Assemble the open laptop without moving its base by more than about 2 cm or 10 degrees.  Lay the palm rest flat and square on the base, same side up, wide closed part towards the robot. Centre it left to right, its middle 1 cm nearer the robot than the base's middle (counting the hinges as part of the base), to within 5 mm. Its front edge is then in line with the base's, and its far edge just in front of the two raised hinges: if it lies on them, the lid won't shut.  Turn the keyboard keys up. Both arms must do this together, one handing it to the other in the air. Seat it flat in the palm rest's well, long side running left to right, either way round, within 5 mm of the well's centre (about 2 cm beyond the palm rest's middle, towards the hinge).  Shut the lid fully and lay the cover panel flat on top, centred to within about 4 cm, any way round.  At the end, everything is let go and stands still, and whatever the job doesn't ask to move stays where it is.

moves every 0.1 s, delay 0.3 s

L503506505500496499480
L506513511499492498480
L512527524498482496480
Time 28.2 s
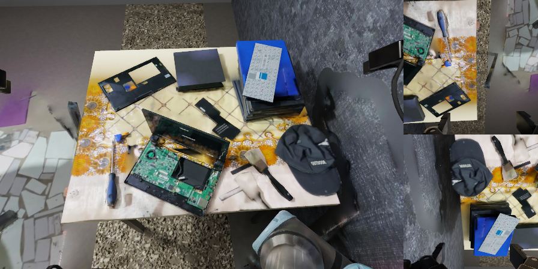C560 R594583334498588548400501493087 L410586318494589545400497492087

L518540535497474493490
L524554546496465491495
L528563554496459490500
L531570558495455489500
L532573561495452489500
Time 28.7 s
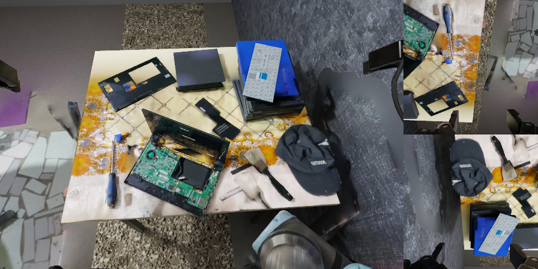C560 R594583334498588548400501493087 L413592323491590542402500479067

L533575562495451488500
L534576563495451488500
L534575564495451488500
L535575564495451488500
L535576564495451488500
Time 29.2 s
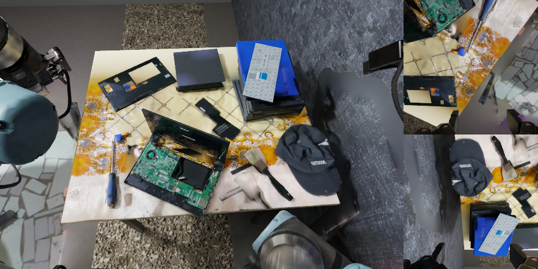C560 R594583334498588548400501493087 L421612341484594532423509437067

L535576564495450488500
L535576564495450488500
L535576565495450488500
L535576565495450488500
L535576565495450488500
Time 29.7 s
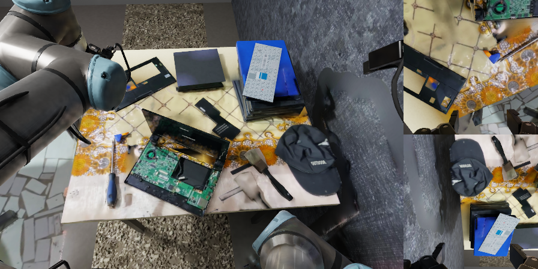C560 R594583334498588548400501493087 L431635360484597518465512407067

L534575564495451488500
L534574563495452488500
L530567557496457489500
L527561551496461490500
L522548541497469492500
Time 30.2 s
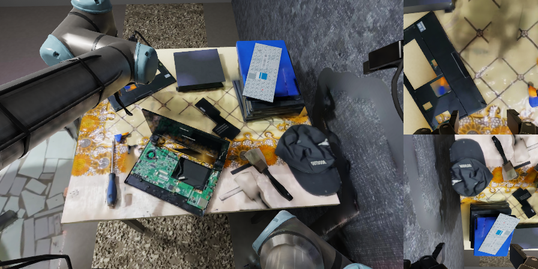C560 R594583334498588548400501493087 L441657380490599506518508402067

L517537532497476494500
L511524521498484496500
L507515513499490498500
L503508507500495499500
L502504504
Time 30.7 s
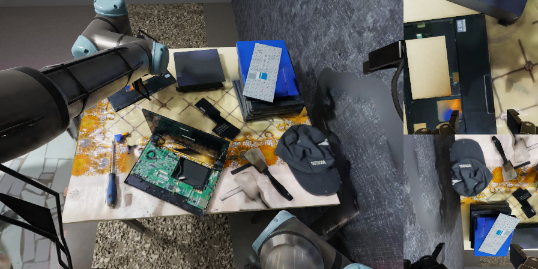C560 R594583334498588548400501493087 L448674394498600500553501415067

L501502503
L500501502
hold
hold
hold
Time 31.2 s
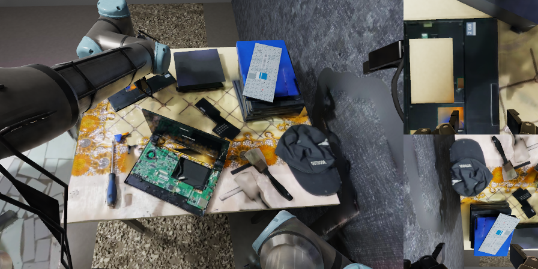C560 R594583334498588548400501493087 L449677396500600500559500419067

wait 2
L501507499
L503515498
L503520498
L503524497
L502519497
L502513498
L501508498
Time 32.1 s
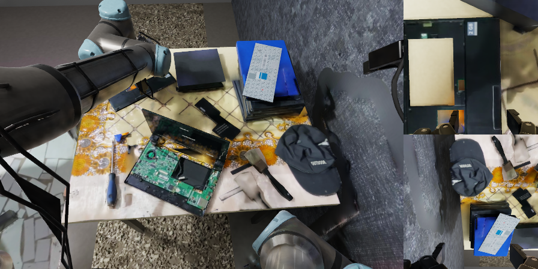C560 R594583334498588548400501493087 L450679397500600500559500419067

L501505498
L501503498
L500502498
L500501499
L500501499
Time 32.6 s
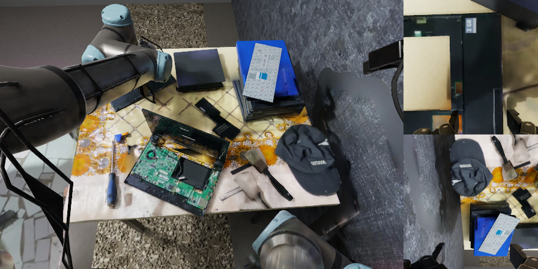C560 R594583334498588548400501493087 L450683397500600500559500419067

hold
L500501500
L500502500
L500502500
L500503500
L500503500
L500503501
L500503501
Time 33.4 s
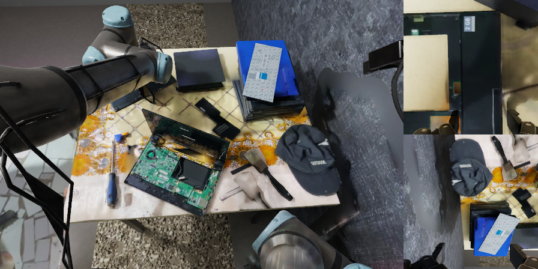C560 R594583334498588548400501493087 L450684396500600500559500419067

L500503501
L500503501
L500503500
L500503500
L500503500
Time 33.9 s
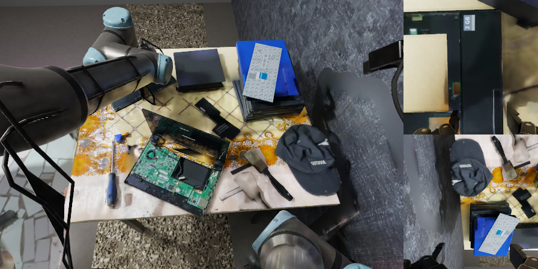C560 R594583334498588548400501493087 L450685396500600500559500419067

L500503500
L500503500
L500503501
L500503501
L500500500
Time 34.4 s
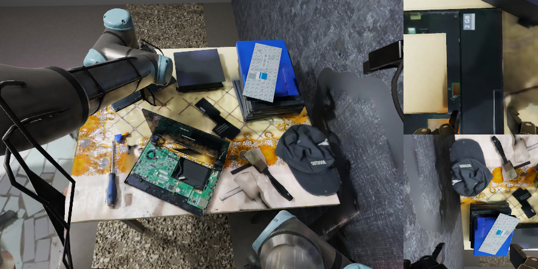C560 R594583334498588548400501493087 L450686396500600500559500419067

hold
L500499500
L500498499
L500497499
L500496499
L500495500
L500495500
L500496501
L500496501
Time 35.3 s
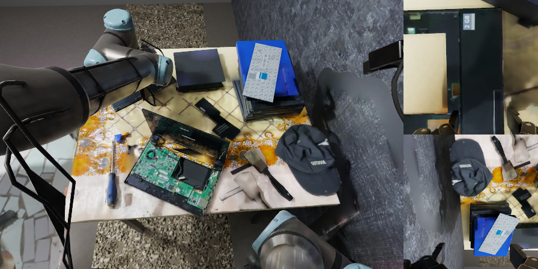C560 R594583334498588548400501493087 L450686396500600500559500419067

L500496502
L500496502
L500496502
L500497501
hold
hold
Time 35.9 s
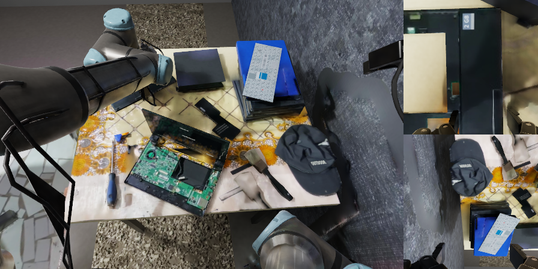C560 R594583334498588548400501493087 L450686396500600500559500419067

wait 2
L500503500
L500504500
L500504500500500500474
L500504500500500500474
L500504499500500500473
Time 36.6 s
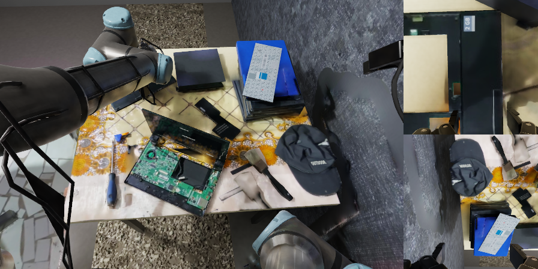C560 R594583334498588548400501493087 L450685396500600500559500419067

L499503499
L499503499500500500488
L499503498499500500488
L499493498499500500488
L499484498
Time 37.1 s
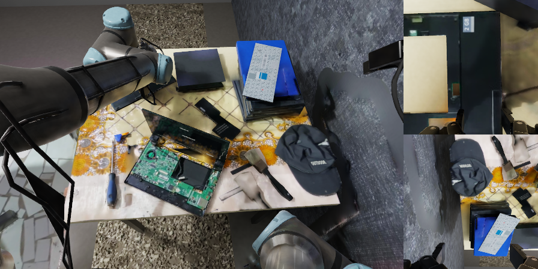C560 R594583334498588548400501493087 L450685397500600501559501419053

L499477498
L500470500
L501475501
L501482501
L501489501
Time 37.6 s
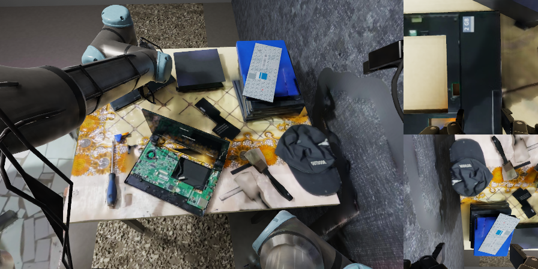C560 R594583334498588548400501493087 L450682396500600500559500419053

L500494501
L500497500
L500498500
hold
hold
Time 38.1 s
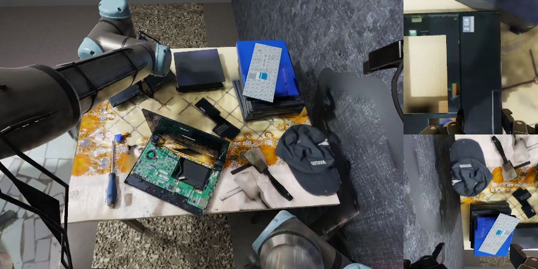C560 R594583334498588548400501493087 L450678396500600500559500419053

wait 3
L501490494500502500490
L503479487500503500490
L505457473500507500490
L507439461500509500490
L508425451500512500490
L509416445500513500490
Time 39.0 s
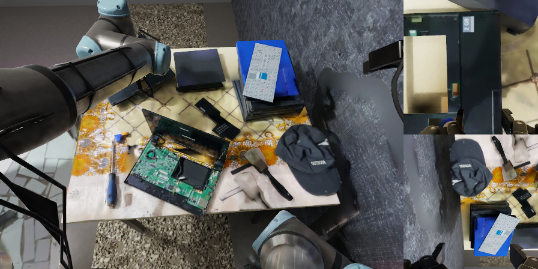C560 R594583334498588548400501493087 L450675395500600500558500418053

L510415437500515500490
L511416432500517500490
L513423423500519501490
L514431416500521501490
L515444408500523501490
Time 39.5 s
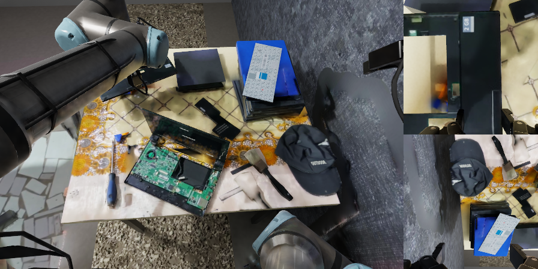C560 R594583334498588548400501493087 L453652381500600501548500412053

L516455402500525500490
L517470396500527500490
L517481393500528500490
L518491391500529500490
L518496390500529500490
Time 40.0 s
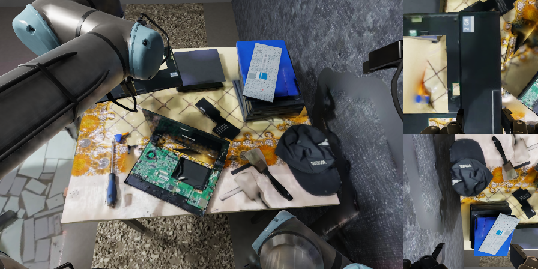C560 R594583334498588548400501493087 L459632356500600501527501404053

L518500389500529500490
L518502389500529501490
L518506390500529501490
L518509391500529501490
L518529409500526501490
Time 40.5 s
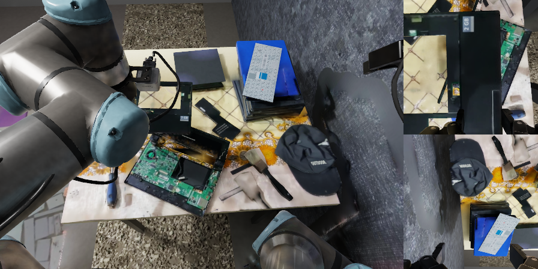C560 R594583334498588548400501493087 L466628324501600501497501400053

L518549426500523500490
L517572457500517500490
L516588482500511500490
L514594501500506500490
L512596512499503501490
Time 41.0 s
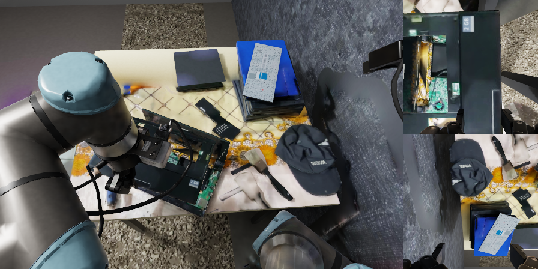C560 R594583334498588548400501493087 L473634294500600501469501405053

L509582515
L506568514
L503546510
L501529506
L500516503
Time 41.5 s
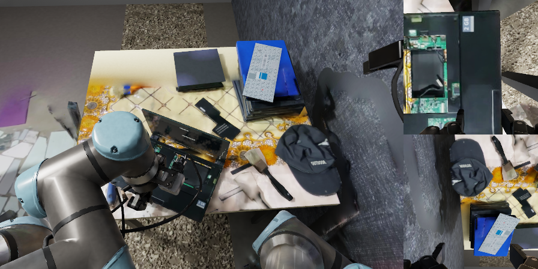C560 R594583334498588548400501493087 L478660294500600501463501407053

L499509501
L499505500
L499503500
hold
hold
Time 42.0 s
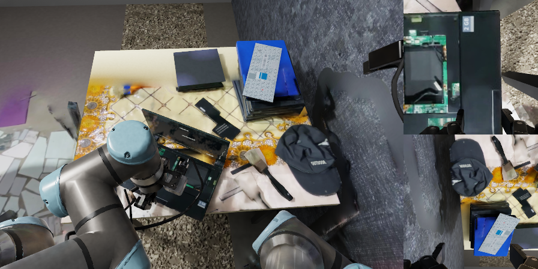C560 R594583334498588548400501493087 L478669296500600500463500407053

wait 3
L501509504
L502518509
L503526512
L503530513
L502527511
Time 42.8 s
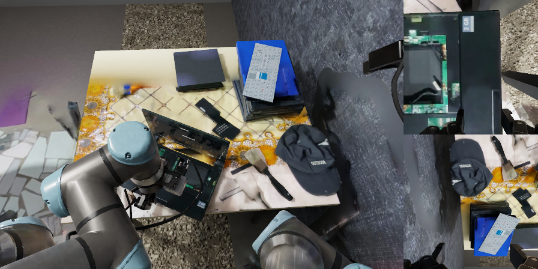C560 R594583334498588548400501493087 L478670296500600500463500407053

L502524508
L501518505
L501513503
L501509503
L502505504
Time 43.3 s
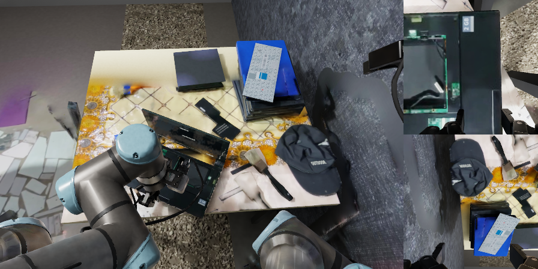C560 R594583334498588548400501493087 L479678299500600500463500407053

L502503505
L502502505
L500500500
hold
L499496498
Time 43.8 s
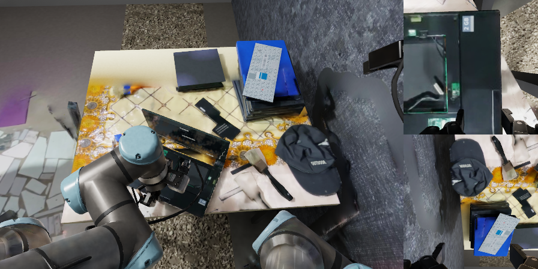C560 R594583334498588548400501493087 L479680300500600500462500407053

L497492495
L495492490
L496493491
L497496493
L498498496
L499499498
hold
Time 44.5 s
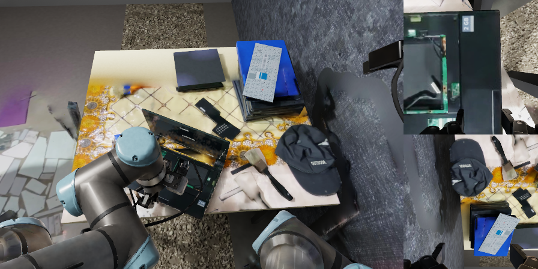C560 R594583334498588548400501493087 L478679298500600500463500407053

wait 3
L501500501
hold
L501501502
L502501503
L503501504
L503500504
L503500504
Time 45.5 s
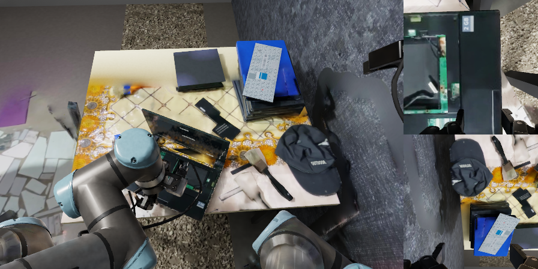C560 R594583334498588548400501493087 L478679298500600500463500407053

L502500504
L502500504
L502501504
L502501504
L502501503
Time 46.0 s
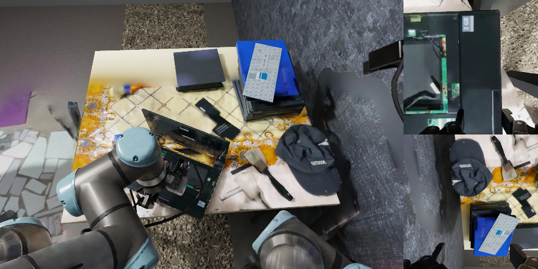C560 R594583334498588548400501493087 L478679298500600500463500407053

L502501502
L502501502
L502501501
L501501501
hold
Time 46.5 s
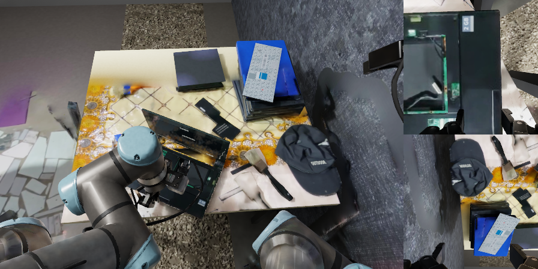C560 R594583334498588548400501493087 L479679299500600500463500407053

L500501501
L500501500
L500502500
hold
L500502499
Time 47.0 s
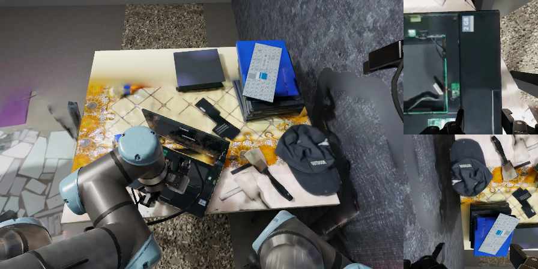C560 R594583334498588548400501493087 L479680300500600500463500407053

L499502499
L499502499
L499502499
L499503499
L499502499
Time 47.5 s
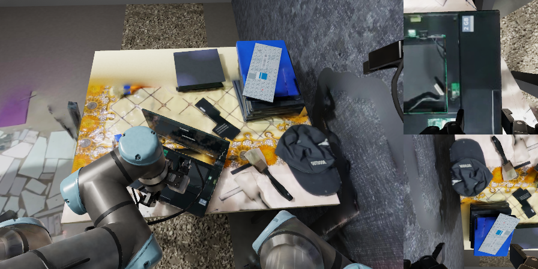C560 R594583334498588548400501493087 L479680300500600500463500407053

L499502499
L500500500
hold
L500499500
L499498500
L499497500
L499497500
L500497500
L500498500
hold
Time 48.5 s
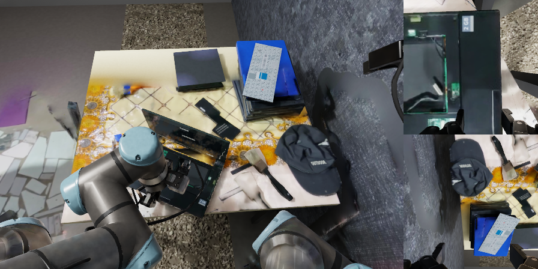C560 R594583334498588548400501493087 L479680300500600500463500407053

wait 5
L501500501
L501500502
L502500502
L502501503
L502501503
L501501503
L501500503
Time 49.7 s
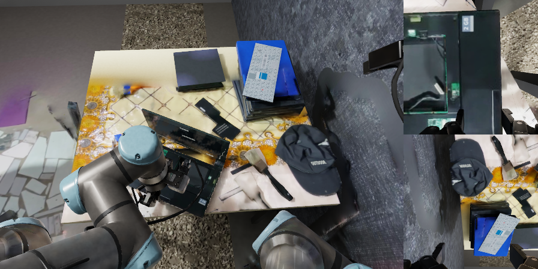C560 R594583334498588548400501493087 L479680300500600500463500407053

L502500503
L502500503
L501500502
L500500500
L500500500
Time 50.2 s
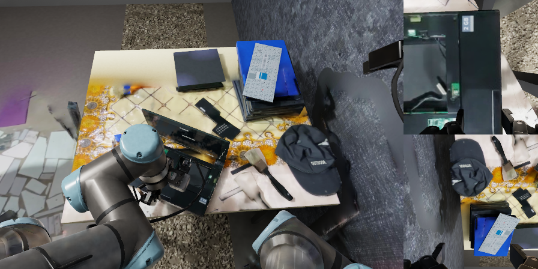C560 R594583334498588548400501493087 L480680301500600500463500407053

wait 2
L500500500500500500514
L500500500500500500513
L500500500500500500513
L500500500500500500513
L500500500500500500505
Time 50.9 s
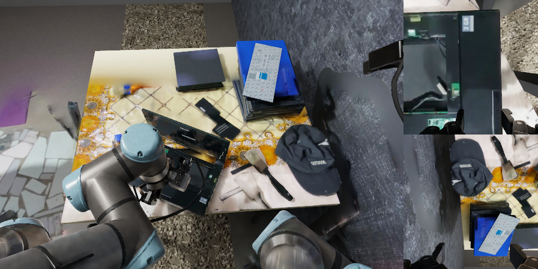C560 R594583334498588548400501493087 L480680301500600500463500407053

hold
hold
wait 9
R498507511498501500460 L500487500
R496513522497502500460 L500473500
R491526545494504501460 L499447497499501498500
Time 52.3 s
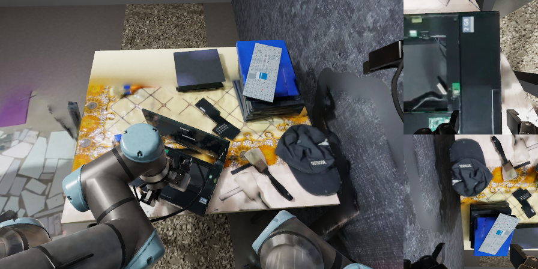C560 R594583334498588548400501493087 L480680301500600500463500407066

R487537563491506501490 L498425495498502497500
R484546579489507502468 L497408494497504495500
R481551589488508502485 L495397493496505494500
R480555594487509502500 L491392498495505493471
R479557596487509502500 L486390504495506492471
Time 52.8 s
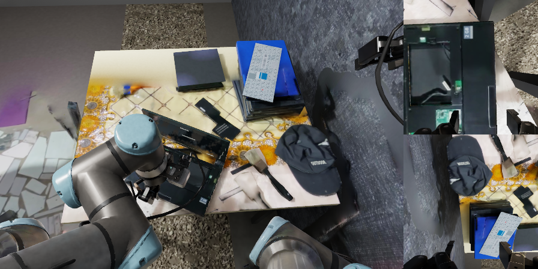C560 R592588342499590543400500496056 L480669301501600500462500408066

R478558597487509502500 L479394518494506491471
R478558598487509502500 L472398530494507490490
R478558598487509501500 L466405544494507490486
R479558598487509501500 L461412554494507489500
R479559598487509501500 L457418561494507489500
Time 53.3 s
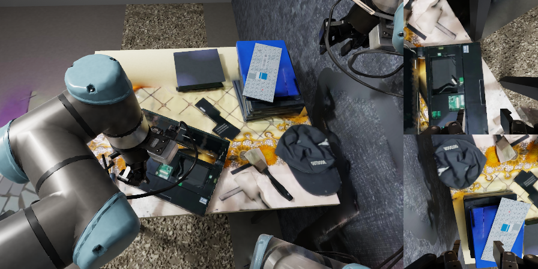C560 R586604370500595531400498505048 L477638302509599495457499410044

R479559597486509502500 L455421566494507489500
R479559597486509502500 L453423568494507489500
R479559597486509502500 L453424570494507489500
R480557593487508502500 L453425570493507490500
R481555589487508502500 L453425570493508490500
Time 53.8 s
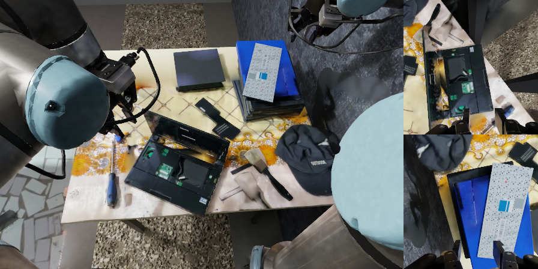C560 R579621399501598517401499515048 L466611317519597487450499413037

R484546573489506502500 L454429567494507490500
R486538559491505501500 L456432564494507490500
R491526539494504501500 L463444553495506492500
R494517524497502500500 L470455543496505493500
R496509512 L480471529497503495500
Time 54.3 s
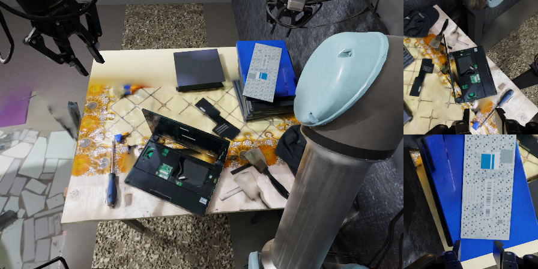C560 R572637426500600504403499523048 L451588338528594479443499418037

R498505506 L487483517498502497500
R499503503 L493491509
R499502501 L497496504
L498498502
hold
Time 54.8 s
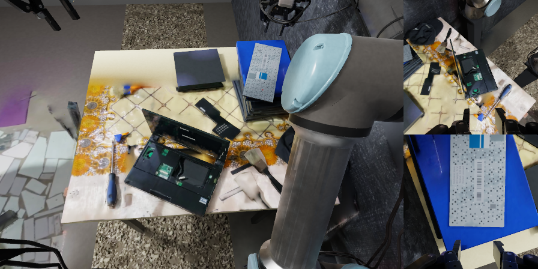C560 R570642434500600500403500525048 L443575350533591475440500420037

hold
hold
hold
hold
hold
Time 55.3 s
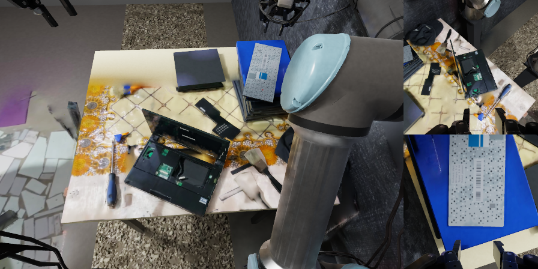C560 R570642434500600500403500525048 L442574350534591474439500421037

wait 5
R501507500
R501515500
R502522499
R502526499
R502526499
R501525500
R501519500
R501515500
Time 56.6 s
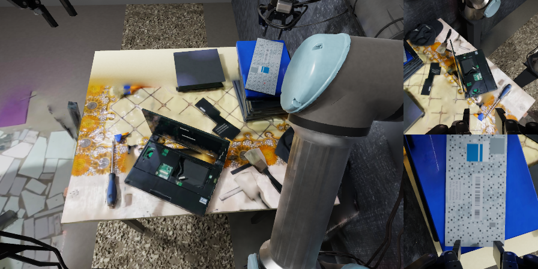C560 R570646434500600500403500525048 L442574350534591474439500420037

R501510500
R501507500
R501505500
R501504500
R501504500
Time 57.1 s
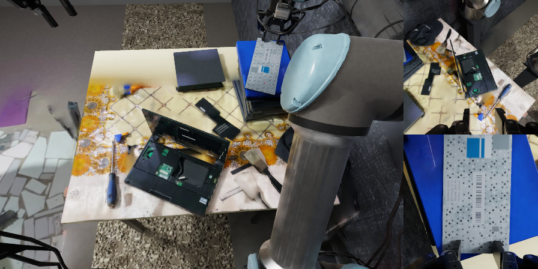C560 R570651434500600501403500525048 L442574350534591474439500420037

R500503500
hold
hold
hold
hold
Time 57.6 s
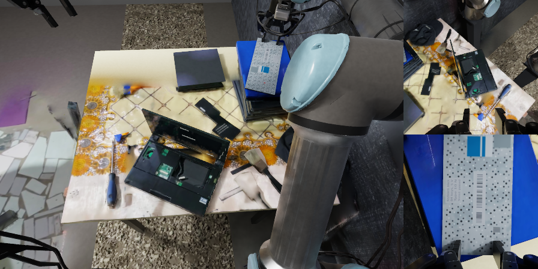C560 R570652434500600500403500525048 L442574350534591474439500420037

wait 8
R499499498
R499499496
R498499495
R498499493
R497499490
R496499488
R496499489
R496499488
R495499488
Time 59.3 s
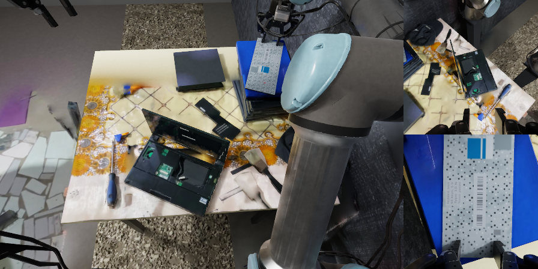C560 R570652433500600500403500525048 L442574350534591474439500420037

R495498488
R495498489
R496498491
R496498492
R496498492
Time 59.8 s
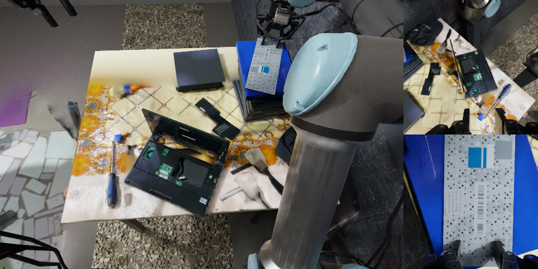C560 R570652429500600500403500525048 L442574350534591474439500420037

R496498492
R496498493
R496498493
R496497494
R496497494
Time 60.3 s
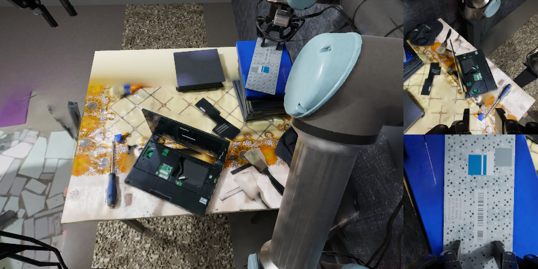C560 R569652427500600500403500525048 L442574350534591474439500420037

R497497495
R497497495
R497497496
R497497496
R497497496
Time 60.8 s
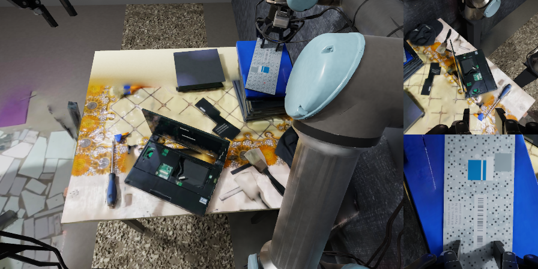C560 R569652425500600500403500525048 L442574350534591474439500420037

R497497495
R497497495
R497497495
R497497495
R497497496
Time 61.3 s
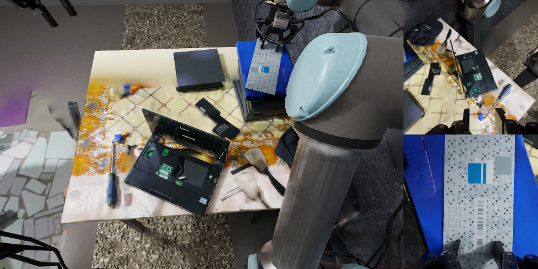C560 R568652424500600500403500525048 L442574350534591474439500420037

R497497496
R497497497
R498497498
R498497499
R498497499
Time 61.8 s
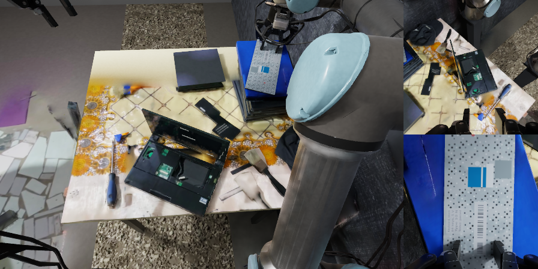C560 R568652423500600500403500525048 L442574350534591474439500420037

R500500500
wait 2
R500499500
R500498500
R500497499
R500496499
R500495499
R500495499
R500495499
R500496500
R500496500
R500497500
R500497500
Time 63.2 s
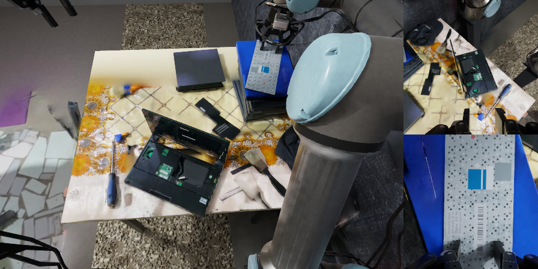C560 R568652422500600500403500525048 L442574350534591474439500420037

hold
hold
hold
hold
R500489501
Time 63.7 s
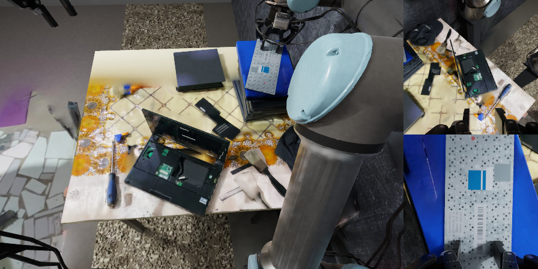C560 R568651422500600500403500525048 L442574350534591474439500420037

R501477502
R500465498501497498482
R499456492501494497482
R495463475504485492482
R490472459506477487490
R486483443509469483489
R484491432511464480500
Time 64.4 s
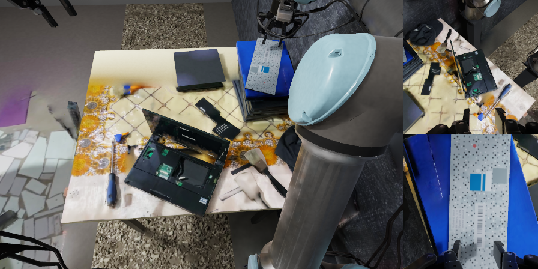C560 R568643422501600501403501523045 L442574350534591474439500420037

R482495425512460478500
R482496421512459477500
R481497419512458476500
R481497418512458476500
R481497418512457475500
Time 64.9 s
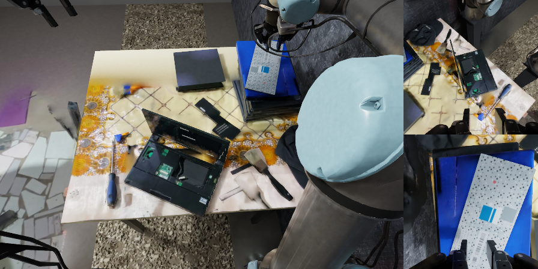C560 R565637406516598514402517493030 L442574350534591474439500420037

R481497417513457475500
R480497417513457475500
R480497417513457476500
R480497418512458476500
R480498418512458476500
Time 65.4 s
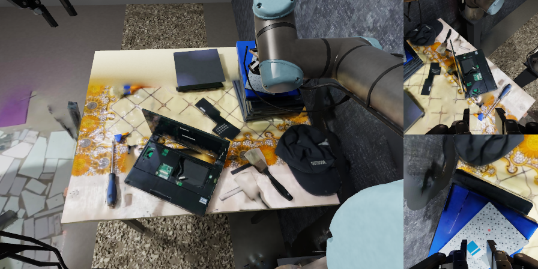C560 R560635382528589537421543456030 L442574350534591474439500420037

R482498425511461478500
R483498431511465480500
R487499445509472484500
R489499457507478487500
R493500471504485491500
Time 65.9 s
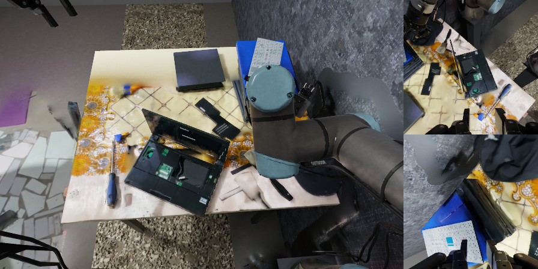C560 R554634358526575561458565437030 L442574350534591474439500420037

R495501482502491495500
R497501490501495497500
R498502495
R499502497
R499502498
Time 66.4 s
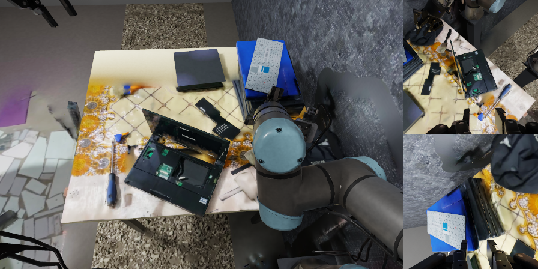C560 R552633345520568571481574435030 L442574350534591474439500420037

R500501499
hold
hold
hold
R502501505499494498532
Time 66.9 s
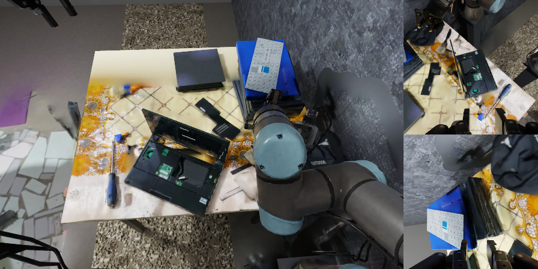C560 R552634344519567572483574435030 L442574350534591474439500420037

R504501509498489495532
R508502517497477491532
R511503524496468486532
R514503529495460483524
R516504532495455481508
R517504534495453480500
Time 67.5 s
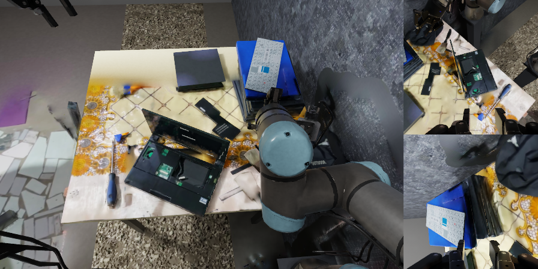C560 R552634346515568572492574433046 L442574350534591474439500420037

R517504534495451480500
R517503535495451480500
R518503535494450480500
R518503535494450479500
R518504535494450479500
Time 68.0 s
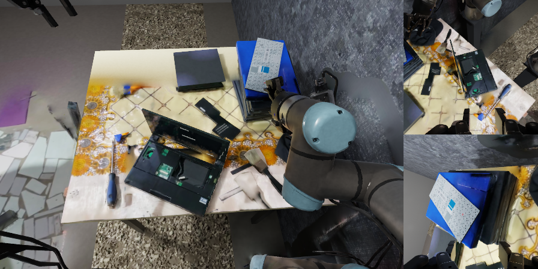C560 R556636356495571571537567435062 L442574350534591474439500420037

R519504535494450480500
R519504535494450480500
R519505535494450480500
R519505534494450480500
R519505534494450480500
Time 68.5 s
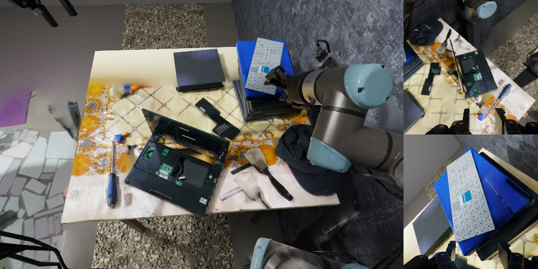C560 R561637366478578558578550463062 L442574350534591474439500420037

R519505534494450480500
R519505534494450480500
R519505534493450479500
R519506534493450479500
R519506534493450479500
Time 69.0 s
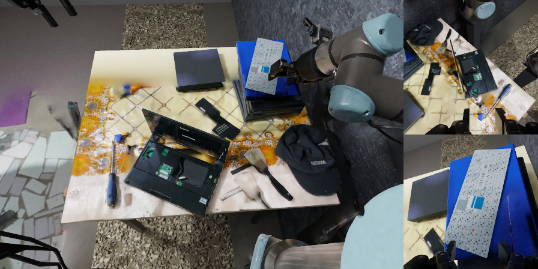C560 R566639377470587539595530507062 L442574350534591474439500420037

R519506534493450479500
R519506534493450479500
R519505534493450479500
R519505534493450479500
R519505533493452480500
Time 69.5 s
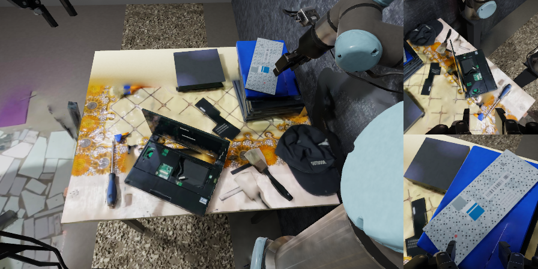C560 R571640387475595519583511554062 L442574350534591474439500420037

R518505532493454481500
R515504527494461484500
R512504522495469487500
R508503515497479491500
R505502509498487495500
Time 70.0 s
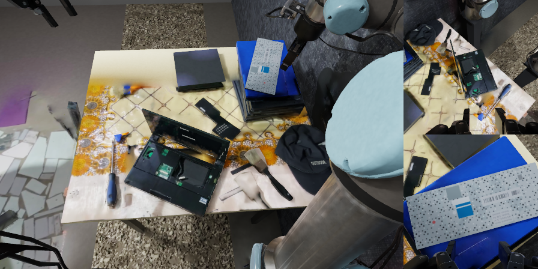C560 R577642397491600504548501588062 L442574350534591474439500420037

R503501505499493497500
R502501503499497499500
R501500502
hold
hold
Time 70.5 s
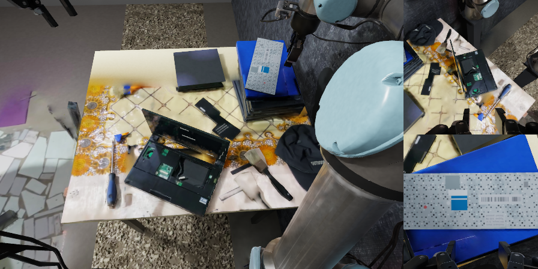C560 R579642402500600500528500596062 L442574350534591474439500420037

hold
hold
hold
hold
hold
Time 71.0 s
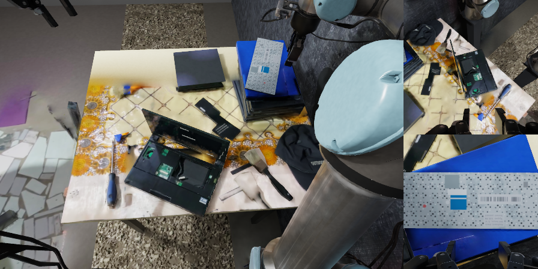C560 R579642402500600499527501596062 L442574350534591474439500420037

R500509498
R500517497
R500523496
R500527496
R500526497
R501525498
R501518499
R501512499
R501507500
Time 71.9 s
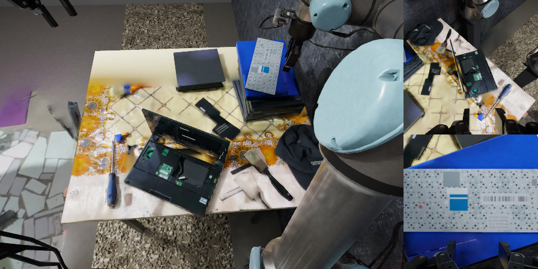C560 R579649401500600499527501596062 L442574350534591474439500420037

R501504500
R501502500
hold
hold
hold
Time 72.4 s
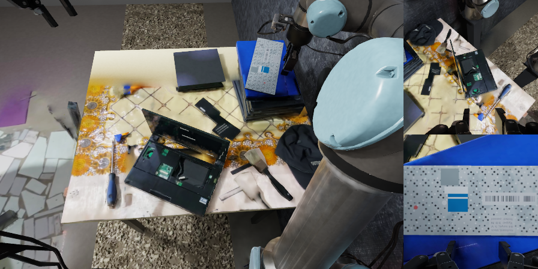C560 R579652401500600499527501596062 L442574350534591474439500420037

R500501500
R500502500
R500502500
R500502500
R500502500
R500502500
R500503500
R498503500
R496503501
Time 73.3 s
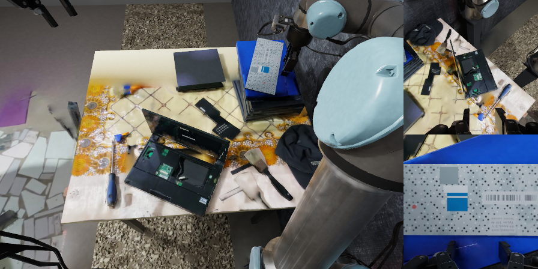C560 R579653401500600499527501596062 L442574350534591474439500420037

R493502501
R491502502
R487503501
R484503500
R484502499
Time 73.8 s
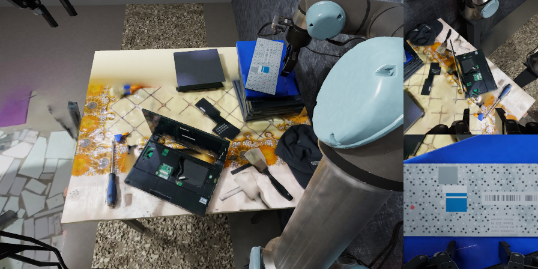C560 R579654402500600500527500596062 L442574350534591474439500420037

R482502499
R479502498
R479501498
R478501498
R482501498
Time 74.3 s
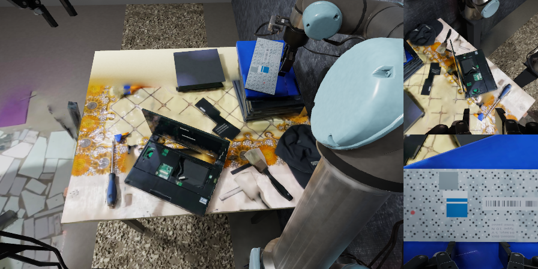C560 R577654402500600500527500596062 L442574350534591474439500420037

R480501498
R482501498
R485501498
R486500498
R485500498
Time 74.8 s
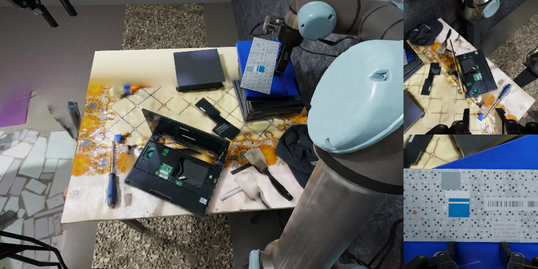C560 R573654402500600500527500596062 L442574350534591474439500420037

R486500498
R489500498
R492499499
R493499499
R493499499
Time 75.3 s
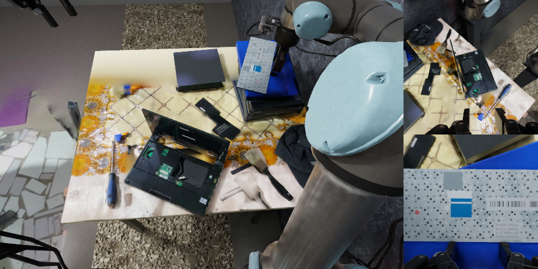C560 R570654401500600500527500596062 L442574350534591474439500420037

R492499499
R491499499
R493499499
R493499499
R494499499
R494500499
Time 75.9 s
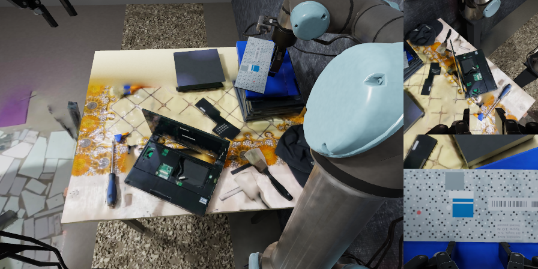C560 R568654401500600499527501596062 L442574350534591474439500420037

R494500500
R494501500
R494501500
R495501499
R496500499
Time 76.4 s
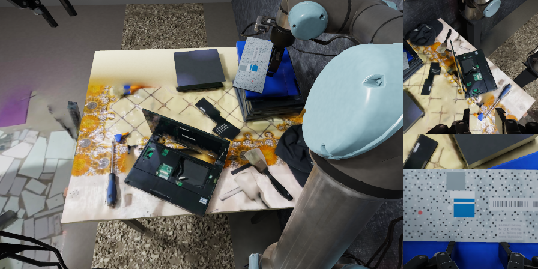C560 R567654401500600499527501596062 L442574350534591474439500420037

R497500499
R498500499
R500500500
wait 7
R501487500
R502474499
R501461498500494500468
R501451496501488500468
R497456492501473500468
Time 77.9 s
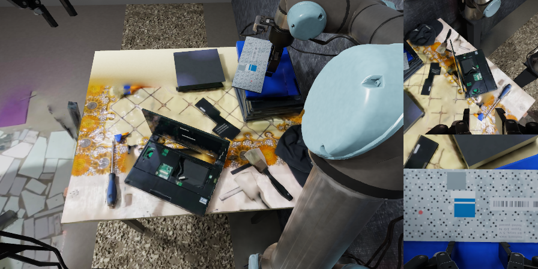C560 R566653401500600499527501596062 L442574350534591474439500420037

R493465489501460500490
R489474485501448500477
R486480483501440500493
R484483482500435500500
R484485481500432500500
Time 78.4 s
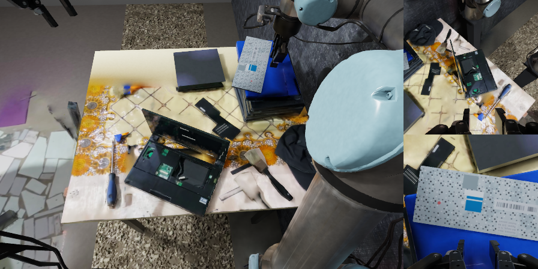C560 R566643399500600499508501600034 L442574350534591474439500420037

R484486480500430500500
R484486480500430500500
R483487480501430499500
R483487480501430499500
R482488479502430497500
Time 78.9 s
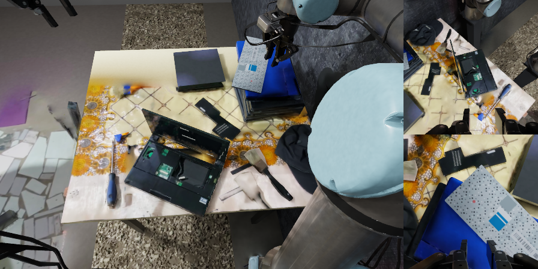C560 R562638394500600499444500583030 L442574350534591474439500420037

R482489478503430495500
R479490478504445488500
R483492483504462489500
R488494488503477491500
R493495493502488494500
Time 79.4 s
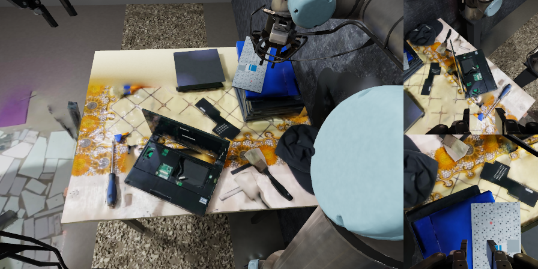C560 R557635388502600501403502525030 L442574350534591474439500420037

R496496496501494497500
R498497498501497499500
R498497499
R499498500
hold
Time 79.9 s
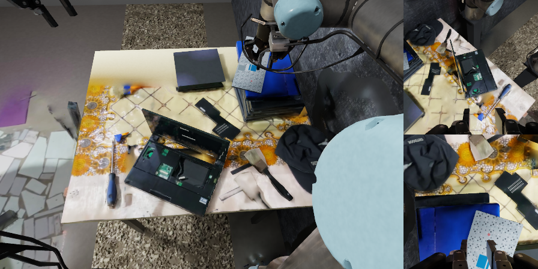C560 R554634384509599506400509499030 L442574350534591474439500420037

hold
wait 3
R500500499500507500500
R499500498500513501500
R498499496500528502500
R496499495501540503500
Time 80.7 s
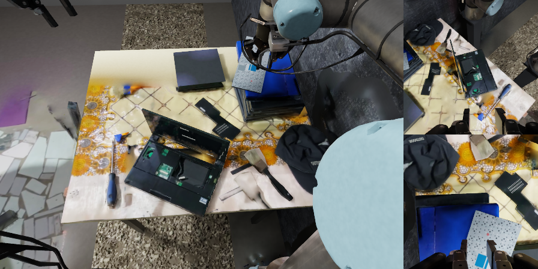C560 R554633384509599506400510499030 L442574350534591474439500420037

R494498492501556504500
R492498491501568505500
R491498489501577506500
R491498489501582506500
R491498488501585506500
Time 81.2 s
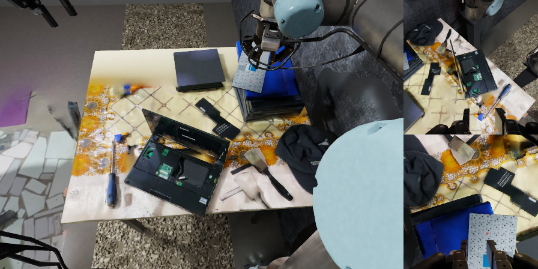C560 R553633383509600504405507530030 L442574350534591474439500420037

R491497489502587506500
R491497488502587505500
R491498488502588504500
R491499487501588503500
R491499487501589502500
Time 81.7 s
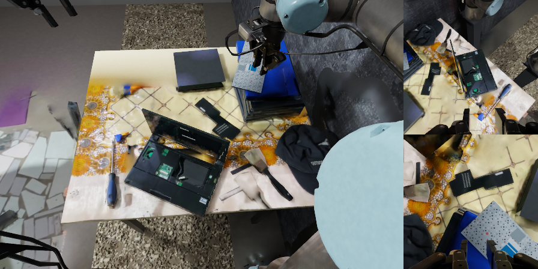C560 R550632379504600500460501592030 L442574350534591474439500420037

R491500487501590501500
R491500487500590501500
R490500487500591501500
R490501486501592502500
R489501486502592506500
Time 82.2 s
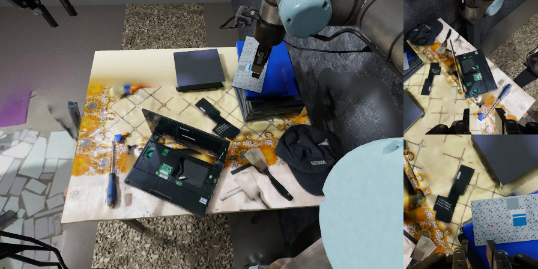C560 R548632376500600500546500589030 L442574350534591474439500420037

R489502486505591509500
R488502487508587515500
R489503488512583519500
R489503489517577523500
R490503489521571526500
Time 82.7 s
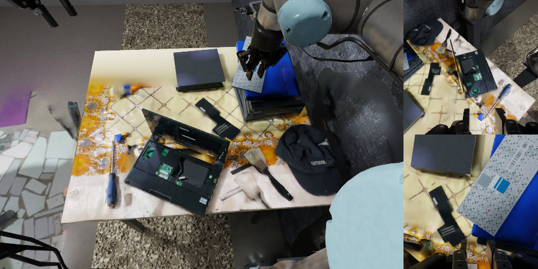C560 R545632372497600502598502521030 L442574350534591474439500420037

R490503490525566527500
R491503490529563529500
R491503490531560529500
R492503489532559529500
R493502489529553526500
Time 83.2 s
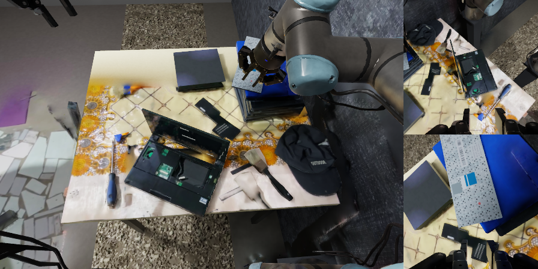C560 R542633369485595528580528447030 L442574350534591474439500420037

R493501489527547524500
R495500491521537519500
R496500493517529515500
R498501495511519510500
R499501496506512506500
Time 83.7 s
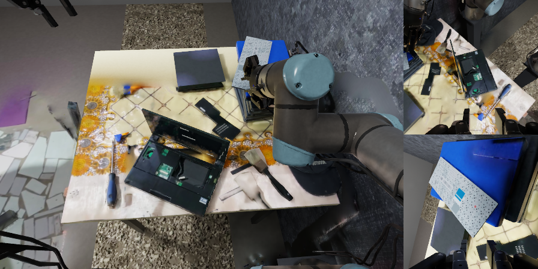C560 R539634367488576564528564429030 L442574350534591474439500420037

R499502498503506503500
R500502499501503501500
R500502499
hold
hold
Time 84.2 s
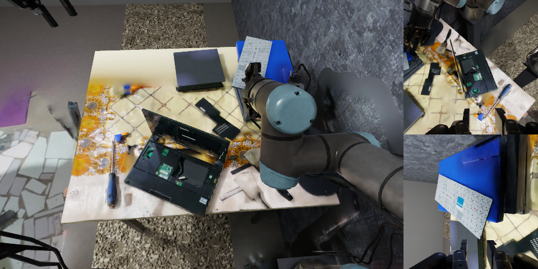C560 R539633365494567574506574433030 L442574350534591474439500420037

hold
hold
hold
hold
hold
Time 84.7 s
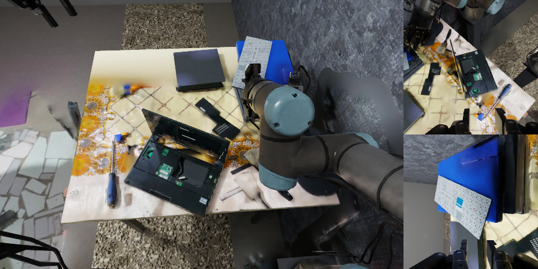C560 R539634365494567574506574433030 L442574350534591474439500420037

R500507504506500501500
R499514508512500501500
R499521512517500501500
R499526514521500501500
R499528514523501501500
R499529514524501501500
R499531518525501501500
R499533521525501501500
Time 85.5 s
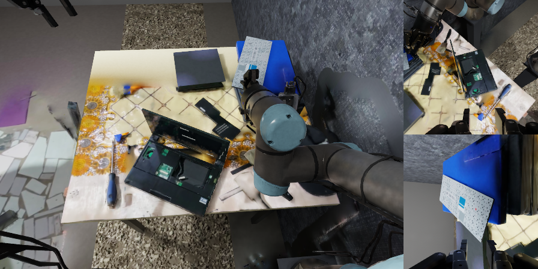C560 R538639368494558581505582443030 L442574350534591474439500420037

R499530527520500501500
R499525532514500501500
R499519533508500501500
R499515533504500500500
R500510525
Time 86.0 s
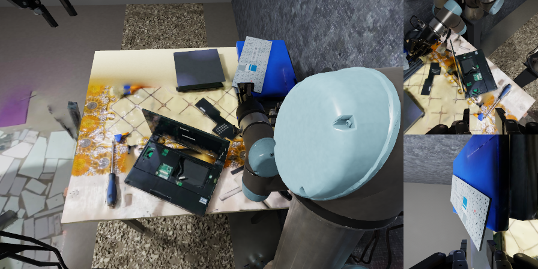C560 R538648374493536593503593464030 L442574350534591474439500420037

R500506517
R501503509
R501501505
R501500503
hold
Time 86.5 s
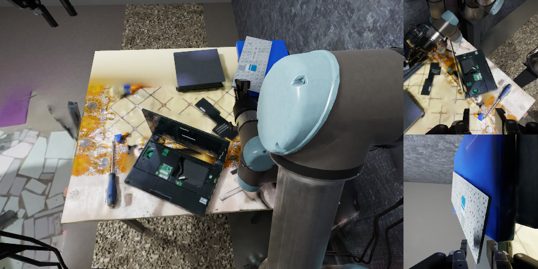C560 R537652382493531595503595469030 L442574350534591474439500420037

hold
hold
hold
hold
R500500499500500501470 L501500499501500501500
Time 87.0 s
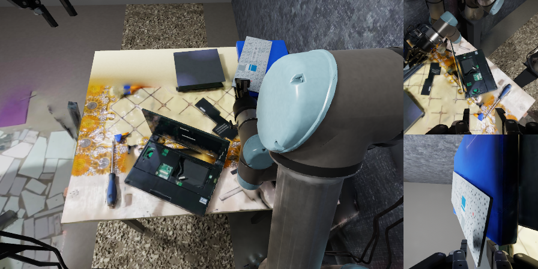C560 R537653383493531595503595469030 L442574350534591474439500420037

R500500499500500501470 L502500499502500502500
R500500499500500501470 L504501497503500504500
L506501496504500505500
R500500499500500500478 L508501494506500507500
R500500500500500500490 L509501493507500509500
R500487500503500500490 L511501491509500510500
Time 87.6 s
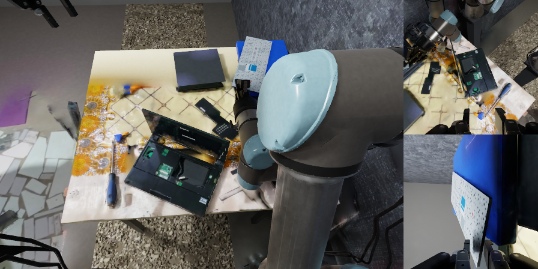C560 R537653383493531595502595469017 L442575350532591475439500420037

R500474500507500500490 L512502490510500512500
R498452498513498497490 L512502490510500512500
R496435496519495494490 L512502490510500512500
R490432488522488486492 L511501491509500511500
R485434480524481477493 L510501492508500510500
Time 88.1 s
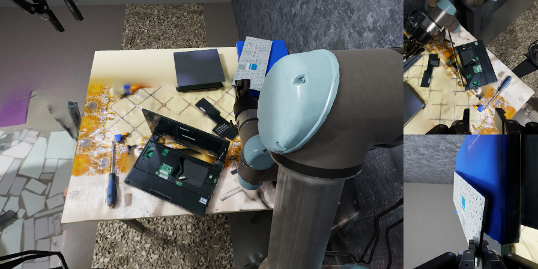C560 R537650383493529595502596471010 L445575348523596482439500421037

R480444473523476470495 L508501493507500508500
R477454468522473464495 L507501494506500507500
R475462465521471460495 L506501495505500506500
R474467464520470458495 L505500496504500505500
R474472463519470457495 L503500497503500503500
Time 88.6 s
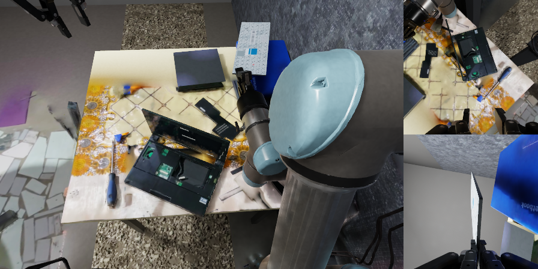C560 R534632379482510598519598494005 L449576345512599491439500421037

R474475462518469457495 L502500499
R474478461516470456495
R474481461515470456495
R474483461514470456496
R474485461514470455495
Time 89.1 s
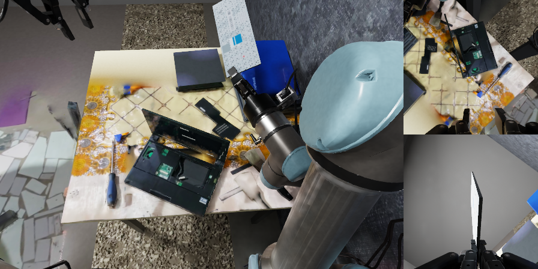C560 R527622368454504589555580525005 L450576344507600494439500420037

R474487460513470455495
R474488460513470455495
R475489461512471457495
R476491462512472458495
R479492467510476465496
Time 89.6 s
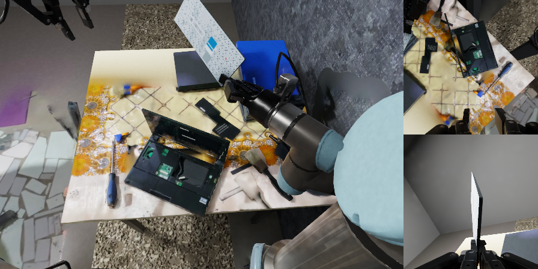C560 R519618357434518573572543555005 L450576344507600495439500420037

R482493472508480470496
R487495480506486479495
R492497487504491487496
R495498493502495493495
R498498496501497497495
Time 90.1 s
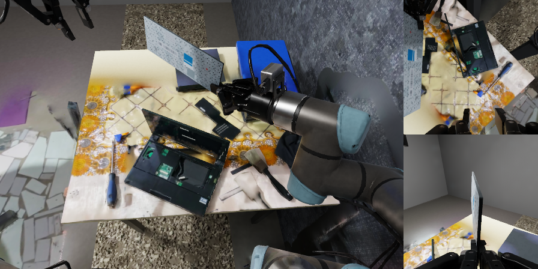C560 R513615347428538558565508576005 L450576344507600495439500420037

R499498499
R499499499
R499499500
hold
hold
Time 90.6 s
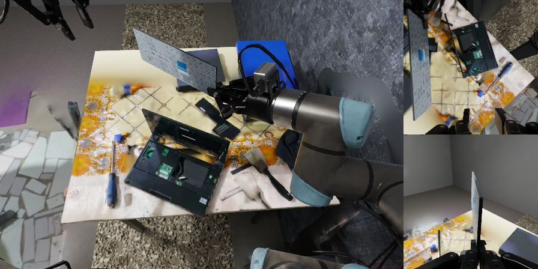C560 R512615344428543555561501580005 L450576344507600495439500421037

hold
hold
hold
hold
L511503505
L521507509499499500500
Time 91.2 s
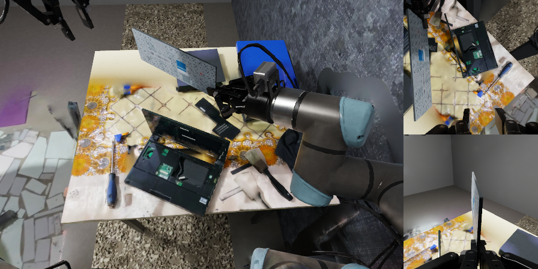C560 R512614345428542554560500580005 L450576344507600495439500421037

L543513519
L562519528498498500500
L577523534
L586526538
L587529538498498499500
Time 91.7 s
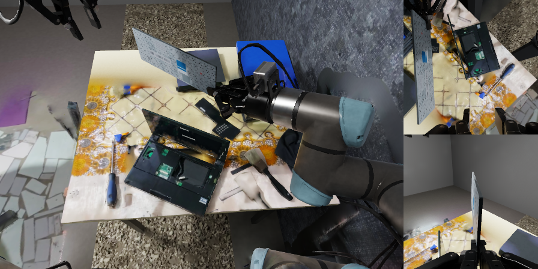C560 R512614345428542554560501580005 L455577347507600494440499420037

L585531537
L567541527
L550550517
L532550508
L519549502
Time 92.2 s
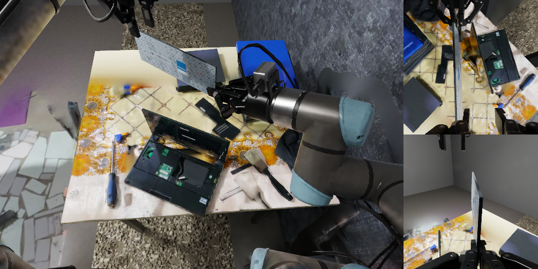C560 R512615345428542554560501580005 L478585358507599492441498419037

L510540499
L506531498
L503520498
L501511498
L501506499500500500462
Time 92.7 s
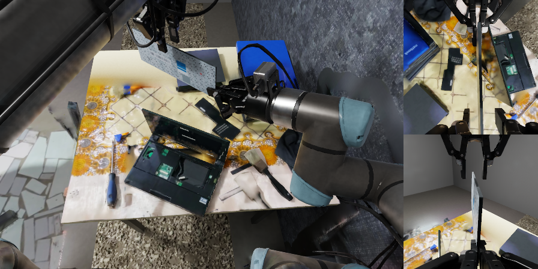C560 R512615345428542554560501580005 L488599362508599492442498419037

L500503499500500500462
L500501499500500500462
hold
L500499500500500500477
L500499500500500500492
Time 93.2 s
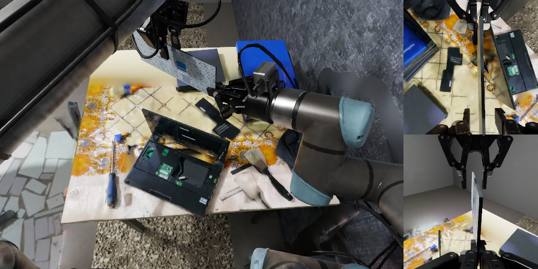C560 R512615345428542554560501580005 L489603362508599492442498419030

L500499500500500500495
L500499500500500500495
L500499500500500500495
hold
hold
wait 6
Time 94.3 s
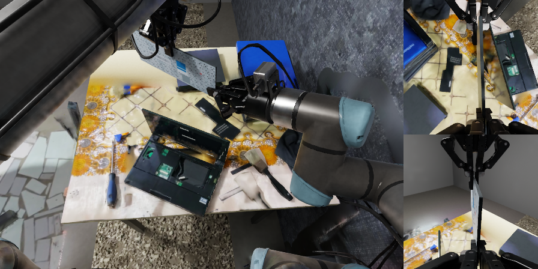C560 R512615345428542554560501580005 L489603361508599492442498419005

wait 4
R500500500500500500526
R500500500500500500526
R500500500500500500526
R500500500500500500526
R500499500501500500520
hold
hold
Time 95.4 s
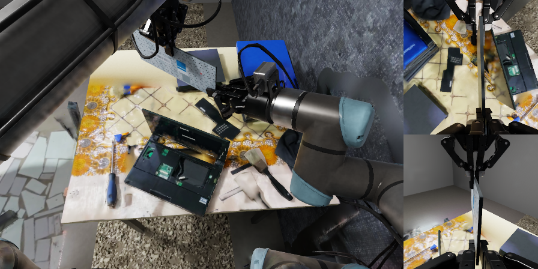C560 R512615345428542554560501580018 L489603362508599492442498419005

hold
hold
hold
hold
hold
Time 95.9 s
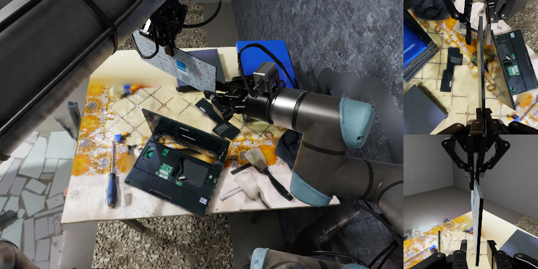C560 R512614345428542555560500580031 L489603362508599492442498419005

hold
R510495492
R520489484
R535484486497501496500
R547481490494501492500
R559486512488501483500 L499502489502499499495
R568489532482501476500 L498504478505497499495
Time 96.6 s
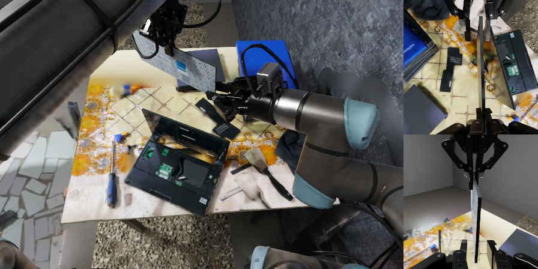C560 R514613343428542555560500580031 L489603361508599492442498419005

R575494550477501469500 L496509454510494497495
R581496561474501465500 L494514434515491495495
R584498568472501462500 L492521417519489494495
R585499571471500461500 L490528407522487493495
R579499567473500464500 L489534402523487492495
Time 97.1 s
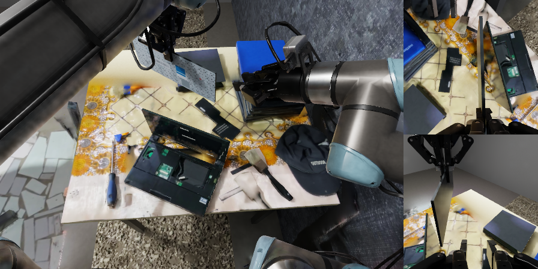C560 R532610350439562549562499579031 L488604356509600496444501417005

R573499562475500467500 L488539400524486492495
R558499550480500473500 L490552408524487492495
R545499540484500479500 L492563417523488492495
R529499526490500486500 L496579441521490492495
R517499516494500491500 L500592463518492492495
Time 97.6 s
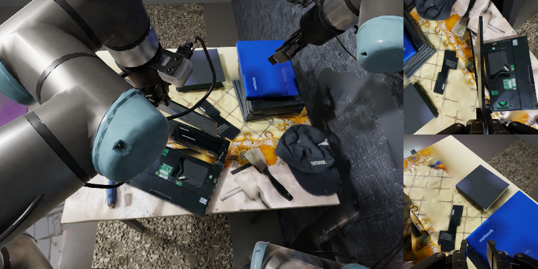C560 R556610371469591528562497578031 L487612329513597519455523414005

R509499508497500495500 L504596487514495493495
R504499504 L507596503511497495495
R501499502 L507581510508499496495
L506566511506499497495
L503544508504500498495
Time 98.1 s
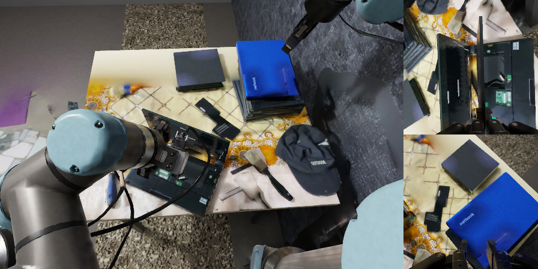C560 R564610379483597518562496579031 L487636312516590541466544417005

L502527505
L501514503
L500507502
L500503501
hold
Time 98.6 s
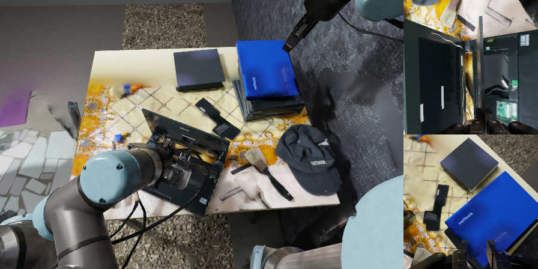C560 R565610379484597518562496579031 L488654315518587546468550419005

hold
hold
hold
hold
L503508504
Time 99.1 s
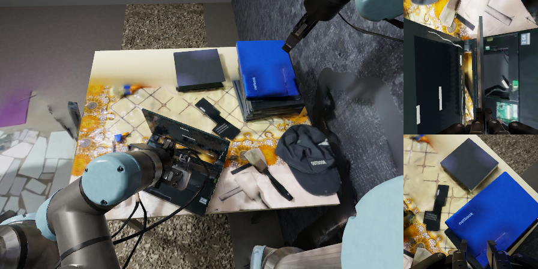C560 R564610379484597518562496579031 L488656315519587547468550420005

L506516509
L506520510
L506521511
L505518509
L504515507
L502511505
L501507503
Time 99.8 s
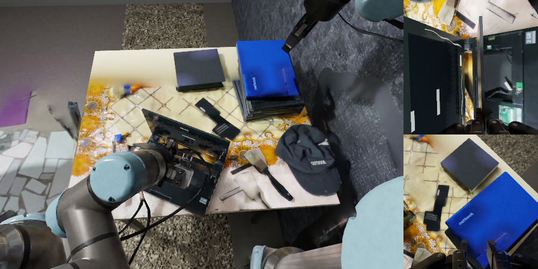C560 R564610379484597518562496579031 L489660318519586547468550420005

L501504502500500500537
L500502501500500500537
L500501500500500500537
L500500500500500500537
L500500500500500500524
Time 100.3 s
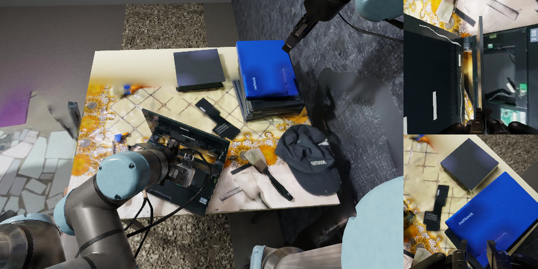C560 R564610379484597518562496579031 L490663319519586547468550420005

L500500500500500500509
hold
hold
hold
hold
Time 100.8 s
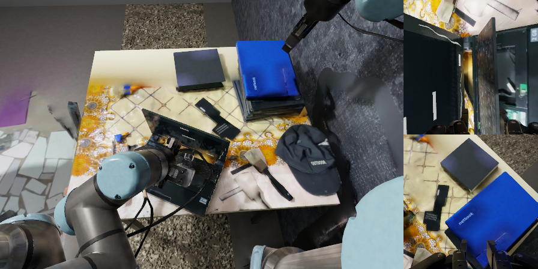C560 R565610379484597518562496579031 L490663319519586547468550420042

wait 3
L499505497
L498509495
L497514493
L497517492
L497519491
L497520491
L497519492
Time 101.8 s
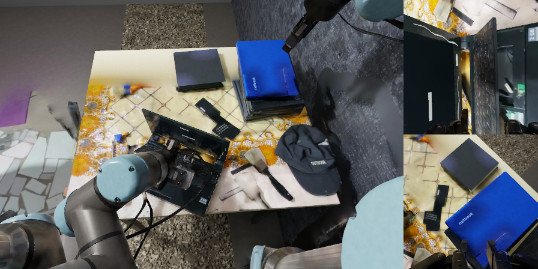C560 R565610379484597518562496579031 L490665318519586547468550420042

L497518493
L498517495
L499516497
L498512494
L496508491
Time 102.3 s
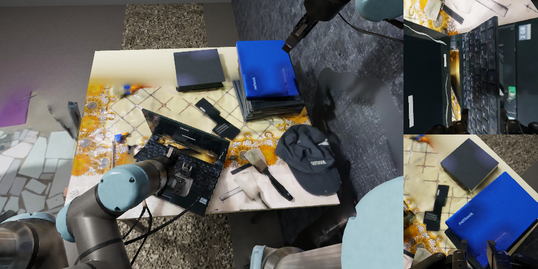C560 R565610379484597518562496579031 L489670316519586547468550420042

L495505488
L494503485
L493500484
L493498483
L492483483
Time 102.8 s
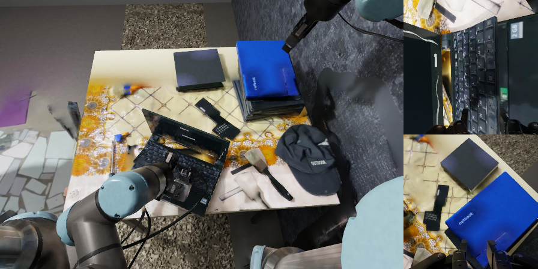C560 R565610379484597518562496579031 L488674314519586547468550420042

L492469482
L492461484
L493457485
L496466490
L497477493
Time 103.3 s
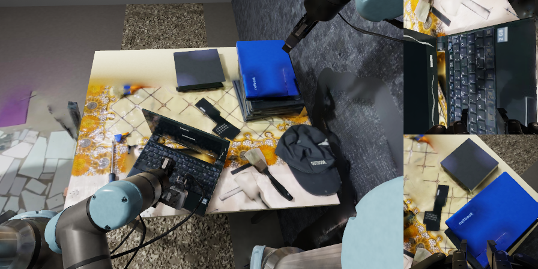C560 R565610379484597518562496579031 L486671308519586547468550420042

L499487496
L500493498
L500496499
L501497500
hold
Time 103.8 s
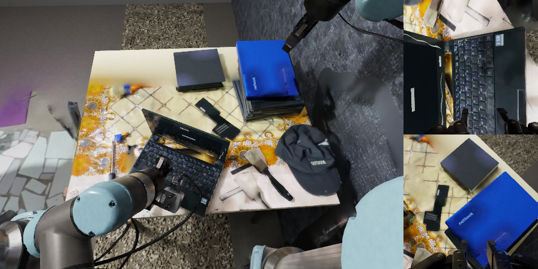C560 R565610379484597518562496579031 L484662305519587547468550420042

hold
hold
hold
hold
hold
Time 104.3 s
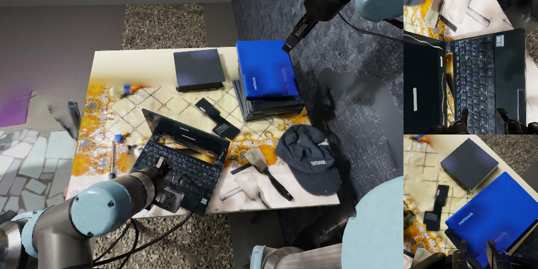C560 R565610379484597518562496579031 L485661305519586547468550420042

R490506496499501499540 L500494501499505502500
R480511493497502498540 L501486502498510504500
R460524486494503496540 L502470505497521508500
R442534480492505494540 L503457507495531511500
R430546475490506493540 L504445509494539514500
R422553472489507492533 L505437511494545515500
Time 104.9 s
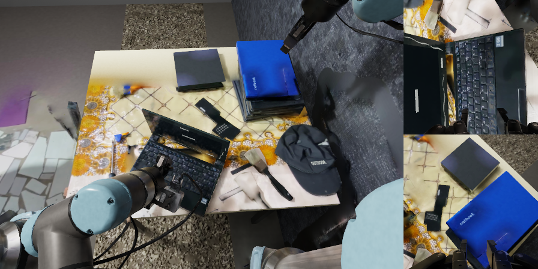C560 R563611378485597517562496578035 L485660306519587545464549421042

R424565473489507492518 L505434514493548516500
R429574474490506493518 L505434516493549517500
R440585478492505494514 L505443526493550517460
R450593481493504495505 L505453536493550517460
R463600485495503496500 L505468551493550517460
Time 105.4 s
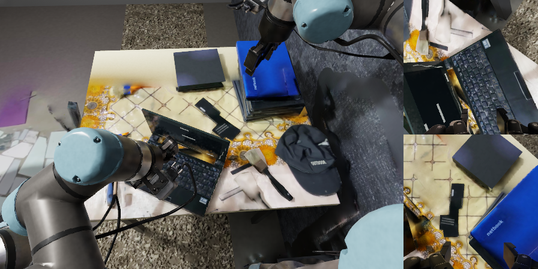C560 R543624371493599508566499575078 L486644309521592531429537439042

R472604488496502497500 L506481563492550517490
R479602491497502497500 L506490572492550517473
R484599492498501498500 L506496577492551517487
R488583494 L505501574493547516500
R491568495 L504505570493544515500
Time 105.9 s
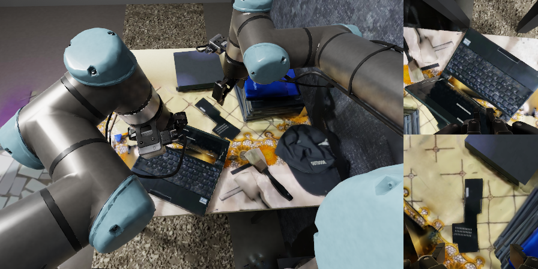C560 R529652366498600502569500572088 L488631321516598514403518482007

R494546496 L502523553495533511500
R496529497 L501541538496524508500
R498516498 L494546510498514505500
R499508498 L489545487499508503500
R499503499 L482536466499504502500
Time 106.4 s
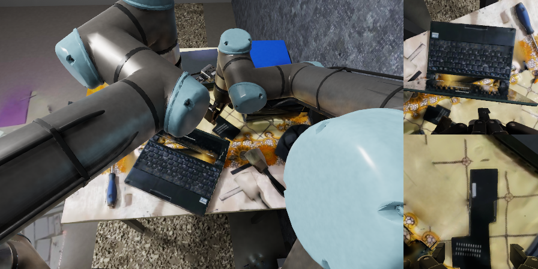C560 R525675364500600500570500572088 L489632342503600502404503528000

L477528452
R500498500 L475524445
R500497500 L474525442
R501497500 L474530443
R501497500 L475535445
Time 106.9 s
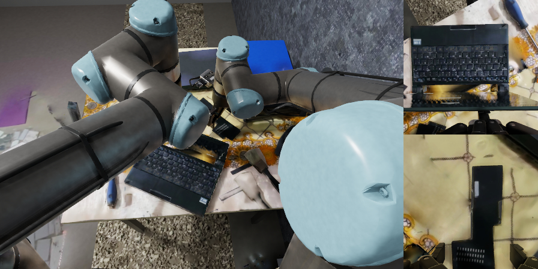C560 R525679364500600500570500572088 L486643338500600500407500537000

R500497501 L477542449
R500497502 L479547453
R500498502 L483547461
L486545469
L489540477
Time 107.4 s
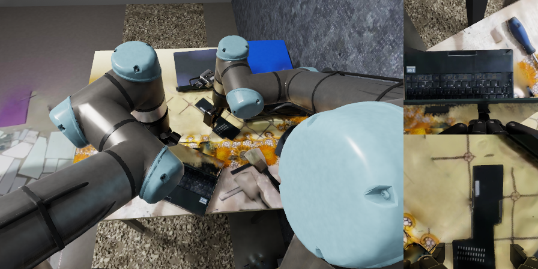C560 R525679363500600500570500572088 L479653321500600500407500537000

L491535482
L493532486
L495531489
L496529491
L496528493
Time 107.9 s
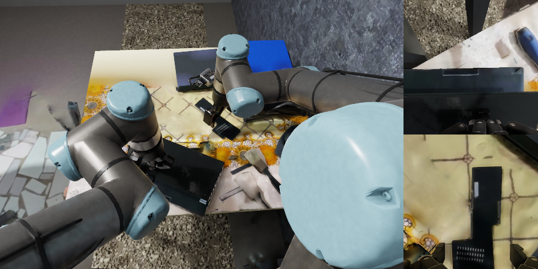C560 R525678364500600500570500572088 L476665313500600500407500537000

L497521495
L498514496
L498509497
L499505498
L499503498
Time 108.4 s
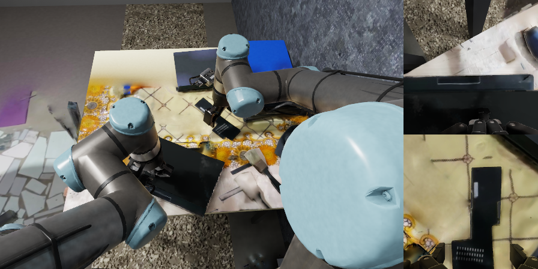C560 R525678364500600500570500572088 L475673310500600500407500537000

L499502498
L499501498
hold
hold
hold
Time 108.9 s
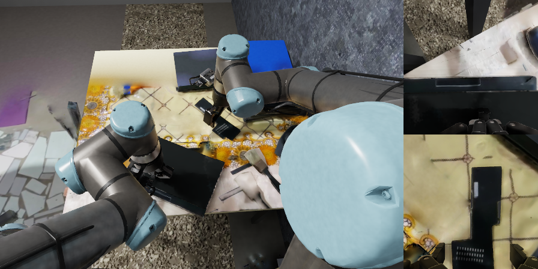C560 R525678364500600500570500572088 L474675310500600500407500537000

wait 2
L500500501
hold
L500501501
L500502501
L500502501
L500502500
L500502500
L500502500
L500503500
L500503500
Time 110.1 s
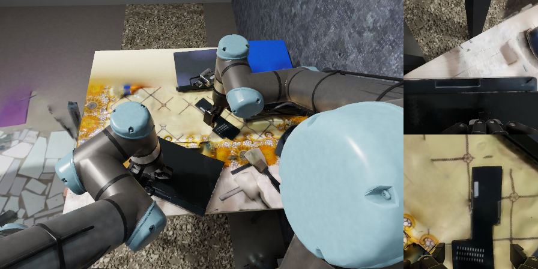C560 R525678364500600500570500572088 L474675310500600500407500537000

L500502500
L500502500
hold
L500502500
hold
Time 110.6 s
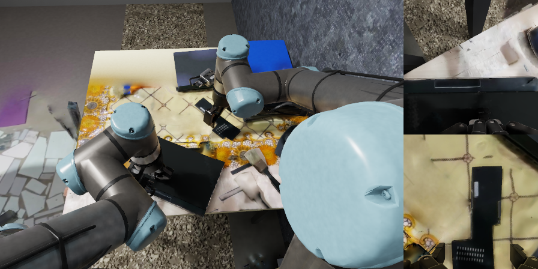C560 R525678364500600500570500572088 L474676310500600500407500537000

hold
L500501499
L500501499
L500502499
hold
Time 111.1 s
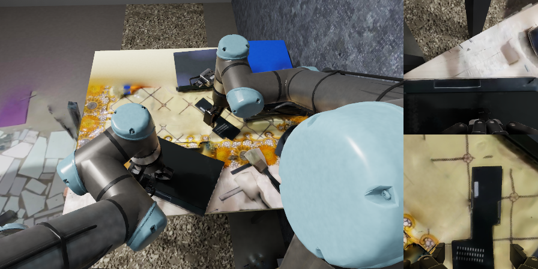C560 R525678364500600500570500572088 L474677310500600500407500537000

L500502500
hold
L500500500
hold
L500499500
L500498500
L499497500
L499497500
L500497500
L501497501
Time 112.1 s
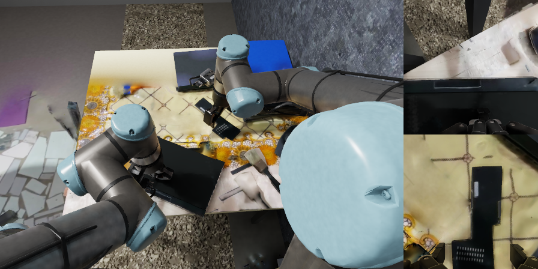C560 R525678364500600500570500572088 L474677310500600500407500537000

L501498501
L501498501
hold
hold
hold
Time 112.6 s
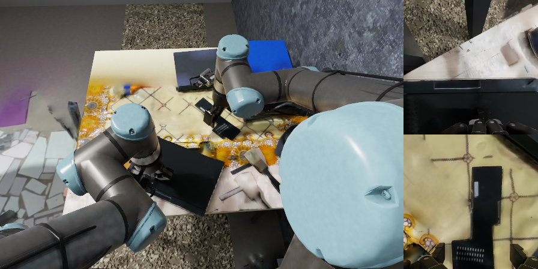C560 R525678364500600500570500572088 L474677310500600500407500537000

hold
R499506500499501500500 L499487500
R498511500 L499473500
R498517500 L488451505500500500540
R498522500 L477433510500500500540
R498523499 L456428519500500500540
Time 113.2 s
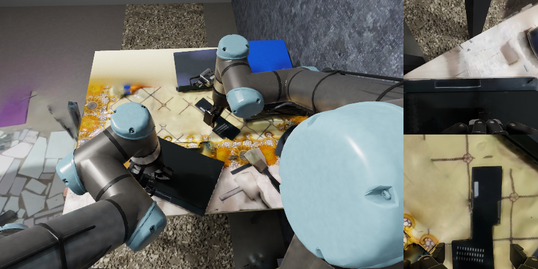C560 R525678364500600500570500571088 L474675310500600500407500537000

R499524498 L439429526500500500540
R499518498 L425433532500500500540
R500513498 L417437535500500500540
R500508498 L413440537500500500540
R500505498 L411441538500500500540
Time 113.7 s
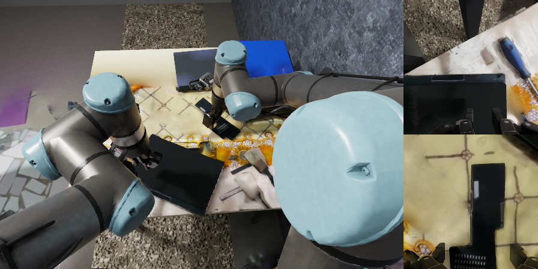C560 R524684364500600500571500571088 L465657314500600500407500537035

R500504499 L409442538500500500533
R500503499 L409442539500500500519
R500503499 L412445537500500500508
R500502499 L415447536500500500507
L429456530
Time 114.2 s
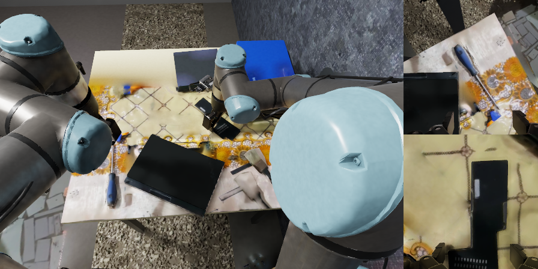C560 R524686364500600500571500571088 L440639325500600500407500537080

L442464524
L461476516
L476486510
L487493505
L493497503
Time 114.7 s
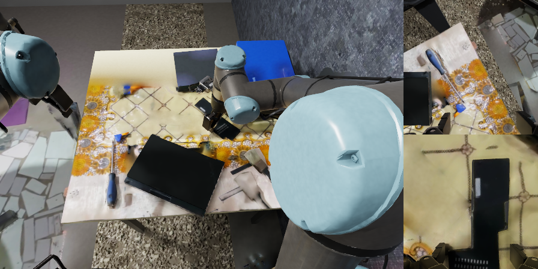C560 R524687364500600499571501571088 L416624334500600500407500537087

L497499501
hold
hold
hold
hold
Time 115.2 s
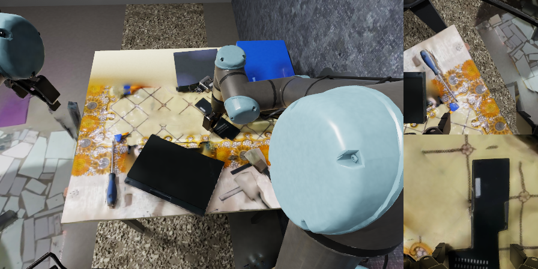C560 R524687364500600499571501571088 L411621336500600500407500537087

R500500500
R500501500
R500502500
R500503500
R500503500
R500504500
R500504500
R500504500
R500504499
R500505499
R500505499
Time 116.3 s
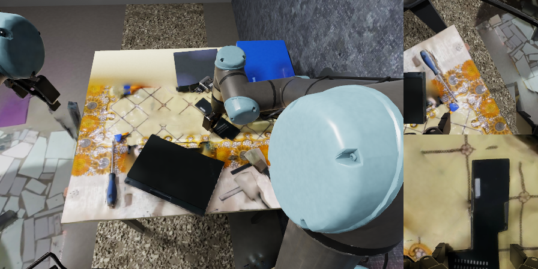C560 R524687364500600500571500571088 L411621336500600500407500537087

R500505499
R500505499
R500504500
R500504500
R500505499
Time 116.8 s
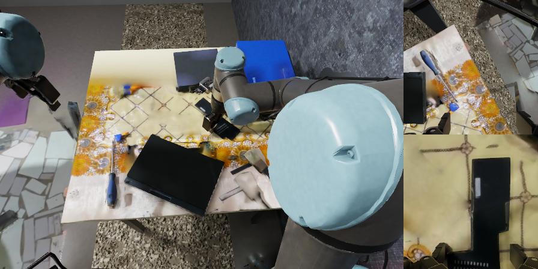C560 R524688364500600500571500571088 L411621336500600500407500537087

R500500500
hold
R500499499
R500498500
hold
hold
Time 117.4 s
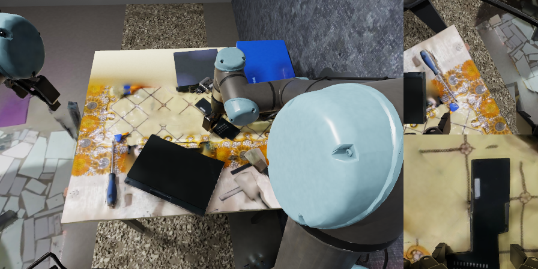C560 R524688364500600500571500571088 L411621336500600500407500537087

hold
hold
hold
hold
hold
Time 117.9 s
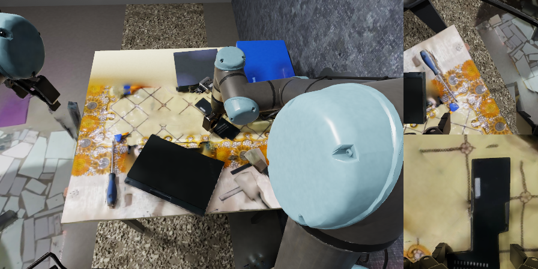C560 R524688364500600499571501571088 L411621336500600500407500537087

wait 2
R500499499
R500498499
R500498499501500500477
R500499499501500500477
R500500499500500500477
hold
R500500500500500500484
R500498499500500500488
R500488500500500500488
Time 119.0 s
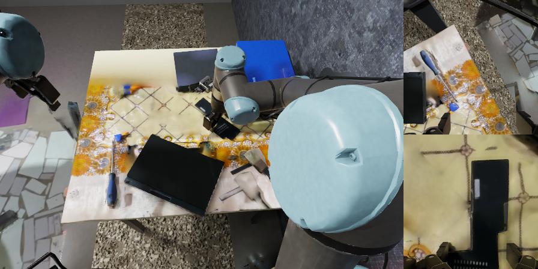C560 R524687364500600500570500571078 L411621336500600500407500537087

R500479500500500500488
R500473500
R500470500
R500476500
R500484500
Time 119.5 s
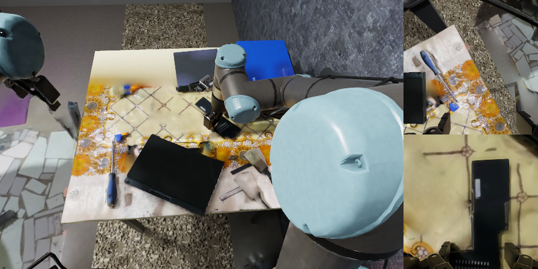C560 R524685364500600500570500571076 L411621336500600500407500537087

R500491500
R500495500
R500498500
hold
hold
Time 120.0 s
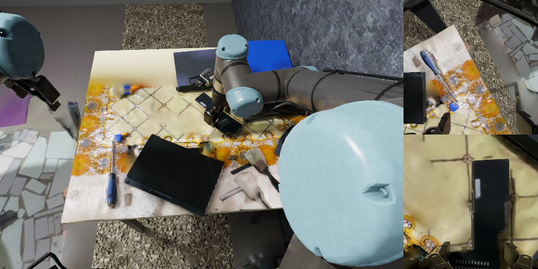C560 R524678364500600500570500571076 L411621336500600500407500537087

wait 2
R496489494500499500490
R493479489500497500490
R481468470500492500490
R470462454500488500490
R458470435500483500490
R450480422500480500490
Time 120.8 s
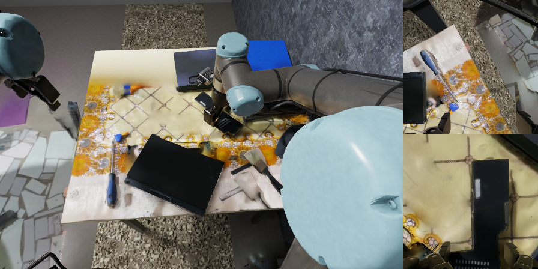C560 R524676363500600500570500572076 L411621336500600500407500537087

R445491414500478500490
R443498409500477500490
R443501410500477500490
R445503412500478500490
R454509426500481500490
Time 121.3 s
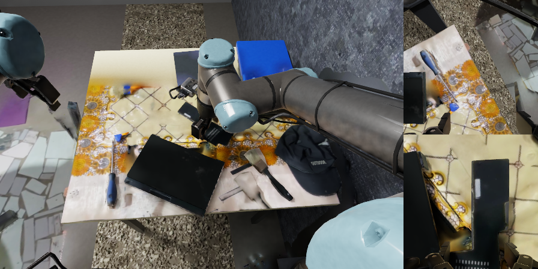C560 R512668344500600500557500582076 L411621336500600500407500537087

R462516439500485500490
R475524458500490500490
R485530474500494500490
R492528485500497500490
R497524492
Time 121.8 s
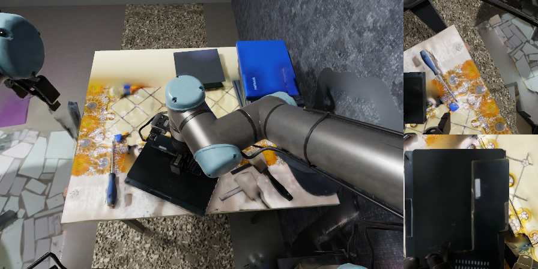C560 R497669320500600500538500593076 L411621336500600500407500537087

R499519496
R500515498
R500511498
R500507498
R500505498500500499514
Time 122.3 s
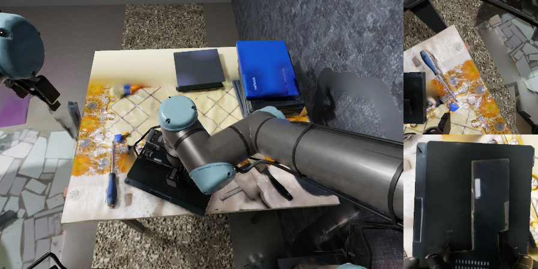C560 R494676315499600501534500594076 L411621336500600500407500537087

R500503499500500499512
R500503499500500499512
R500502499500500500512
R500501500500500500512
hold
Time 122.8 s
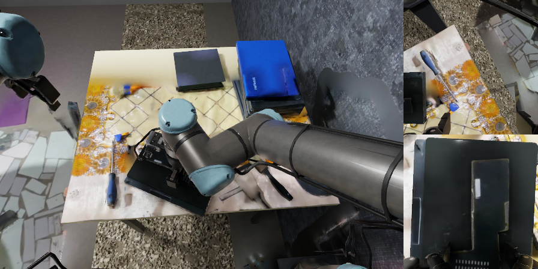C560 R494678315500600501534500594076 L411621336500600500407500537087

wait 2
R501486500
R501471500
R512446498
R523425498
R542415495
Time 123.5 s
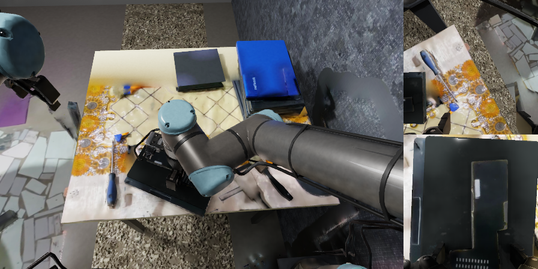C560 R494678314500600500534500594088 L411621336500600500407500537087

R557412493
R566414491
R570418490
R561432491
R551444492
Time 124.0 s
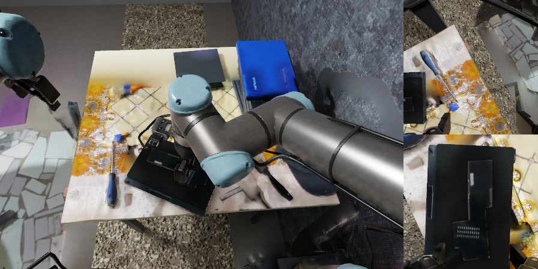C560 R503657314500600500534500594088 L411621336500600500407500537087

R535462494
R522476496
R512486498
R506492499
R503496500
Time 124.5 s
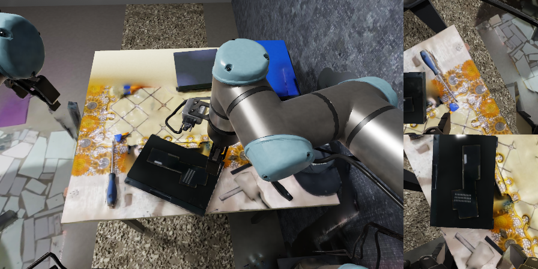C560 R520638312500600500534500594088 L411621336500600500407500537087

R501497501
hold
hold
hold
hold
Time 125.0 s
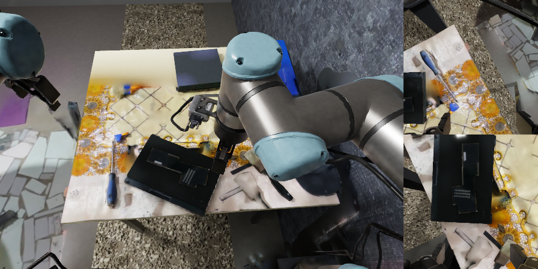C560 R522636311500600500534500594088 L411621336500600500407500537087

hold
hold
hold
hold
hold
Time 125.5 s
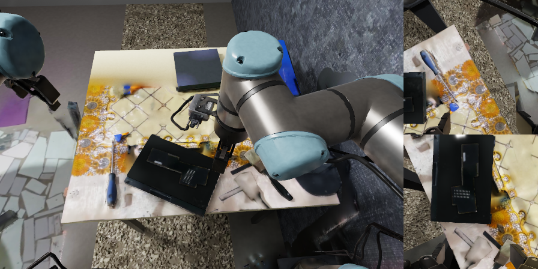C560 R522635312500600501534499594088 L411621336500600500407500537087

hold
hold
hold
hold
hold
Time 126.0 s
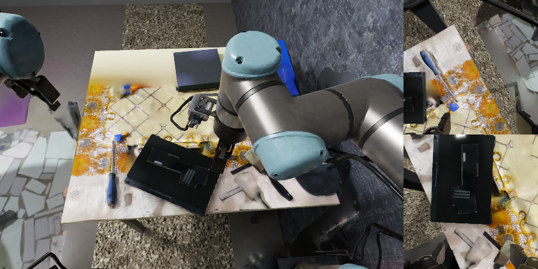C560 R522636312500600501534499594088 L411621336500600500407500537087

hold
hold
hold
hold
hold
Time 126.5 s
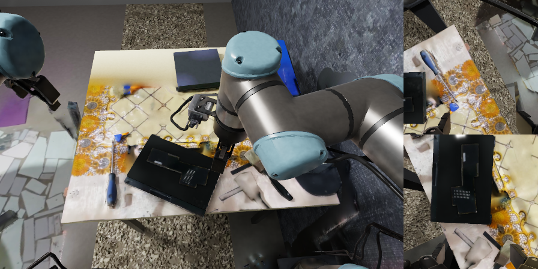C560 R522636312500600501534499594088 L411621336500600500407500537087

done
